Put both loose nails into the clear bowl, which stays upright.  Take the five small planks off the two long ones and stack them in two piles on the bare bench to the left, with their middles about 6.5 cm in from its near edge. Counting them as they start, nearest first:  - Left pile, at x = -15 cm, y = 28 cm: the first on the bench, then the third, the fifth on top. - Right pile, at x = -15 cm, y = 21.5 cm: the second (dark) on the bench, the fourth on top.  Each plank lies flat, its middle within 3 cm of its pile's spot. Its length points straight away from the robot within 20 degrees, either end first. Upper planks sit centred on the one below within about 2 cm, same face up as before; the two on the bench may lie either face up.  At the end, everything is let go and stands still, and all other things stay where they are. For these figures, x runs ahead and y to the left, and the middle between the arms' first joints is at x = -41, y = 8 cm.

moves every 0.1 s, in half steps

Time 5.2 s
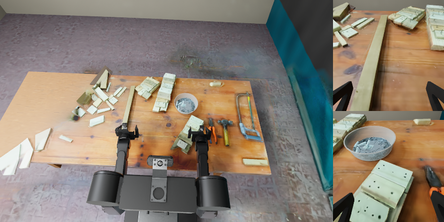C559 R556782387502536593600500498099e564780266 L440784391502538592600499498099e426780271

R492500496496490500460 L492498500
R487506487488480499460 L484492501
R487502483484468495460 L470490500500502502500
R485498481480458495460 L458488502500504504500
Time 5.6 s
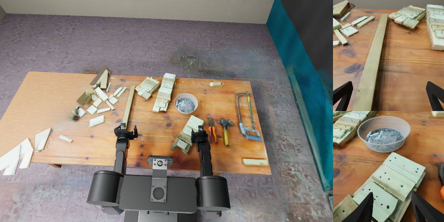C559 R552784384485545588599502516041e572777267 L438784391504539592600497497099e424779271

R483496483476448491473 L446482501500506504500
R483490489477440487489 L440480499498506504500
R488492493477438481500 L424474500498508506500
R492506494475440479500 L414468499496510506500
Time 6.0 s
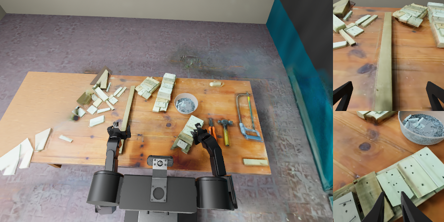C559 R546782380457559568585501553021e589770274 L429783390509542590600495493099e415777271

R490512491475442477500 L400468498495512510500
R492512494477442475500 L398470500496512508500
R490510493482440473500 L402482500492510508500
R494512498484442471500 L410490499492508508500
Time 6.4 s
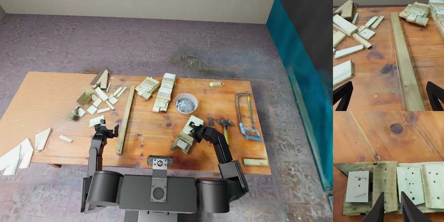C559 R541783375444577531548499588021e602758294 L410776390517546587598497483099e397768271

R492512496484442469500 L428490500494506506500
R490512493488442467500 L438492500496504506500
R488510495492442467500 L452494501496502504500
R488512491494442468500e504422600 L458496500496502502500
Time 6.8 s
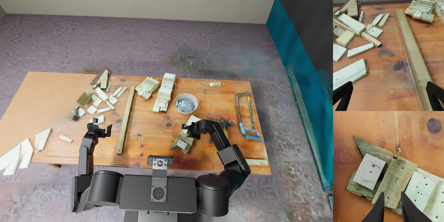C559 R538784373454589506510498600021e604748311 L401775389518549585598498480099e389763271

R484510493498440468500e496420598 L466494500
R493508490502438464500 L468496502
R487512489508442466500 L476498501
R467512484510440471500 L480498501
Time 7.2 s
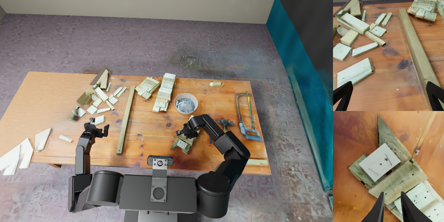C559 R534786369480598492461499592021e600735329 L397774389519550585598498479099e386761272

R461512480511438475500e458458568 L486496501
R465508484515440475500e460456562 L490496499
R475506487515450479500 L492498500
R469514484513460487500 L492498500
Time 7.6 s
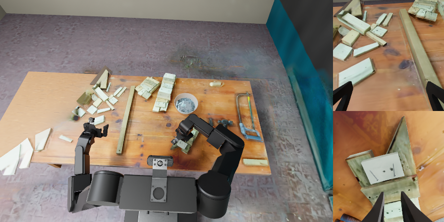C559 R529788367498600499430500571021e593730339 L396774389519550585598498479099e386760272

R479524485506478494500 L492498500
R489534487500492500500e490518497 L492498500
R495536486e496514494 L494500500
R498520494
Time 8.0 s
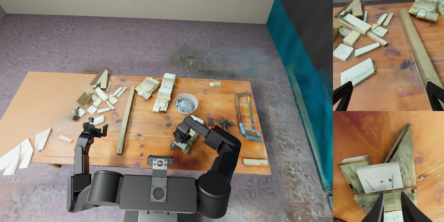C559 R528793367500600501425499566021e590732339 L395774389519550585598499479099e386760272

R498514494
R494510492
R494506494e498500502
R494504496
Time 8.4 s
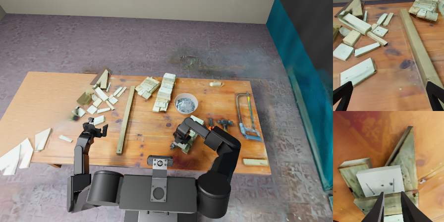C559 R528794366499600500425499567021e590733339 L395774389519550585598499479099e385760271

hold
hold
hold
R496510500
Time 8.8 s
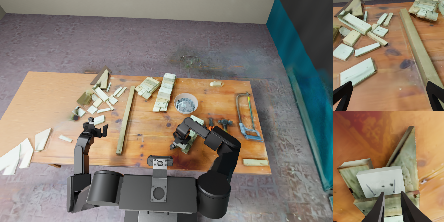C559 R528795366500600501425500566021e590734339 L395774389519550585598499479099e385760271

R496516502
R494518502
R498522498e498496504
R502520498e502486508
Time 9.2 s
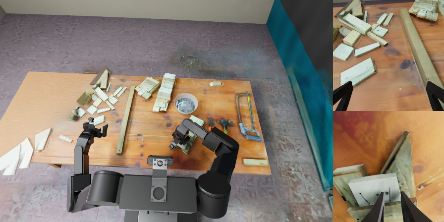C559 R526798365498600499425499566021e589735338 L395774389519550585598499479099e385760271

R510516499
R509506511
R506504504e504484508
R506502502e504482508
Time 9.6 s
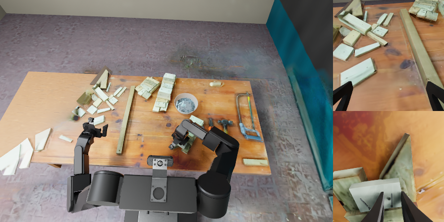C559 R525799366498600500425499566021e589734339 L395774389519550585598499479099e385760271

R512504501
R510504501
R510504501
R510502501
R510502501
R508502500
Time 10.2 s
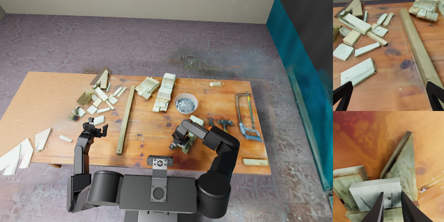C559 R526799366499600500425499566022e589733340 L395774389519550585598499479099e385760271

R504502500
hold
hold
R502502500500500500479
R502502498500500498479
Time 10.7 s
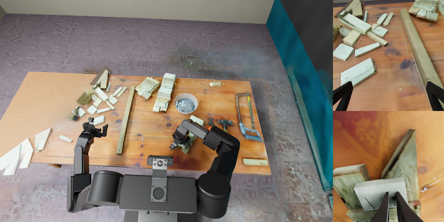C559 R527799366499600501425499566005e589733340 L395774389519550585598499479099e385760271

R498502500500500500492
R496502498
R494500500
R494500498
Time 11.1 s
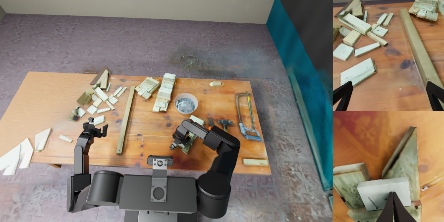C559 R527799366499600501425499566000e589733340 L395774389519550585598499479099e385760271

R494480500
R494458500
R501438518e510416537
R506420536506500500500e512396543
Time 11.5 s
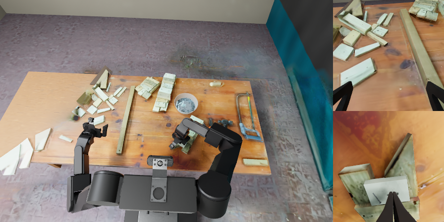C559 R526793366499600497426501567000e590725343 L395774389519550585598499479099e385760271

R507440526506498498500
R499476510506498498500
R497500490
R494498494
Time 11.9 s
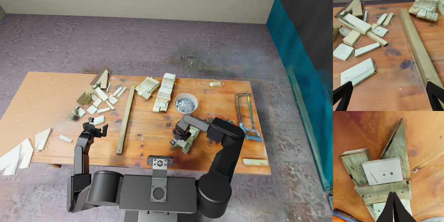C559 R527788369501600501426500567000e590717346 L395774389519550585598499479099e385760271

R494496498
R494496498
R496496498
R496498498
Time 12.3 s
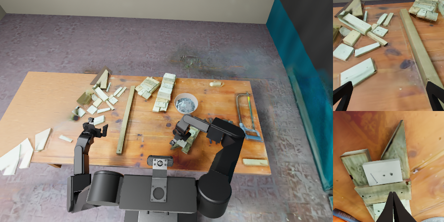C559 R527788368501600501425500566000e590717346 L395774389519550585598499479099e385760271

hold
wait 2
R503498520496512504500
R508496542494526506500
R520494577496550508500
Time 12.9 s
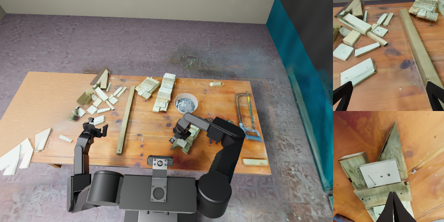C559 R526788371496600496433500574000e591717347 L395774389519550585598499479099e385760271

R523492593493564510500e499464512
R530486604495572512500e503462510
R540484604498576508500
R541496588497578512500
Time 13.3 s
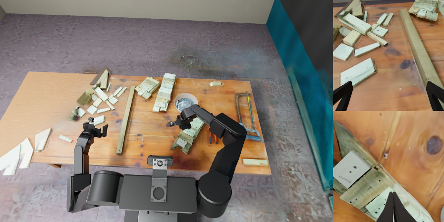C559 R528786387482598496477500597000e592713347 L395774389519550585598499479099e385760271

R537498584499578514500
R532494576501578516500
R528502566501576516500
R525504559503574518500
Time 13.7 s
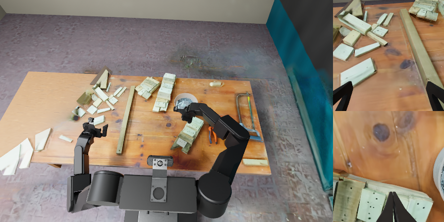C559 R532784403471595511533499594000e596716343 L395774389519550585598499479099e385760271

R523500561507574516500
R519496561509574517500e505550474
R507494556511570517500e495556478
R502498562515570515500
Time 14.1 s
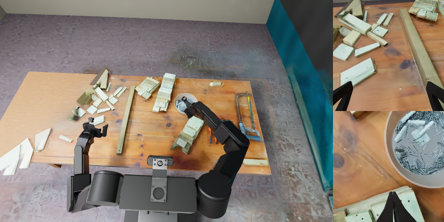C559 R540784417476590535580498560000e596725339 L395774389519550585598499479099e385760271

R490498568517566513500
R485504579519564511500
R495520592518568509500
R506556576508544504500
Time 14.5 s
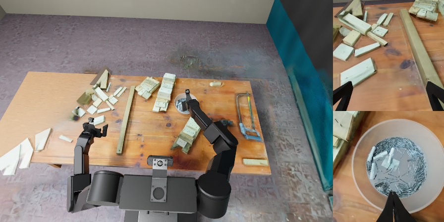C559 R538784434489582556598500519000e586732342 L395774389519550585598499479099e385760271

R511580559500518502500
R526578534494510498500
R531562518494510496500
R518540509498506498500
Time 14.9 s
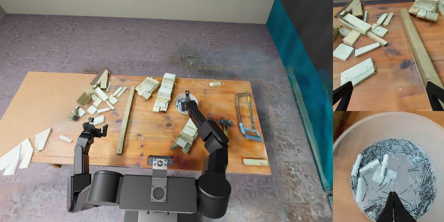C559 R541797440493582557599500513000e576734346 L395774389519550585598499479099e385760271

R504530506
R492512506
R494506504
hold
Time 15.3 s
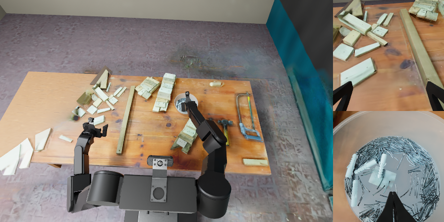C559 R541800440493582556599500513000e574735347 L395774389519550585598499479099e385760271

hold
R496498504
R496498504
R496498502
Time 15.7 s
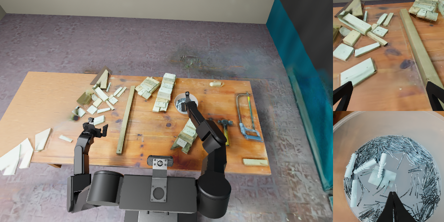C559 R541800440493583556599500513000e574735347 L395774389519550585598499479099e385760271

hold
hold
hold
R500500500500500500521
R500498500500500500521
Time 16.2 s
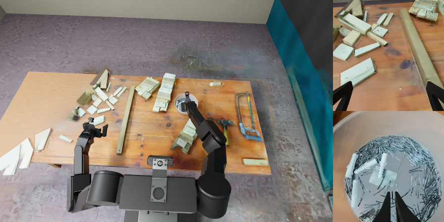C559 R541800440493583556599500513012e574735347 L395774389519550585598499479099e385760271

R500484500500500500515
R500468498
R496440492
R501418486
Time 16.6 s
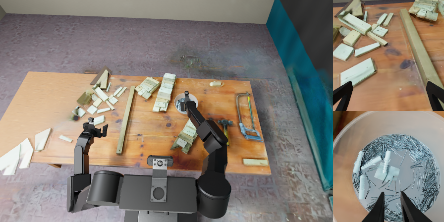C559 R540795438494584554599500512020e577734346 L395774389519550585598499479099e385760271

R499416446498502500500
R489420407490506499500
R469444378484506501500
R462478358474508503500
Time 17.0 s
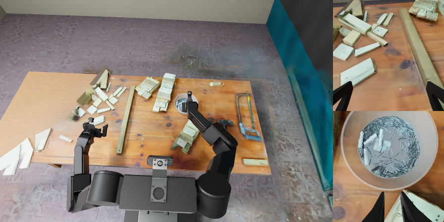C559 R541782420500590543600500499020e587733341 L395774389519550585598499479099e385760271

R462500350468510502500e524524469
R472498354468514500500e521510479
R476500356468516504500
R482498359470514504500
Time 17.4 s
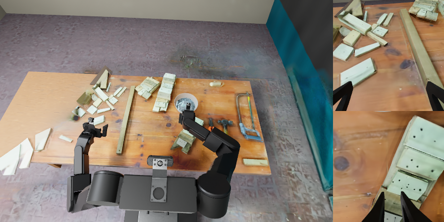C559 R536783391502598518599501484020e590735338 L395774389519550585598499479099e385760271

R486502361472514504500
R488508359474510505500e524460507
R492508401488502501500
R494520428496500502500
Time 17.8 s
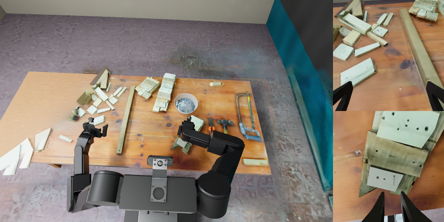C559 R534786369500600501597500475020e593731338 L395774389519550585598499479099e385760271

R499536456
R502550466494498500500
R505536486e503512490
R506524500e502500498
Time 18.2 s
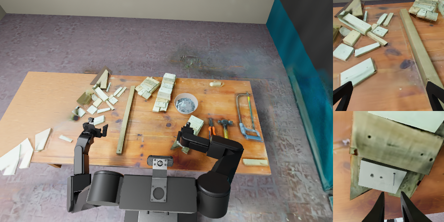C559 R533794363499600499597501475020e593736335 L395774389519550585598499479099e385760271

R508506504
R508500504
R506500502
R506498502
R508498502
R506498502
R504498502
R504498502
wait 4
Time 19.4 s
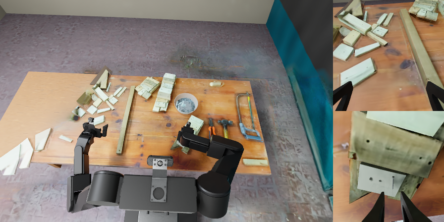C559 R533794364500600501597500475020e593736335 L395774389519550585598499479099e385760271

hold
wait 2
R500510502
R502516504
R502520504
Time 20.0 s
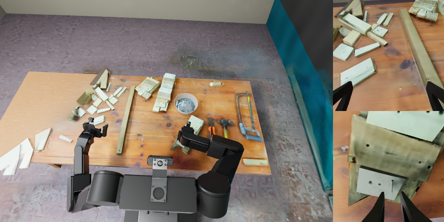C559 R534795365501600501597500476020e593736335 L395774389519550585598499479099e385760271

R500520500
R496524494
R495526488
R495526490e496510494
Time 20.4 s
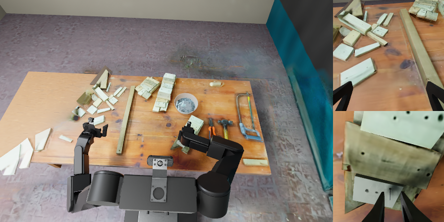C559 R535798365501600501597500475020e593737334 L395774389519550585598499479099e385760271

R494520492e498506498
R496510496
R496508496
R494506496
R496506496
R496506496
R496506496
R496506496
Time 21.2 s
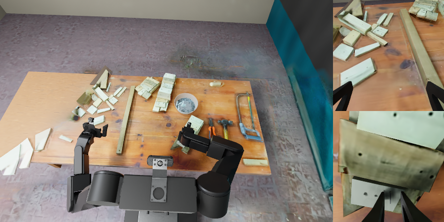C559 R535799365500600501597500474020e593737334 L395774389519550585598499479099e385760271

R494506494
R494504496
R496504496
R498504496
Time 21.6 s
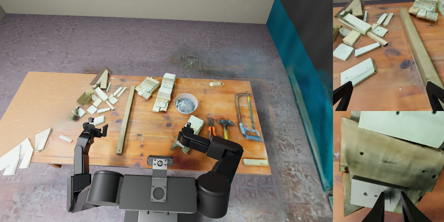C559 R534799365500600501597500474020e593738334 L395774389519550585598499479099e385760271

R498504496
R498502496
R500502496500500500480
R500502496500500500480
R502504496498500500492
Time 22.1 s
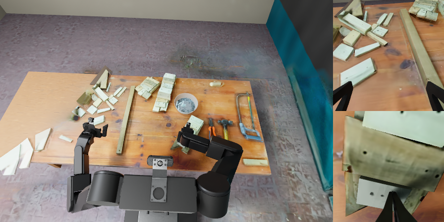C559 R533799365499600501597501475001e593738334 L395774389519550585598499479099e385760271

R504502496
R506502498
R506502498
R506480500
R502458500
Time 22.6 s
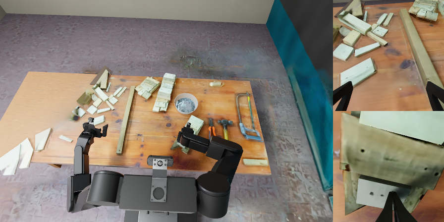C559 R534799364500600498596500474001e593737334 L395774389519550585598499479099e385760271

R501434514
R500414532508496500500
R502430536510498501500
R501462520508498500500
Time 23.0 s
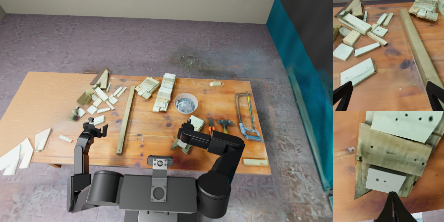C559 R534789366500600500597499474001e593730339 L395774389519550585598499479099e385760271

R502484506
R502486506
R502486506
R502486506
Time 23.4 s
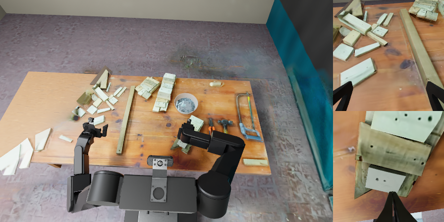C559 R534789366500600500597499474001e593730339 L395774389519550585598499479099e385760271

R502488504
R500490506
R500492508
R500492506
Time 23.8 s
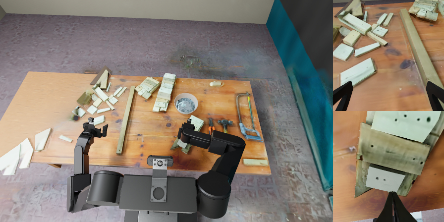C559 R534788366500600500597500475001e594729339 L395774389519550585598499479099e385760271

R500496502
hold
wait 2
R501498524504498500500
R503496546506494498500
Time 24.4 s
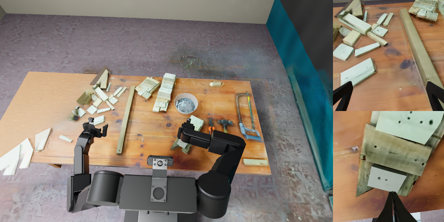C559 R533788368500600501597500478001e594729339 L395774389519550585598499479099e385760271

R507494583514494497500
R510492611522492495500
R507492627528488496500
R506490639534484494500e481486521
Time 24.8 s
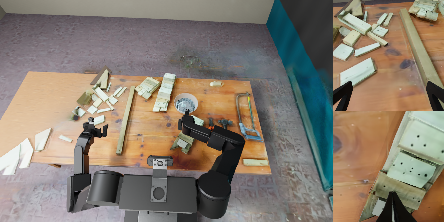C559 R535786389501598519599501490001e592726341 L395774389519550585598499479099e385760271

R510490641536482496500e483492517
R512490639536482496500
R516496637536486498500
R514500637532486500500
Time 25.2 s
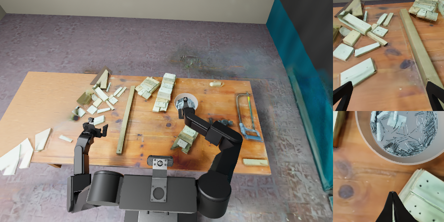C559 R535784416496589545600501508001e589725344 L395774389519550585598499479099e385760271

R518514635526490501500
R525530632522494501500
R525558596510502499500e435522524
R527576560498510498500e431526520
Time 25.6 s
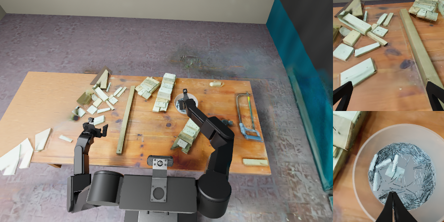C559 R536788439491581558599500516001e580726349 L395774389519550585598499479099e385760271

R514574527494508500500
R512574505494506500500
R510560495496504500500
R507556486494504500500
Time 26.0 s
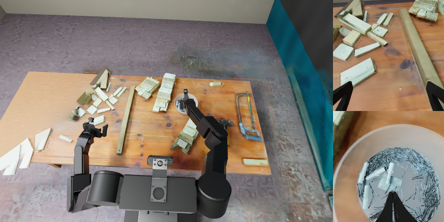C559 R538796443493581558599499514001e573728351 L395774389519550585598499479099e385760271

R499540488494502500500
R493528488
R493522490
R495522490
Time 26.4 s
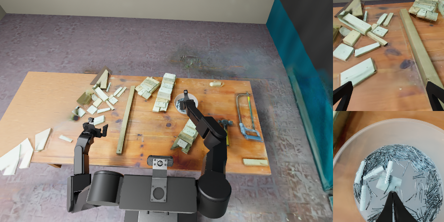C559 R538797443493582557599499513001e572728351 L395774389519550585598499479099e385760271

R495520490
R495520490
R493518490
R496514494
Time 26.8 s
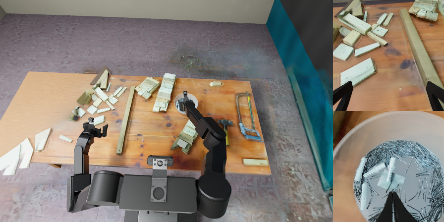C559 R538799442493582556599499513001e572729350 L395774389519550585598499479099e385760271

R500506498
hold
hold
hold
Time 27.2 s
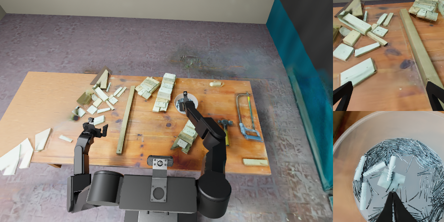C559 R538800441493583556599499513001e571729350 L395774389519550585598499479099e385760271

R500498500500500500540
R500498500500500500540
R500484498500500500540
R500470496500500500540
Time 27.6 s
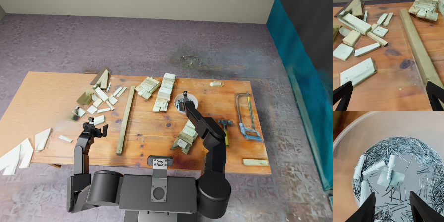C559 R537800440493583555599499513051e572729350 L395774389519550585598499479099e385760271

R494444494502498502540
R501426490504498500540
R496420460502474500525
R486414433500450500511
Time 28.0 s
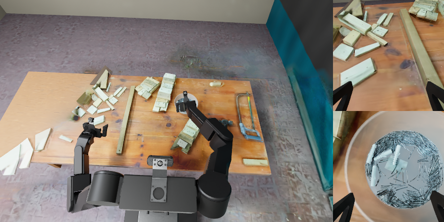C559 R536793435490585552598501518098e580728348 L395774389519550585598499479099e385760271

R494428422498434498500
R493452419496426496500
R492472425494428492500e551468477
R496482432495428490500e535470488
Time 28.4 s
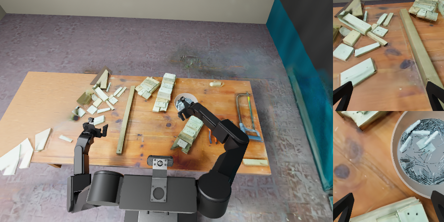C559 R534785415466588533572502569099e596720341 L395774389519550585598499479099e385760271

R499484440496430492500
R509482448499430488500
R515486455499432486500
R515492453499434486500
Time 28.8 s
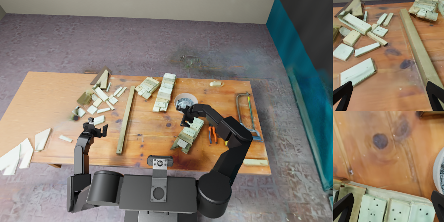C559 R532784402459590512531502595099e598715342 L395774389519550585598499479099e385760271

R513494453501434484500
R505492450503432484500
R493490450505430486500e481488517
R487488443505428488500e481496513
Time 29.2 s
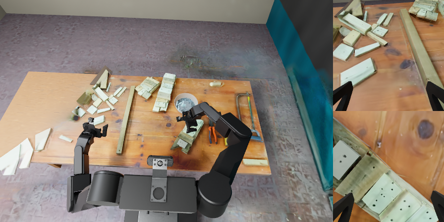C559 R535785390470595493481501598099e596711345 L395774389519550585598499479099e385760271

R478486437504428494500
R476488427506424494500
R469496418506426496500
R466510400504428498500e498502502
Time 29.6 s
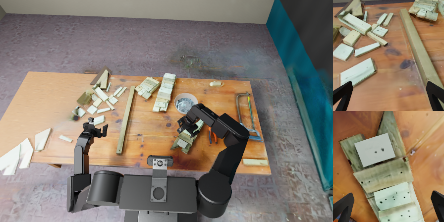C559 R534785375483597484432500573100e594713345 L395774389519550585598499479099e385760271

R465526410504446500500e496484508
R490532431506460494500
R502528472504480496500
R505528488500492498500
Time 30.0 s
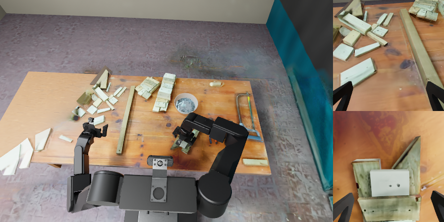C559 R530792365488598482417500556100e593713346 L395774389519550585598499479099e385760271

R506524496e491476512
R506518498e491470514
R518506507502500494500
R507494518
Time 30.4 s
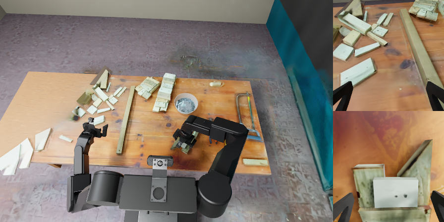C559 R530796362488597481417501555100e592711348 L395774389519550585598499479099e385760271

R503494512
R503494512
R503492510
R503494510
R504494508
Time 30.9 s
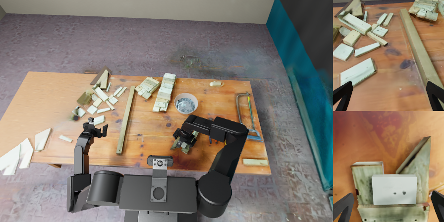C559 R531796364488598482417500555100e592711348 L395774389519550585598499479099e385760271

R502496506
hold
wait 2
R500508502
R498516502
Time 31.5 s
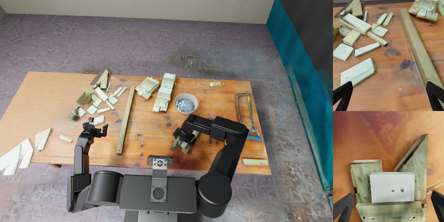C559 R531796365488598483417500556100e592710348 L395774389519550585598499479099e385760271

R500516500
R496518494e487494509
R494520492e485494509
R500518494
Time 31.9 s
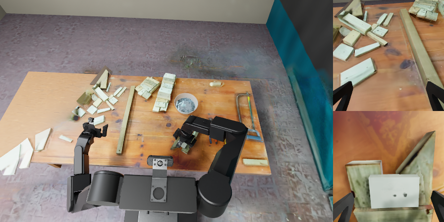C559 R531799364488598483417500556100e590710349 L395774389519550585598499479099e385760271

R496516500
R498512498
R496510494
R496508494
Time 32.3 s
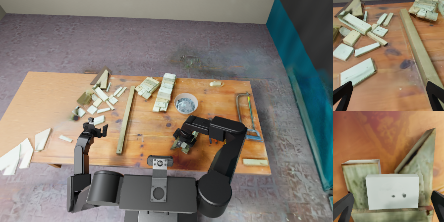C559 R531800365488598483417500556100e590710349 L395774389519550585598499479099e385760271

R496508494
R496508492
R496506492
R496504494
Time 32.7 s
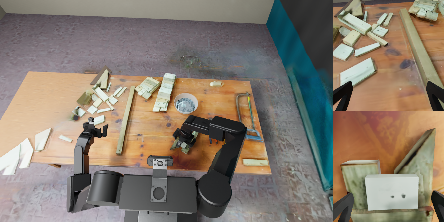C559 R531800365488598483417500556100e589710349 L395774389519550585598499479099e385760271

R498504496
R498504496
R498502496
R498502496
R498502496
R498502496
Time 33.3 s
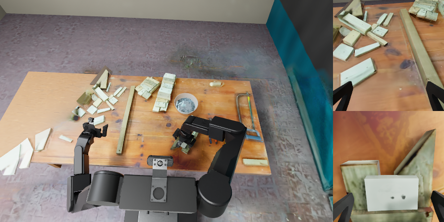C559 R531800365488598483417500556100e589710349 L395774389519550585598499479099e385760271

hold
hold
hold
hold
R500500500500500500460
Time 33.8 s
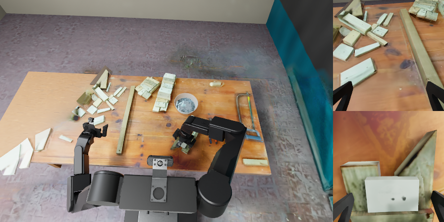C559 R530800365488598483417500556093e589710349 L395774389519550585598499479099e385760271

R500500500500500500460
R500500500500500500460
R500500500500500500460
R500500500500500500460
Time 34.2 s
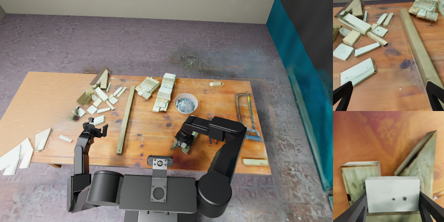C559 R530800365488598483417500556062e589710349 L395774389519550585598499479099e385760271

R500500500500500500460
R500500500500500500460
R500486500
R500472498
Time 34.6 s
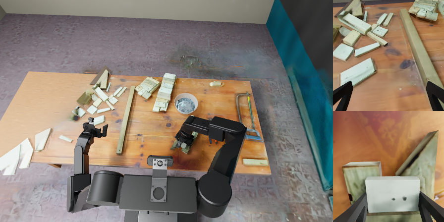C559 R531800364489598482417501556062e589710349 L395774389519550585598499479099e385760271

R494450500
R488432501504502502490
R454424503506512502490
R424426498506522502490e477466521
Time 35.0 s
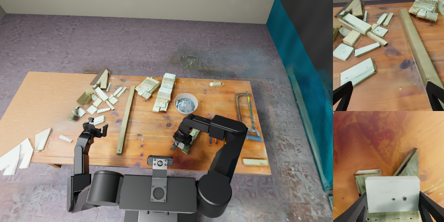C559 R527791361489597481420503560062e590709349 L395774389519550585598499479099e385760271

R396456492506528502490e448470533
R389476486506528496490
R383490473502534498490
R386494467502536498490
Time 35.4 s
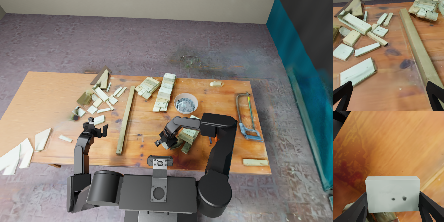C559 R500785358483598489443500582062e576708356 L395774389519550585598499479099e385760271

R382496465502538500490
R378500455498538500490
R375502447496536502490
R370494455498536504490e410568497
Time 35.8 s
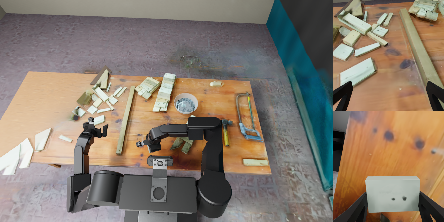C559 R476786352482598496472499596062e560716358 L395774389519550585598499479099e385760271

R372498459498536506490e402566490
R370508461498536506490
R393538472500532500490
R409560483500528502490
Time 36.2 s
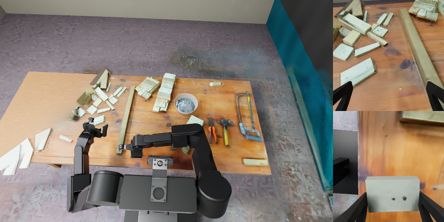C559 R454788345478598499493499600062e541727356 L395774389519550585598499479099e385760271

R452574493498522498490
R486578501498514494490
R503560512502508496490
R509548513502506496490
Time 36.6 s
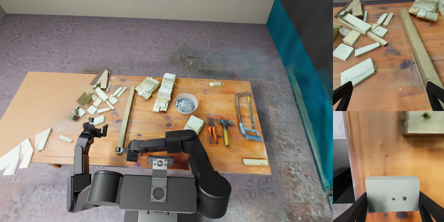C559 R447800343478597501504500600062e533735351 L395774389519550585598499479099e385760271

R508532506
R506526506
R504514504
R504508504
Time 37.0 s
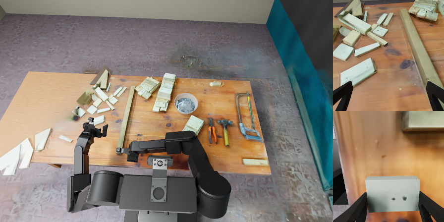C559 R447805344478598501505500600062e533737350 L395774389519550585598499479099e385760271

R502504502
R502504502
R502504502
R504504504
R504504502
hold
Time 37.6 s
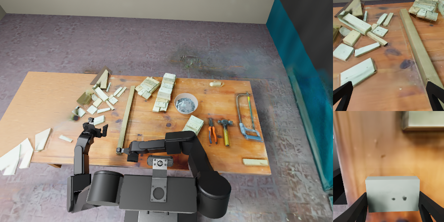C559 R447805344479598501505500600062e533737350 L395774389519550585598499479099e385760271

hold
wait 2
R500498502500500500539
R500498502500500500539
R502484502500500500534
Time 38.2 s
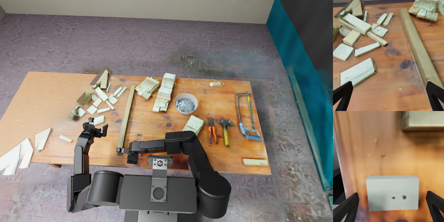C559 R447805344479598501505500600093e533737350 L395774389519550585598499479099e385760271

R500470502500500500514
R500442504500498502500
R498420504
R528402528504488504500
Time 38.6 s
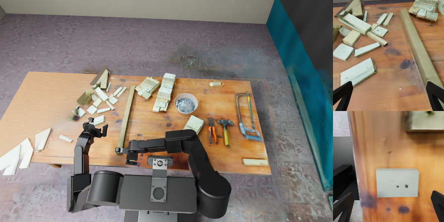C559 R448797342480598499502502600100e535734352 L395774389519550585598499479099e385760271

R566402542504480504500
R607430564506476502500
R618454567504474502500
R625476563502472502500
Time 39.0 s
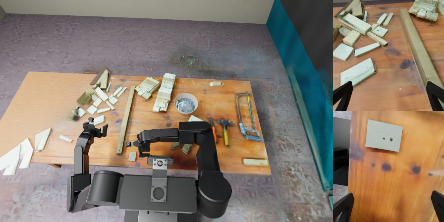C559 R465788350480598496485501599100e551724357 L395774389519550585598499479099e385760271

R623482565504468502500
R626484569504466498500
R626488571504466496500
R630492579506470496500
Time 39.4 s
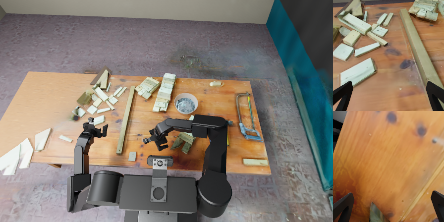C559 R491786360480597488453501588100e570712357 L395774389519550585598499479099e385760271

R632492580506470498500
R632490576504472498500
R626486577504474498500
R620480579504476500500e556500475
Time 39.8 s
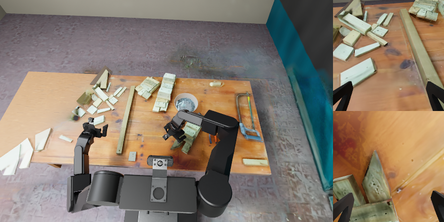C559 R517787372487598485430502571100e581706354 L395774389519550585598499479099e385760271

R614480575502478502500e551490477
R607490560500482506500
R608502542498480502500
R596506543504484496500
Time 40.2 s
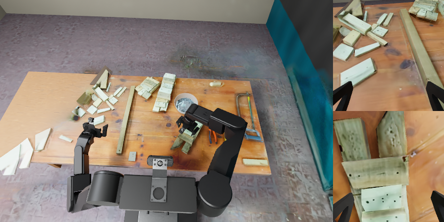C559 R537789383486597482419499559100e588702352 L395774389519550585598499479099e385760271

R574512536504492496500
R539528518
R524530507
R508524504
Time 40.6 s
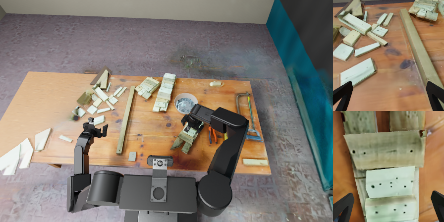C559 R545793387487598483418499557100e587699352 L395774389519550585598499479099e385760271

R506524498
R502512498
hold
R496498504
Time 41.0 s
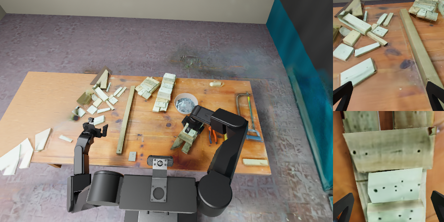C559 R546795386487598483418500558100e587700352 L395774389519550585598499479099e385760271

R496498504
R496498504
R496498502
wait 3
R498508502
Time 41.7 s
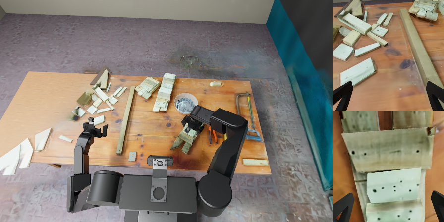C559 R545795387487598483418499558100e587701352 L395774389519550585598499479099e385760271

R498516502
R500518498
R502522492
R504522494
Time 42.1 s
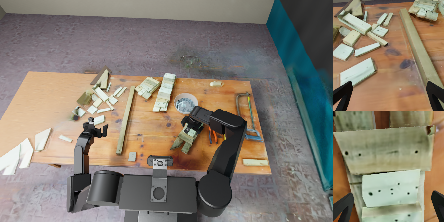C559 R544798387487598484418499558100e586702353 L395774389519550585598499479099e385760271

R504522496
R502522496
R502516496
R502510494
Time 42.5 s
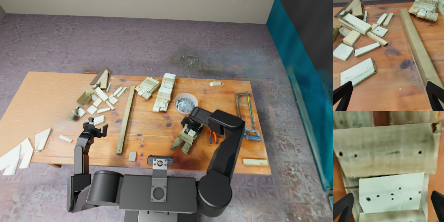C559 R544800387487598484418499558100e585704353 L395774389519550585598499479099e385760271

R504506496
R504506496
R504506496
R504506496
R502504496
R502504498
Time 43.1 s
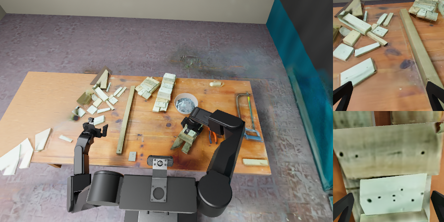C559 R545801387487598483418499558100e585704353 L395774389519550585598499479099e385760271

hold
hold
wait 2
R500500500500500500460
R500500500500500500460
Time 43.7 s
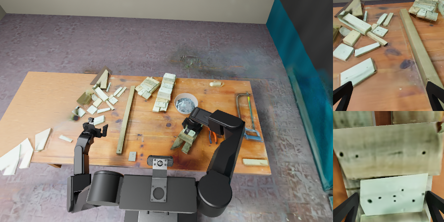C559 R545801387487598483418499558079e585704353 L395774389519550585598499479099e385760271

R500500500500500500460
R500500498500500500460
R500500500500500500460
R500500498498500500460
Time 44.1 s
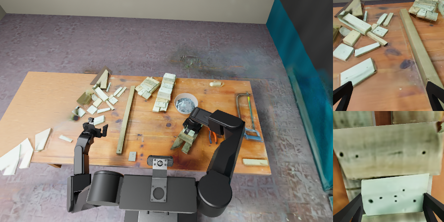C559 R545801387487598483418499558072e585704353 L395774389519550585598499479099e385760271

R502486500
R502470504
R498444506
R493420512504502500490
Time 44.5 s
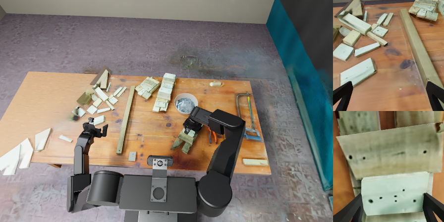C559 R545799386489597481419502558072e585703353 L395774389519550585598499479099e385760271

R450414497506512502490
R411424479506520504490
R370450461503522510490
R357482442499524510490
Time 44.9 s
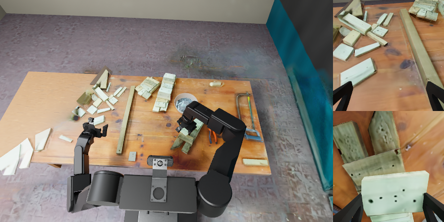C559 R529785380488598486430502572072e587707351 L395774389519550585598499479099e385760271

R353500440497530512490e461536512
R382498459502536502490e456482528
R404488458505532490490
R383482447504532498490
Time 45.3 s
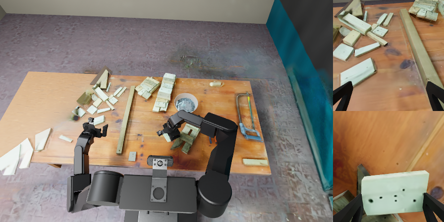C559 R508787372482598489454501589072e581713353 L395774389519550585598499479099e385760271

R368488432502528502490
R366488424500530506490
R370496419496530506490
R368492420498528506490
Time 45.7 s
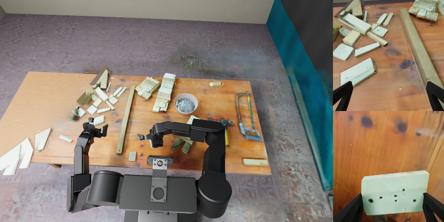C559 R484787362483598497480500598072e568721355 L395774389519550585598499479099e385760271

R364486428500528508490
R364488430500526508490
R376510433498524506490
R383528441498522506490e385532485
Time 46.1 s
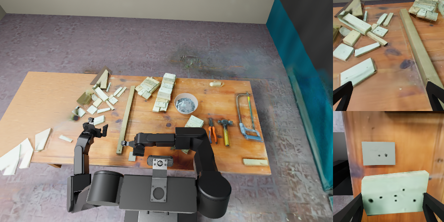C559 R458787349479598502502499600072e547733353 L395774389519550585598499479099e385760271

R426552464498516502490e419520485
R467564486500508496490
R496560500498508496490
R504550504500506496490
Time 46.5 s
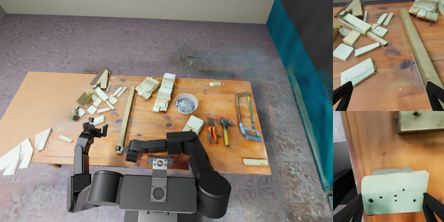C559 R447799344479598502511500599072e535738350 L395774389519550585598499479099e385760271

R502530506
R500520504
R500510502
hold
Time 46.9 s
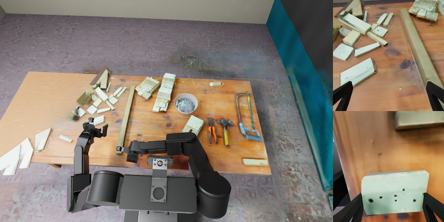C559 R448802344479598503512500599072e534739349 L395774389519550585598499479099e385760271

hold
hold
R498498500500498502522
R498498500500498500522
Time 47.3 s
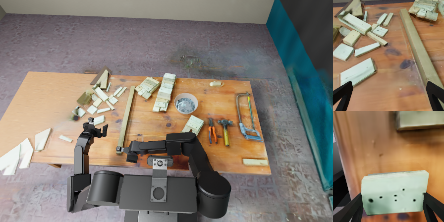C559 R447802344479598503511500599081e534739349 L395774389519550585598499479099e385760271

R500484502500500500520
R498468502
R500444504
R500422504500500504500
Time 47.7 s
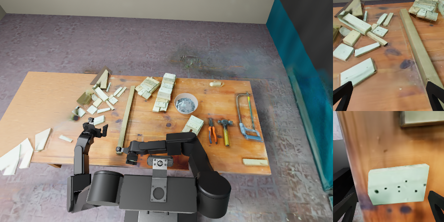C559 R448798342481598502512501599092e536738350 L395774389519550585598499479099e385760271

R539412526502506504500
R578418540504510504500e586440537
R621450553504514502500e620442531
R633466560506514498500
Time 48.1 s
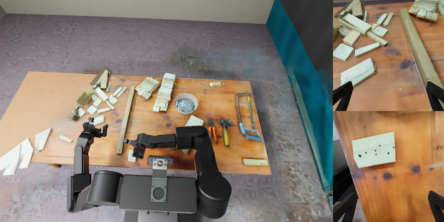C559 R464787350480598504520500598092e550730354 L395774389519550585598499479099e385760271

R632484542500516498500
R626486539500518500500
R626484543502520502500
R627484549502520502500e617452479
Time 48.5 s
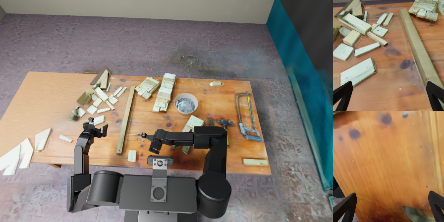C559 R486788357483598505532500595092e571727351 L395774389519550585598499479099e385760271

R629482549502520500500e614446472
R631480558506520496500
R628486547502520500500
R628484547502518500500
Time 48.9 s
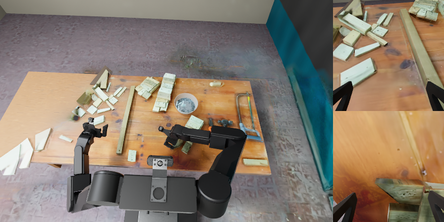C559 R514788365484598507545501589092e594719343 L395774389519550585598499479099e385760271

R627488555502518498500
R625494559504518498500
R601510554504516498500
R580520541502512498500
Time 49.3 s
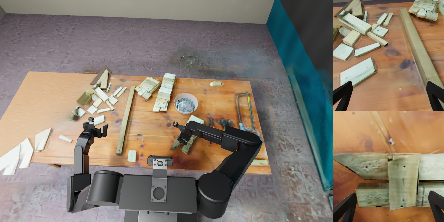C559 R534790373485599508552501585092e606714336 L395774389519550585598499479099e385760271

R541524526502506500500e513510485
R519528513e503520490
R506528502
R506522500
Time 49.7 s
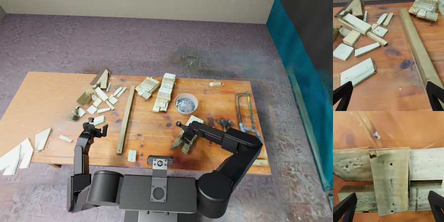C559 R538795375485598509554500584092e607716334 L395774389519550585598499479099e385760271

R500508504
hold
hold
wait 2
R498506500500496500500
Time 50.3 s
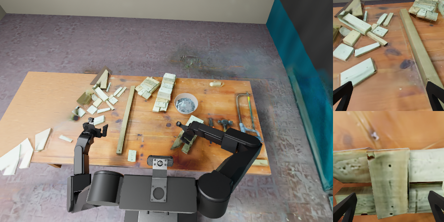C559 R538796376485598510554500584092e606717334 L395774389519550585598499479099e385760271

R496512500500490500500
R498510500500494500500
R502512498
R502514498
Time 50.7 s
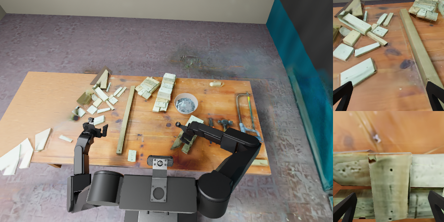C559 R537797376484598510551500586092e606717334 L395774389519550585598499479099e385760271

R502518496
R500518498
R500510498
R502506498
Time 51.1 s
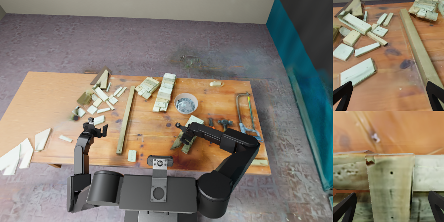C559 R537800376484598510551500586092e605718335 L395774389519550585598499479099e385760271

hold
hold
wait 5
R500500500500500500460
R500500500500500500460
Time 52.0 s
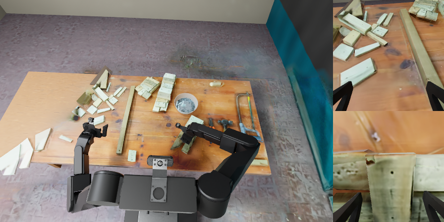C559 R537800376485598509551500586068e605718335 L395774389519550585598499479099e385760271

R500500500500500500460
R500500500500500500460
R500500500500500500460
R500500500500500500460
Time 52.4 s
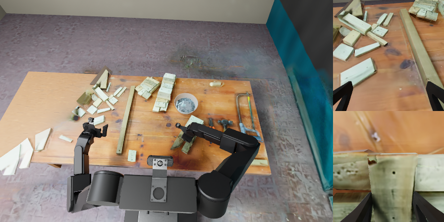C559 R537800376485598509551500586050e605718335 L395774389519550585598499479099e385760271

R500498500500500500460
R500484500
R500470500
R496444500502494500490
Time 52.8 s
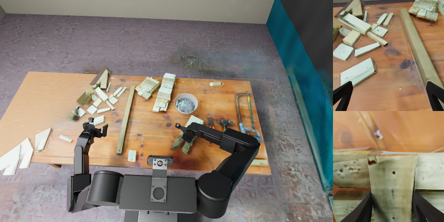C559 R537799374486599507550501587050e605718335 L395774389519550585598499479099e385760271

R486422501502490502490
R450414493506468504490
R413422479508446504490
R386448459504428504490
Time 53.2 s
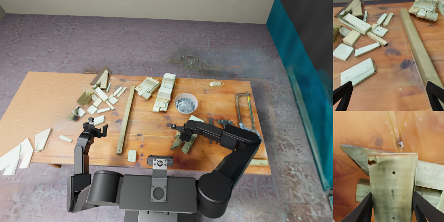C559 R531789371485599504533501594050e605713337 L395774389519550585598499479099e385760271

R374468455504420504490e426502560
R392482460504422502490e419506555
R402486466502426502490
R409488477504428500490
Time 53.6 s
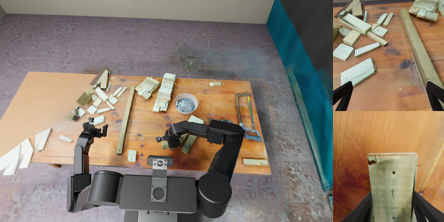C559 R506786358483598492468502595050e586715349 L395774389519550585598499479099e385760271

R411488481504426500490
R409490479504426500490
R409492479504428498490
R403494474504428500490
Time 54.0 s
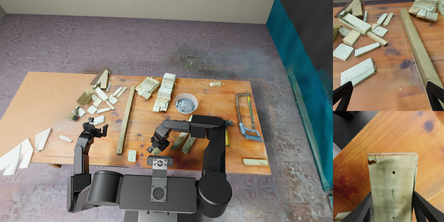C559 R491786351488598485426501568050e566713358 L395774389519550585598499479099e385760271

R397498474504428500490e365514516
R397522472502432500490e368546497
R392548466498440504490
R428564460492460504490
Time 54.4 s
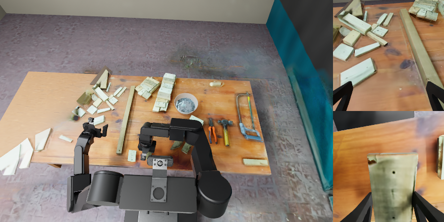C559 R474792348500599489402502519050e540722358 L395774389519550585598499479099e385760271

R452560463488480507490e442510491
R490540491498488502490e467456514
R517528525510492493490
R499516516
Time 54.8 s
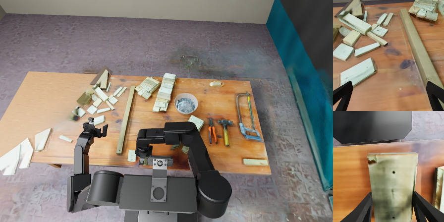C559 R468803342498598481400500510050e531723356 L395774389519550585598499479099e385760271

R500516508
R498506508e488480505
R498500506e490480505
R502496508
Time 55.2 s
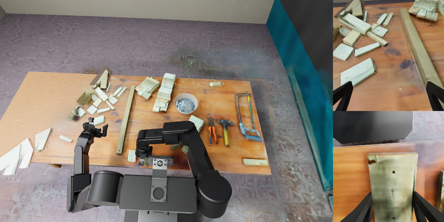C559 R468805342498598481400500510050e530722357 L395774389519550585598499479099e385760271

R499496510
R499494510
R501494510
R500496508
R500496508
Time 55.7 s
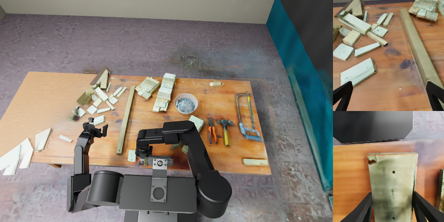C559 R468805343498598482400500510050e530721357 L395774389519550585598499479099e385760271

R500496504
hold
hold
hold
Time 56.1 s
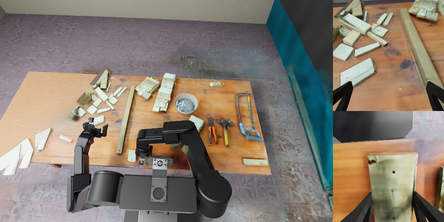C559 R468805343498598482400500510050e530721357 L395774389519550585598499479099e385760271

R500498500500500500519
R500498500500500500519
R500484500500500500517
R500468500e499470510
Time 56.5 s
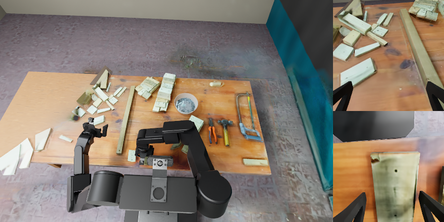C559 R468803343499598481401501511068e530720357 L395774389519550585598499479099e385760271

R498444502e505454516
R505428512
R537426522500504500500
R566424540498510500500
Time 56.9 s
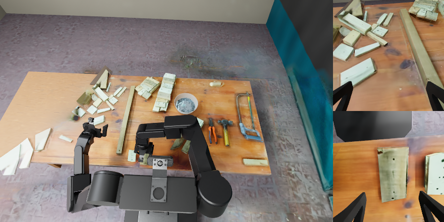C559 R471790345499598481401501512068e534710360 L395774389519550585598499479099e385760271

R606450572500516496500e591414521
R614472581500518496500e587412515
R630492579503516490500
R624504569496520492500
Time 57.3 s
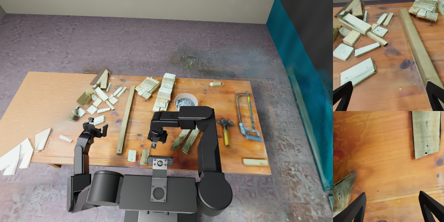C559 R492784361499598481403504524068e551696363 L395774389519550585598499479099e385760271

R625510563494522492500e570460494
R618502573498522492500e556450493
R627498589501522490500
R627502585498526492500
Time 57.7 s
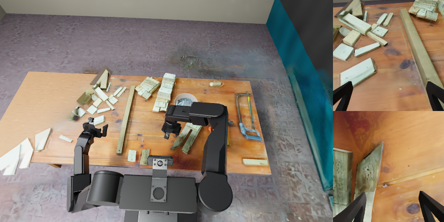C559 R514784375500597477407508536068e562689362 L395774389519550585598499479099e385760271

R630508579499526490500
R628504581498524492500
R625504583498522494500
R629506583500520492500e531514492
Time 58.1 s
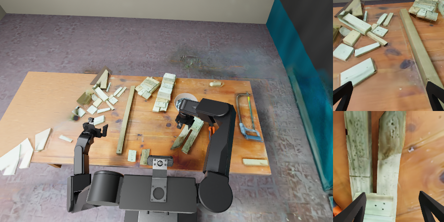C559 R537784390501597475412513546068e567686360 L395774389519550585598499479099e385760271

R610516568500516492500e528532494
R578530544498518500500
R543552512496508500500
R522552499
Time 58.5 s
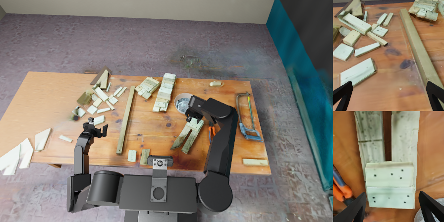C559 R550786400500597476416513553068e570689360 L395774389519550585598499479099e385760271

R506546492e506550496
R501540490e508548496
R487530483496504506500
R499518490
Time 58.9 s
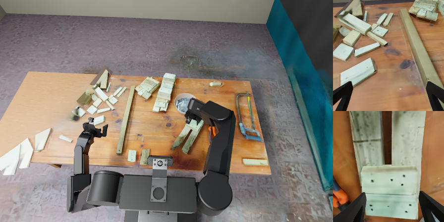C559 R550791400501597476416514553068e570696360 L395774389519550585598499479099e385760271

R500510494
R502510494
R502510492
R502510494
R502510492
R504508494
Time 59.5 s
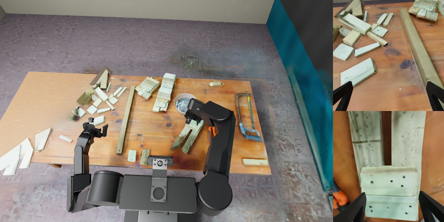C559 R550792399501597475416514553068e570696360 L395774389519550585598499479099e385760271

R502504496
hold
hold
R506508498498502500533
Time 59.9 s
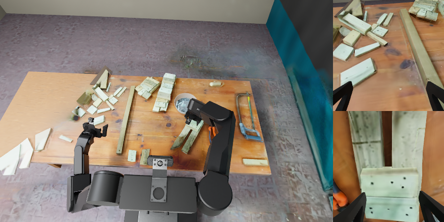C559 R550793399501597475416514553074e570697360 L395774389519550585598499479099e385760271

R510514499498502500533
R508518498500500500520
R502516498
R502518498e506524496
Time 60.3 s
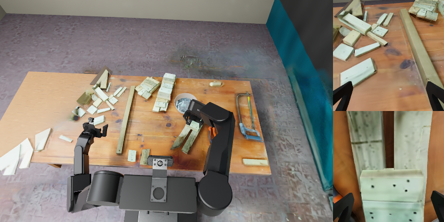C559 R551795399500597474417514553100e570698359 L395774389519550585598499479099e385760271

R504522500e504528496
R501518488498504504500
R513508489
R508498494
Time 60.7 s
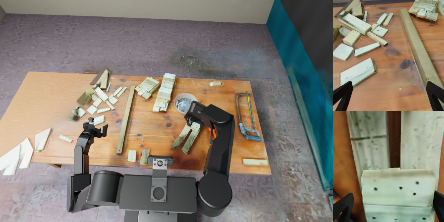C559 R554798398501597475417515554100e573702358 L395774389519550585598499479099e385760271

R502500492502500506500
R495502490505500510500
R497502488503500510500
R499506484501500510500
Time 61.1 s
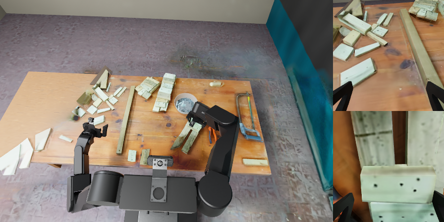C559 R556798398497598479418510556100e578702356 L395774389519550585598499479099e385760271

R493508486503498512500
R491508485505500514500
R495510488505500512500
R491506489502498508500
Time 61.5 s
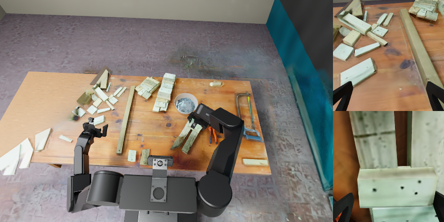C559 R557800397490598483418502557100e584704354 L395774389519550585598499479099e385760271

R486502491
R484500493
R486500495
R486500495
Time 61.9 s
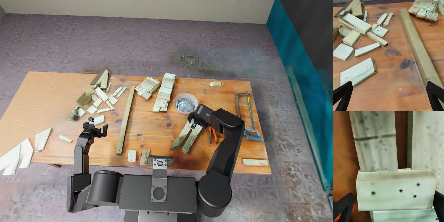C559 R557800396489598483418501557100e584704353 L395774389519550585598499479099e385760271

R490500497
R492500498
R496500498
hold
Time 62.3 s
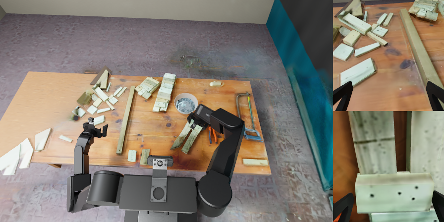C559 R556800396489598483417501556100e584704353 L395774389519550585598499479099e385760271

hold
hold
hold
R500500500500502500460
R500500500500502500460
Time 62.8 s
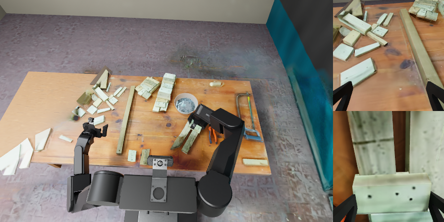C559 R556800396489598483418500557086e584704353 L395774389519550585598499479099e385760271

R500500500500500500460
R500500500500500500460
R502500500500500500460
R500488498
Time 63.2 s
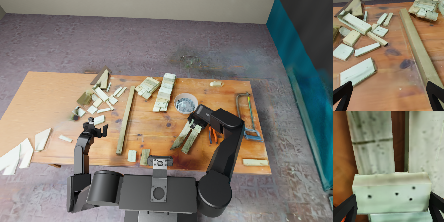C559 R555800396489598483418501557086e585703353 L395774389519550585598499479099e385760271

R498474496
R492450496
R494430500504504500490
R459418490506512502490
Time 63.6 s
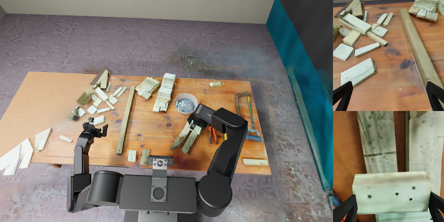C559 R554794392490598481420503560086e588702352 L395774389519550585598499479099e385760271

R424426470506520502490
R389454450504522506490
R377480437502526508490
R374504427497532510490
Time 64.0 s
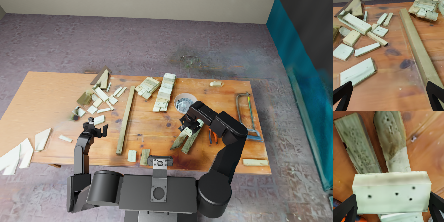C559 R535785381486598486433501575086e592712347 L395774389519550585598499479099e385760271

R367502440499536512490
R394496454502548496490e481464523
R415498443503542486490e479474521
R402496426500534494490
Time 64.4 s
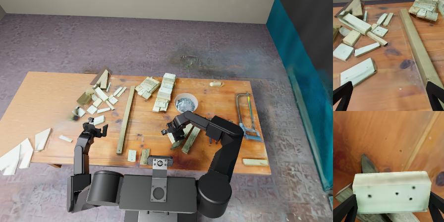C559 R513785372481598494465499594086e587717348 L395774389519550585598499479099e385760271

R390496424500534500490
R377502411498532504490
R375502407496530506490
R379500415498528504490
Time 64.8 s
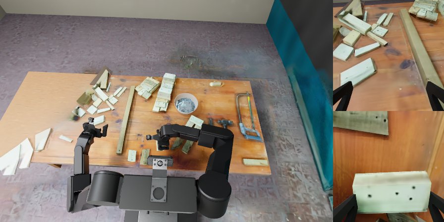C559 R491786358481598499494500600086e577728348 L395774389519550585598499479099e385760271

R376500425500528504490e403548513
R388520430500524506490e401540510
R406544435502518500490
R445562451496512498490
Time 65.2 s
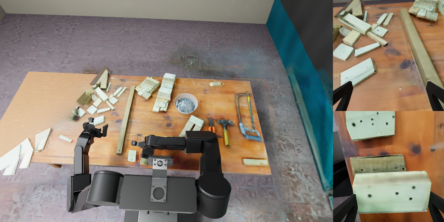C559 R470790346478597504513499599086e561737349 L395774389519550585598499479099e385760271

R468570468494506500490
R498558504500508496490e482502501
R509550511500506494490e489490509
R510536509502500494490
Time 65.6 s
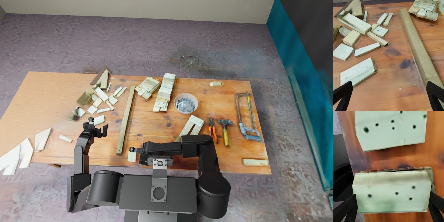C559 R467801341478597501516502599086e556742347 L395774389519550585598499479099e385760271

R507522520504502496490
R505512516
R505506512
R503504510
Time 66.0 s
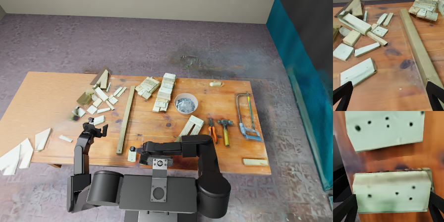C559 R468802342478597502516502599086e556742347 L395774389519550585598499479099e385760271

R503504510
R503504510
R503504510
R501500510
R500498508
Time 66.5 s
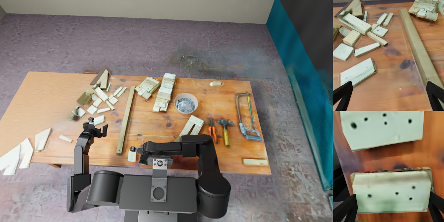C559 R468803343479598502517501599086e556742347 L395774389519550585598499479099e385760271

R500498506
R498498504
hold
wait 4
R500500500500500500515
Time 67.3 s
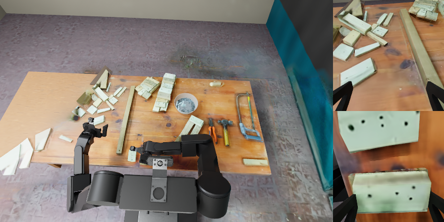C559 R468803344479598503517501599086e555741348 L395774389519550585598499479099e385760271

R502500500500500500515
R502484500500500500514
R500470500
R500446502502502502500e503464522
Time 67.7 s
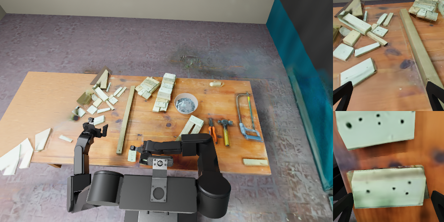C559 R469800344480598504518500598100e556740348 L395774389519550585598499479099e385760271

R500428500500504504500e505456526
R535422524504518502500
R568432540502534502500
R601456560502550502500
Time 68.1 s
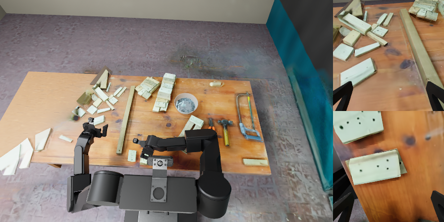C559 R477788351482598509535498594100e562733351 L395774389519550585598499479099e385760271

R610474574504560500500e591466491
R608488570504566500500e577470490
R608490570506568496500
R607498564502570496500
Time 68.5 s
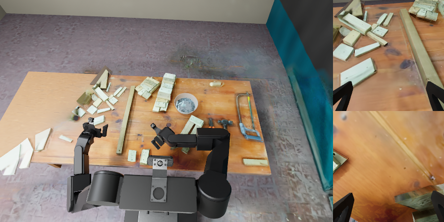C559 R498785367491598520576494565100e576728349 L395774389519550585598499479099e385760271

R603498564502574498500
R602504566500576498500e533486492
R608514566498578496500e526482495
R616506577501576490500
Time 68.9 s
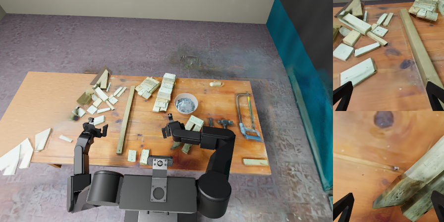C559 R515786378502598521597493523100e581727348 L395774389519550585598499479099e385760271

R615498585502576492500
R617498585500576494500
R621502583498574494500
R621504585498566496500
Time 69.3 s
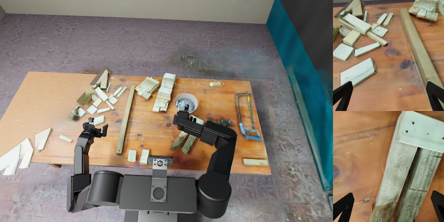C559 R539785396518597517594487469100e583724348 L395774389519550585598499479099e385760271

R616506581498558498500e504480506
R595516561498542498500e500488506
R577516552502528494500
R537530524500514500500
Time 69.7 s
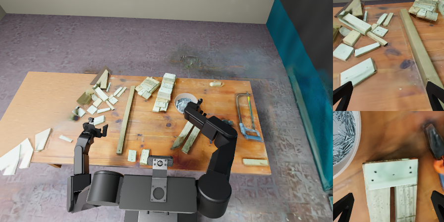C559 R556787409524596512584486447100e583722349 L395774389519550585598499479099e385760271

R510542503496506502500
R499544488496502502500
R497544482494502502500
R499530484496502504500
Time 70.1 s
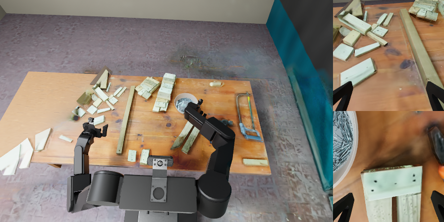C559 R556792410524596512583486446100e582725348 L395774389519550585598499479099e385760271

R501518490
R499514490
R499516488
R499516488
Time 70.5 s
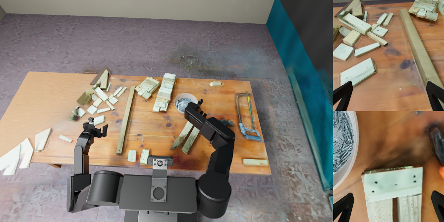C559 R556792410524596512583486446100e582725348 L395774389519550585598499479099e385760271

R499516488
R499514490
R500508494
hold
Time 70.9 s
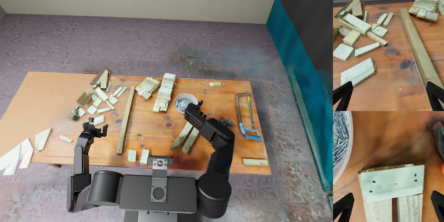C559 R556793408523597511583486446100e582727347 L395774389519550585598499479099e385760271

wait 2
R496512496
R494522494
R492530492
R494528494
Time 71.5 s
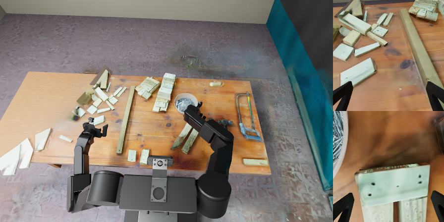C559 R556797408523597511583486446100e581729347 L395774389519550585598499479099e385760271

R508514492
R521506487
R521500487
R525500489502498502500
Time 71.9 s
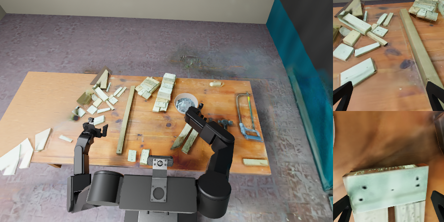C559 R558799406523597511583486446100e583731345 L395774389519550585598499479099e385760271

R516500493506496506500
R510502493506496508500
R511502491503498510500
R510502493505498510500
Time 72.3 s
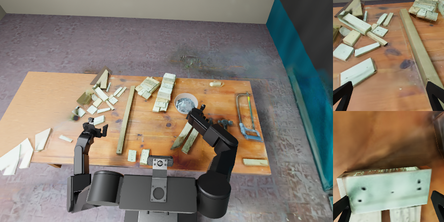C559 R560800405517598514584493447100e587733341 L395774389519550585598499479099e385760271

R510500495506498506500
R506502494506498506500
R502502498507496510500
R502502494504498508500
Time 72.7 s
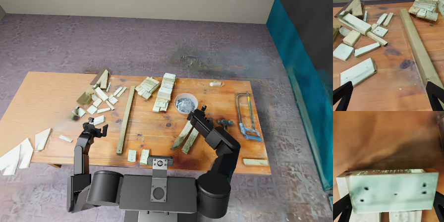C559 R561801405511598518586500448100e590735337 L395774389519550585598499479099e385760271

R508498494
R504496498
R502496500
R502496498
R502496500
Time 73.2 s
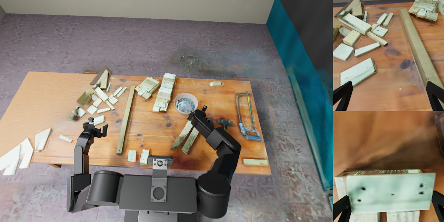C559 R561801404511598518586500448100e591736337 L395774389519550585598499479099e385760271

hold
hold
hold
R500498500500500500460
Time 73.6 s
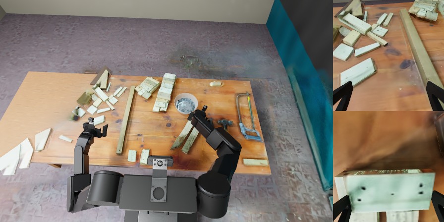C559 R561801404511598518586500448096e591736336 L395774389519550585598499479099e385760271

R502498500500500500460
R502498500500500500460
R500500502500500500460
R498500502500498500460
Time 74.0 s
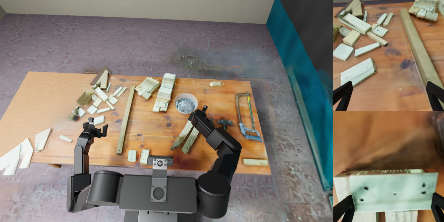C559 R562801404511598518585500448092e592735336 L395774389519550585598499479099e385760271

R498484502
R500468502
R494444502502496498490
R490420505506492498490
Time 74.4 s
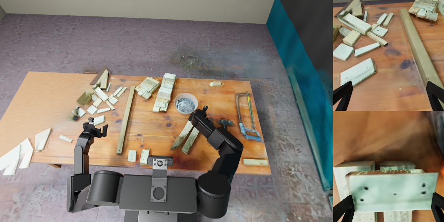C559 R561798402510598515585499448092e593734337 L395774389519550585598499479099e385760271

R445422489508474498490
R408436465506462500490
R373466443502448500490
R367478440502440500490
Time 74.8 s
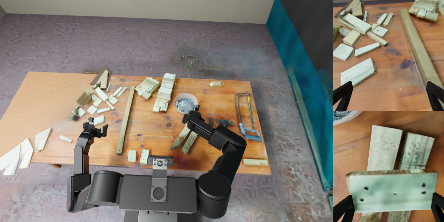C559 R546787393507598519596499471092e594728339 L395774389519550585598499479099e385760271

R361486440502434502490
R359488440504432502490
R363488438502430502490
R365488438502426502490
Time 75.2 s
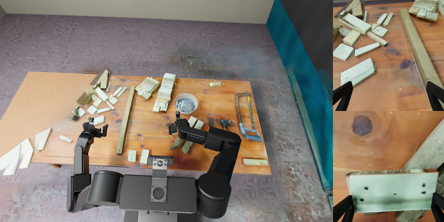C559 R523787382498598519599500512092e589728343 L395774389519550585598499479099e385760271

R367488442504424500490
R369490440504424500490
R369490438504426500490
R373490439502428500490
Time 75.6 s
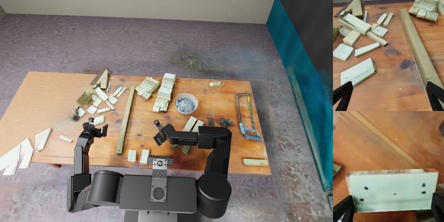C559 R495787367486598515575501566092e575726351 L395774389519550585598499479099e385760271

R373490441502430500490
R375492445504432500490
R377498451504438498490
R380500453504444498490
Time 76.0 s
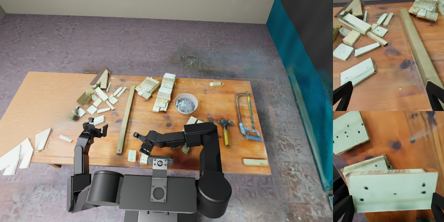C559 R470786353479598506535501594092e556724356 L395774389519550585598499479099e385760271

R380512455504452498490
R384522455502458498490
R415542471502472498490
R445558487502484498490
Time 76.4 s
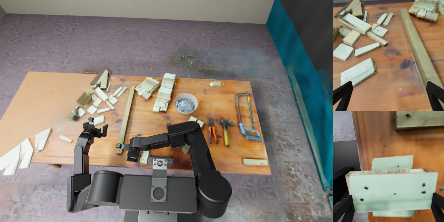C559 R449789343477597501507500600092e536724357 L395774389519550585598499479099e385760271

R484562499500494494490
R500558504
R498538504e495532486
R494528500e497530486
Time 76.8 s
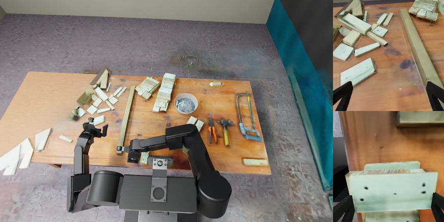C559 R449799344480598502505499600092e533728355 L395774389519550585598499479099e385760271

R492518494
R494506504
R494500506
R494498506
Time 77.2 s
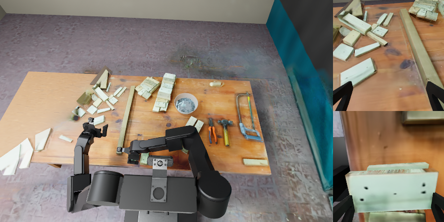C559 R449800343480598501506500600092e533730354 L395774389519550585598499479099e385760271

R494498504
R494498502
R496498500
hold
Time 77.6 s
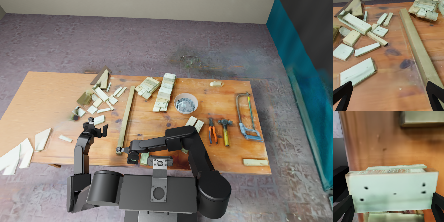C559 R449800344480598501506500600092e533730354 L395774389519550585598499479099e385760271

hold
hold
R500500500500500500514
R500498500500500500509
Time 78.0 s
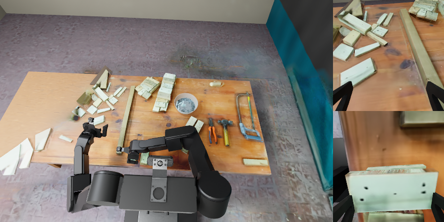C559 R449800344480598501506500600092e533730354 L395774389519550585598499479099e385760271

R500488500500500500508
R500476500
R500454500
R500438498e513482511
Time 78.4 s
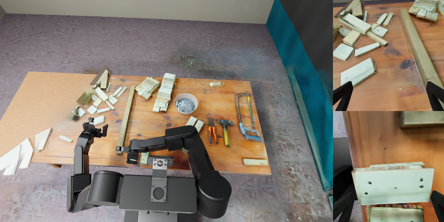C559 R449798343481598500507501600099e533729354 L395774389519550585598499479099e385760271

R527416512e543466520
R555410517
R604430534
R628450537
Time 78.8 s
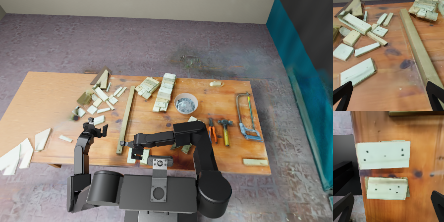C559 R461782347479598501506500600099e546722358 L395774389519550585598499479099e385760271

R623474527
R603480522e600452500
R569482514e566454502
R557484511
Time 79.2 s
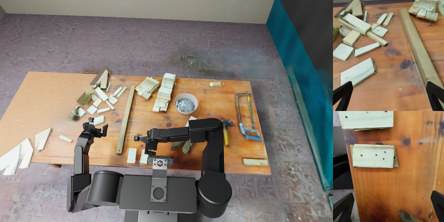C559 R478779352478598502507500600099e564716358 L395774389519550585598499479099e385760271

R534496500
R520500497
R508498496
R506496494
R506496496
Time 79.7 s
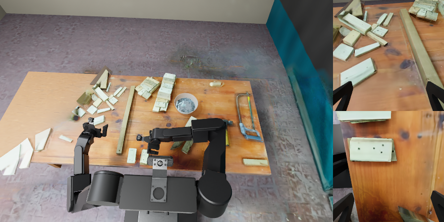C559 R480779353479598501507500600099e567715357 L395774389519550585598499479099e385760271

R506496494
R506496498
R504498500
R504500502
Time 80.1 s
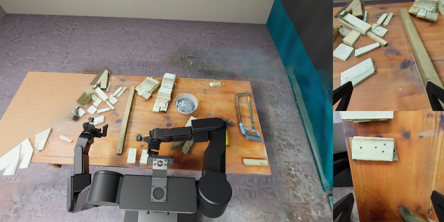C559 R481779352479598501506500600099e567714357 L395774389519550585598499479099e385760271

hold
hold
hold
hold
hold
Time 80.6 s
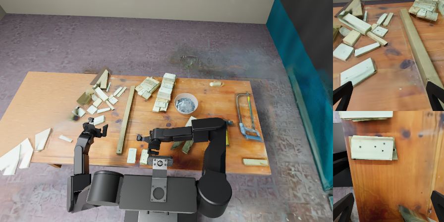C559 R481779352479598501506500600099e567714357 L395774389519550585598499479099e385760271

hold
hold
hold
hold
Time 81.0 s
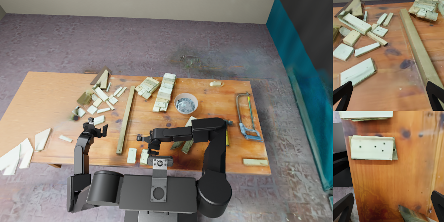C559 R481779352479598501506500600099e567714357 L395774389519550585598499479099e385760271

hold
hold
hold
hold
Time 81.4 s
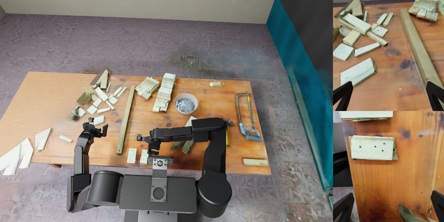C559 R481779352479598501506500600099e567714357 L395774389519550585598499479099e385760271

done
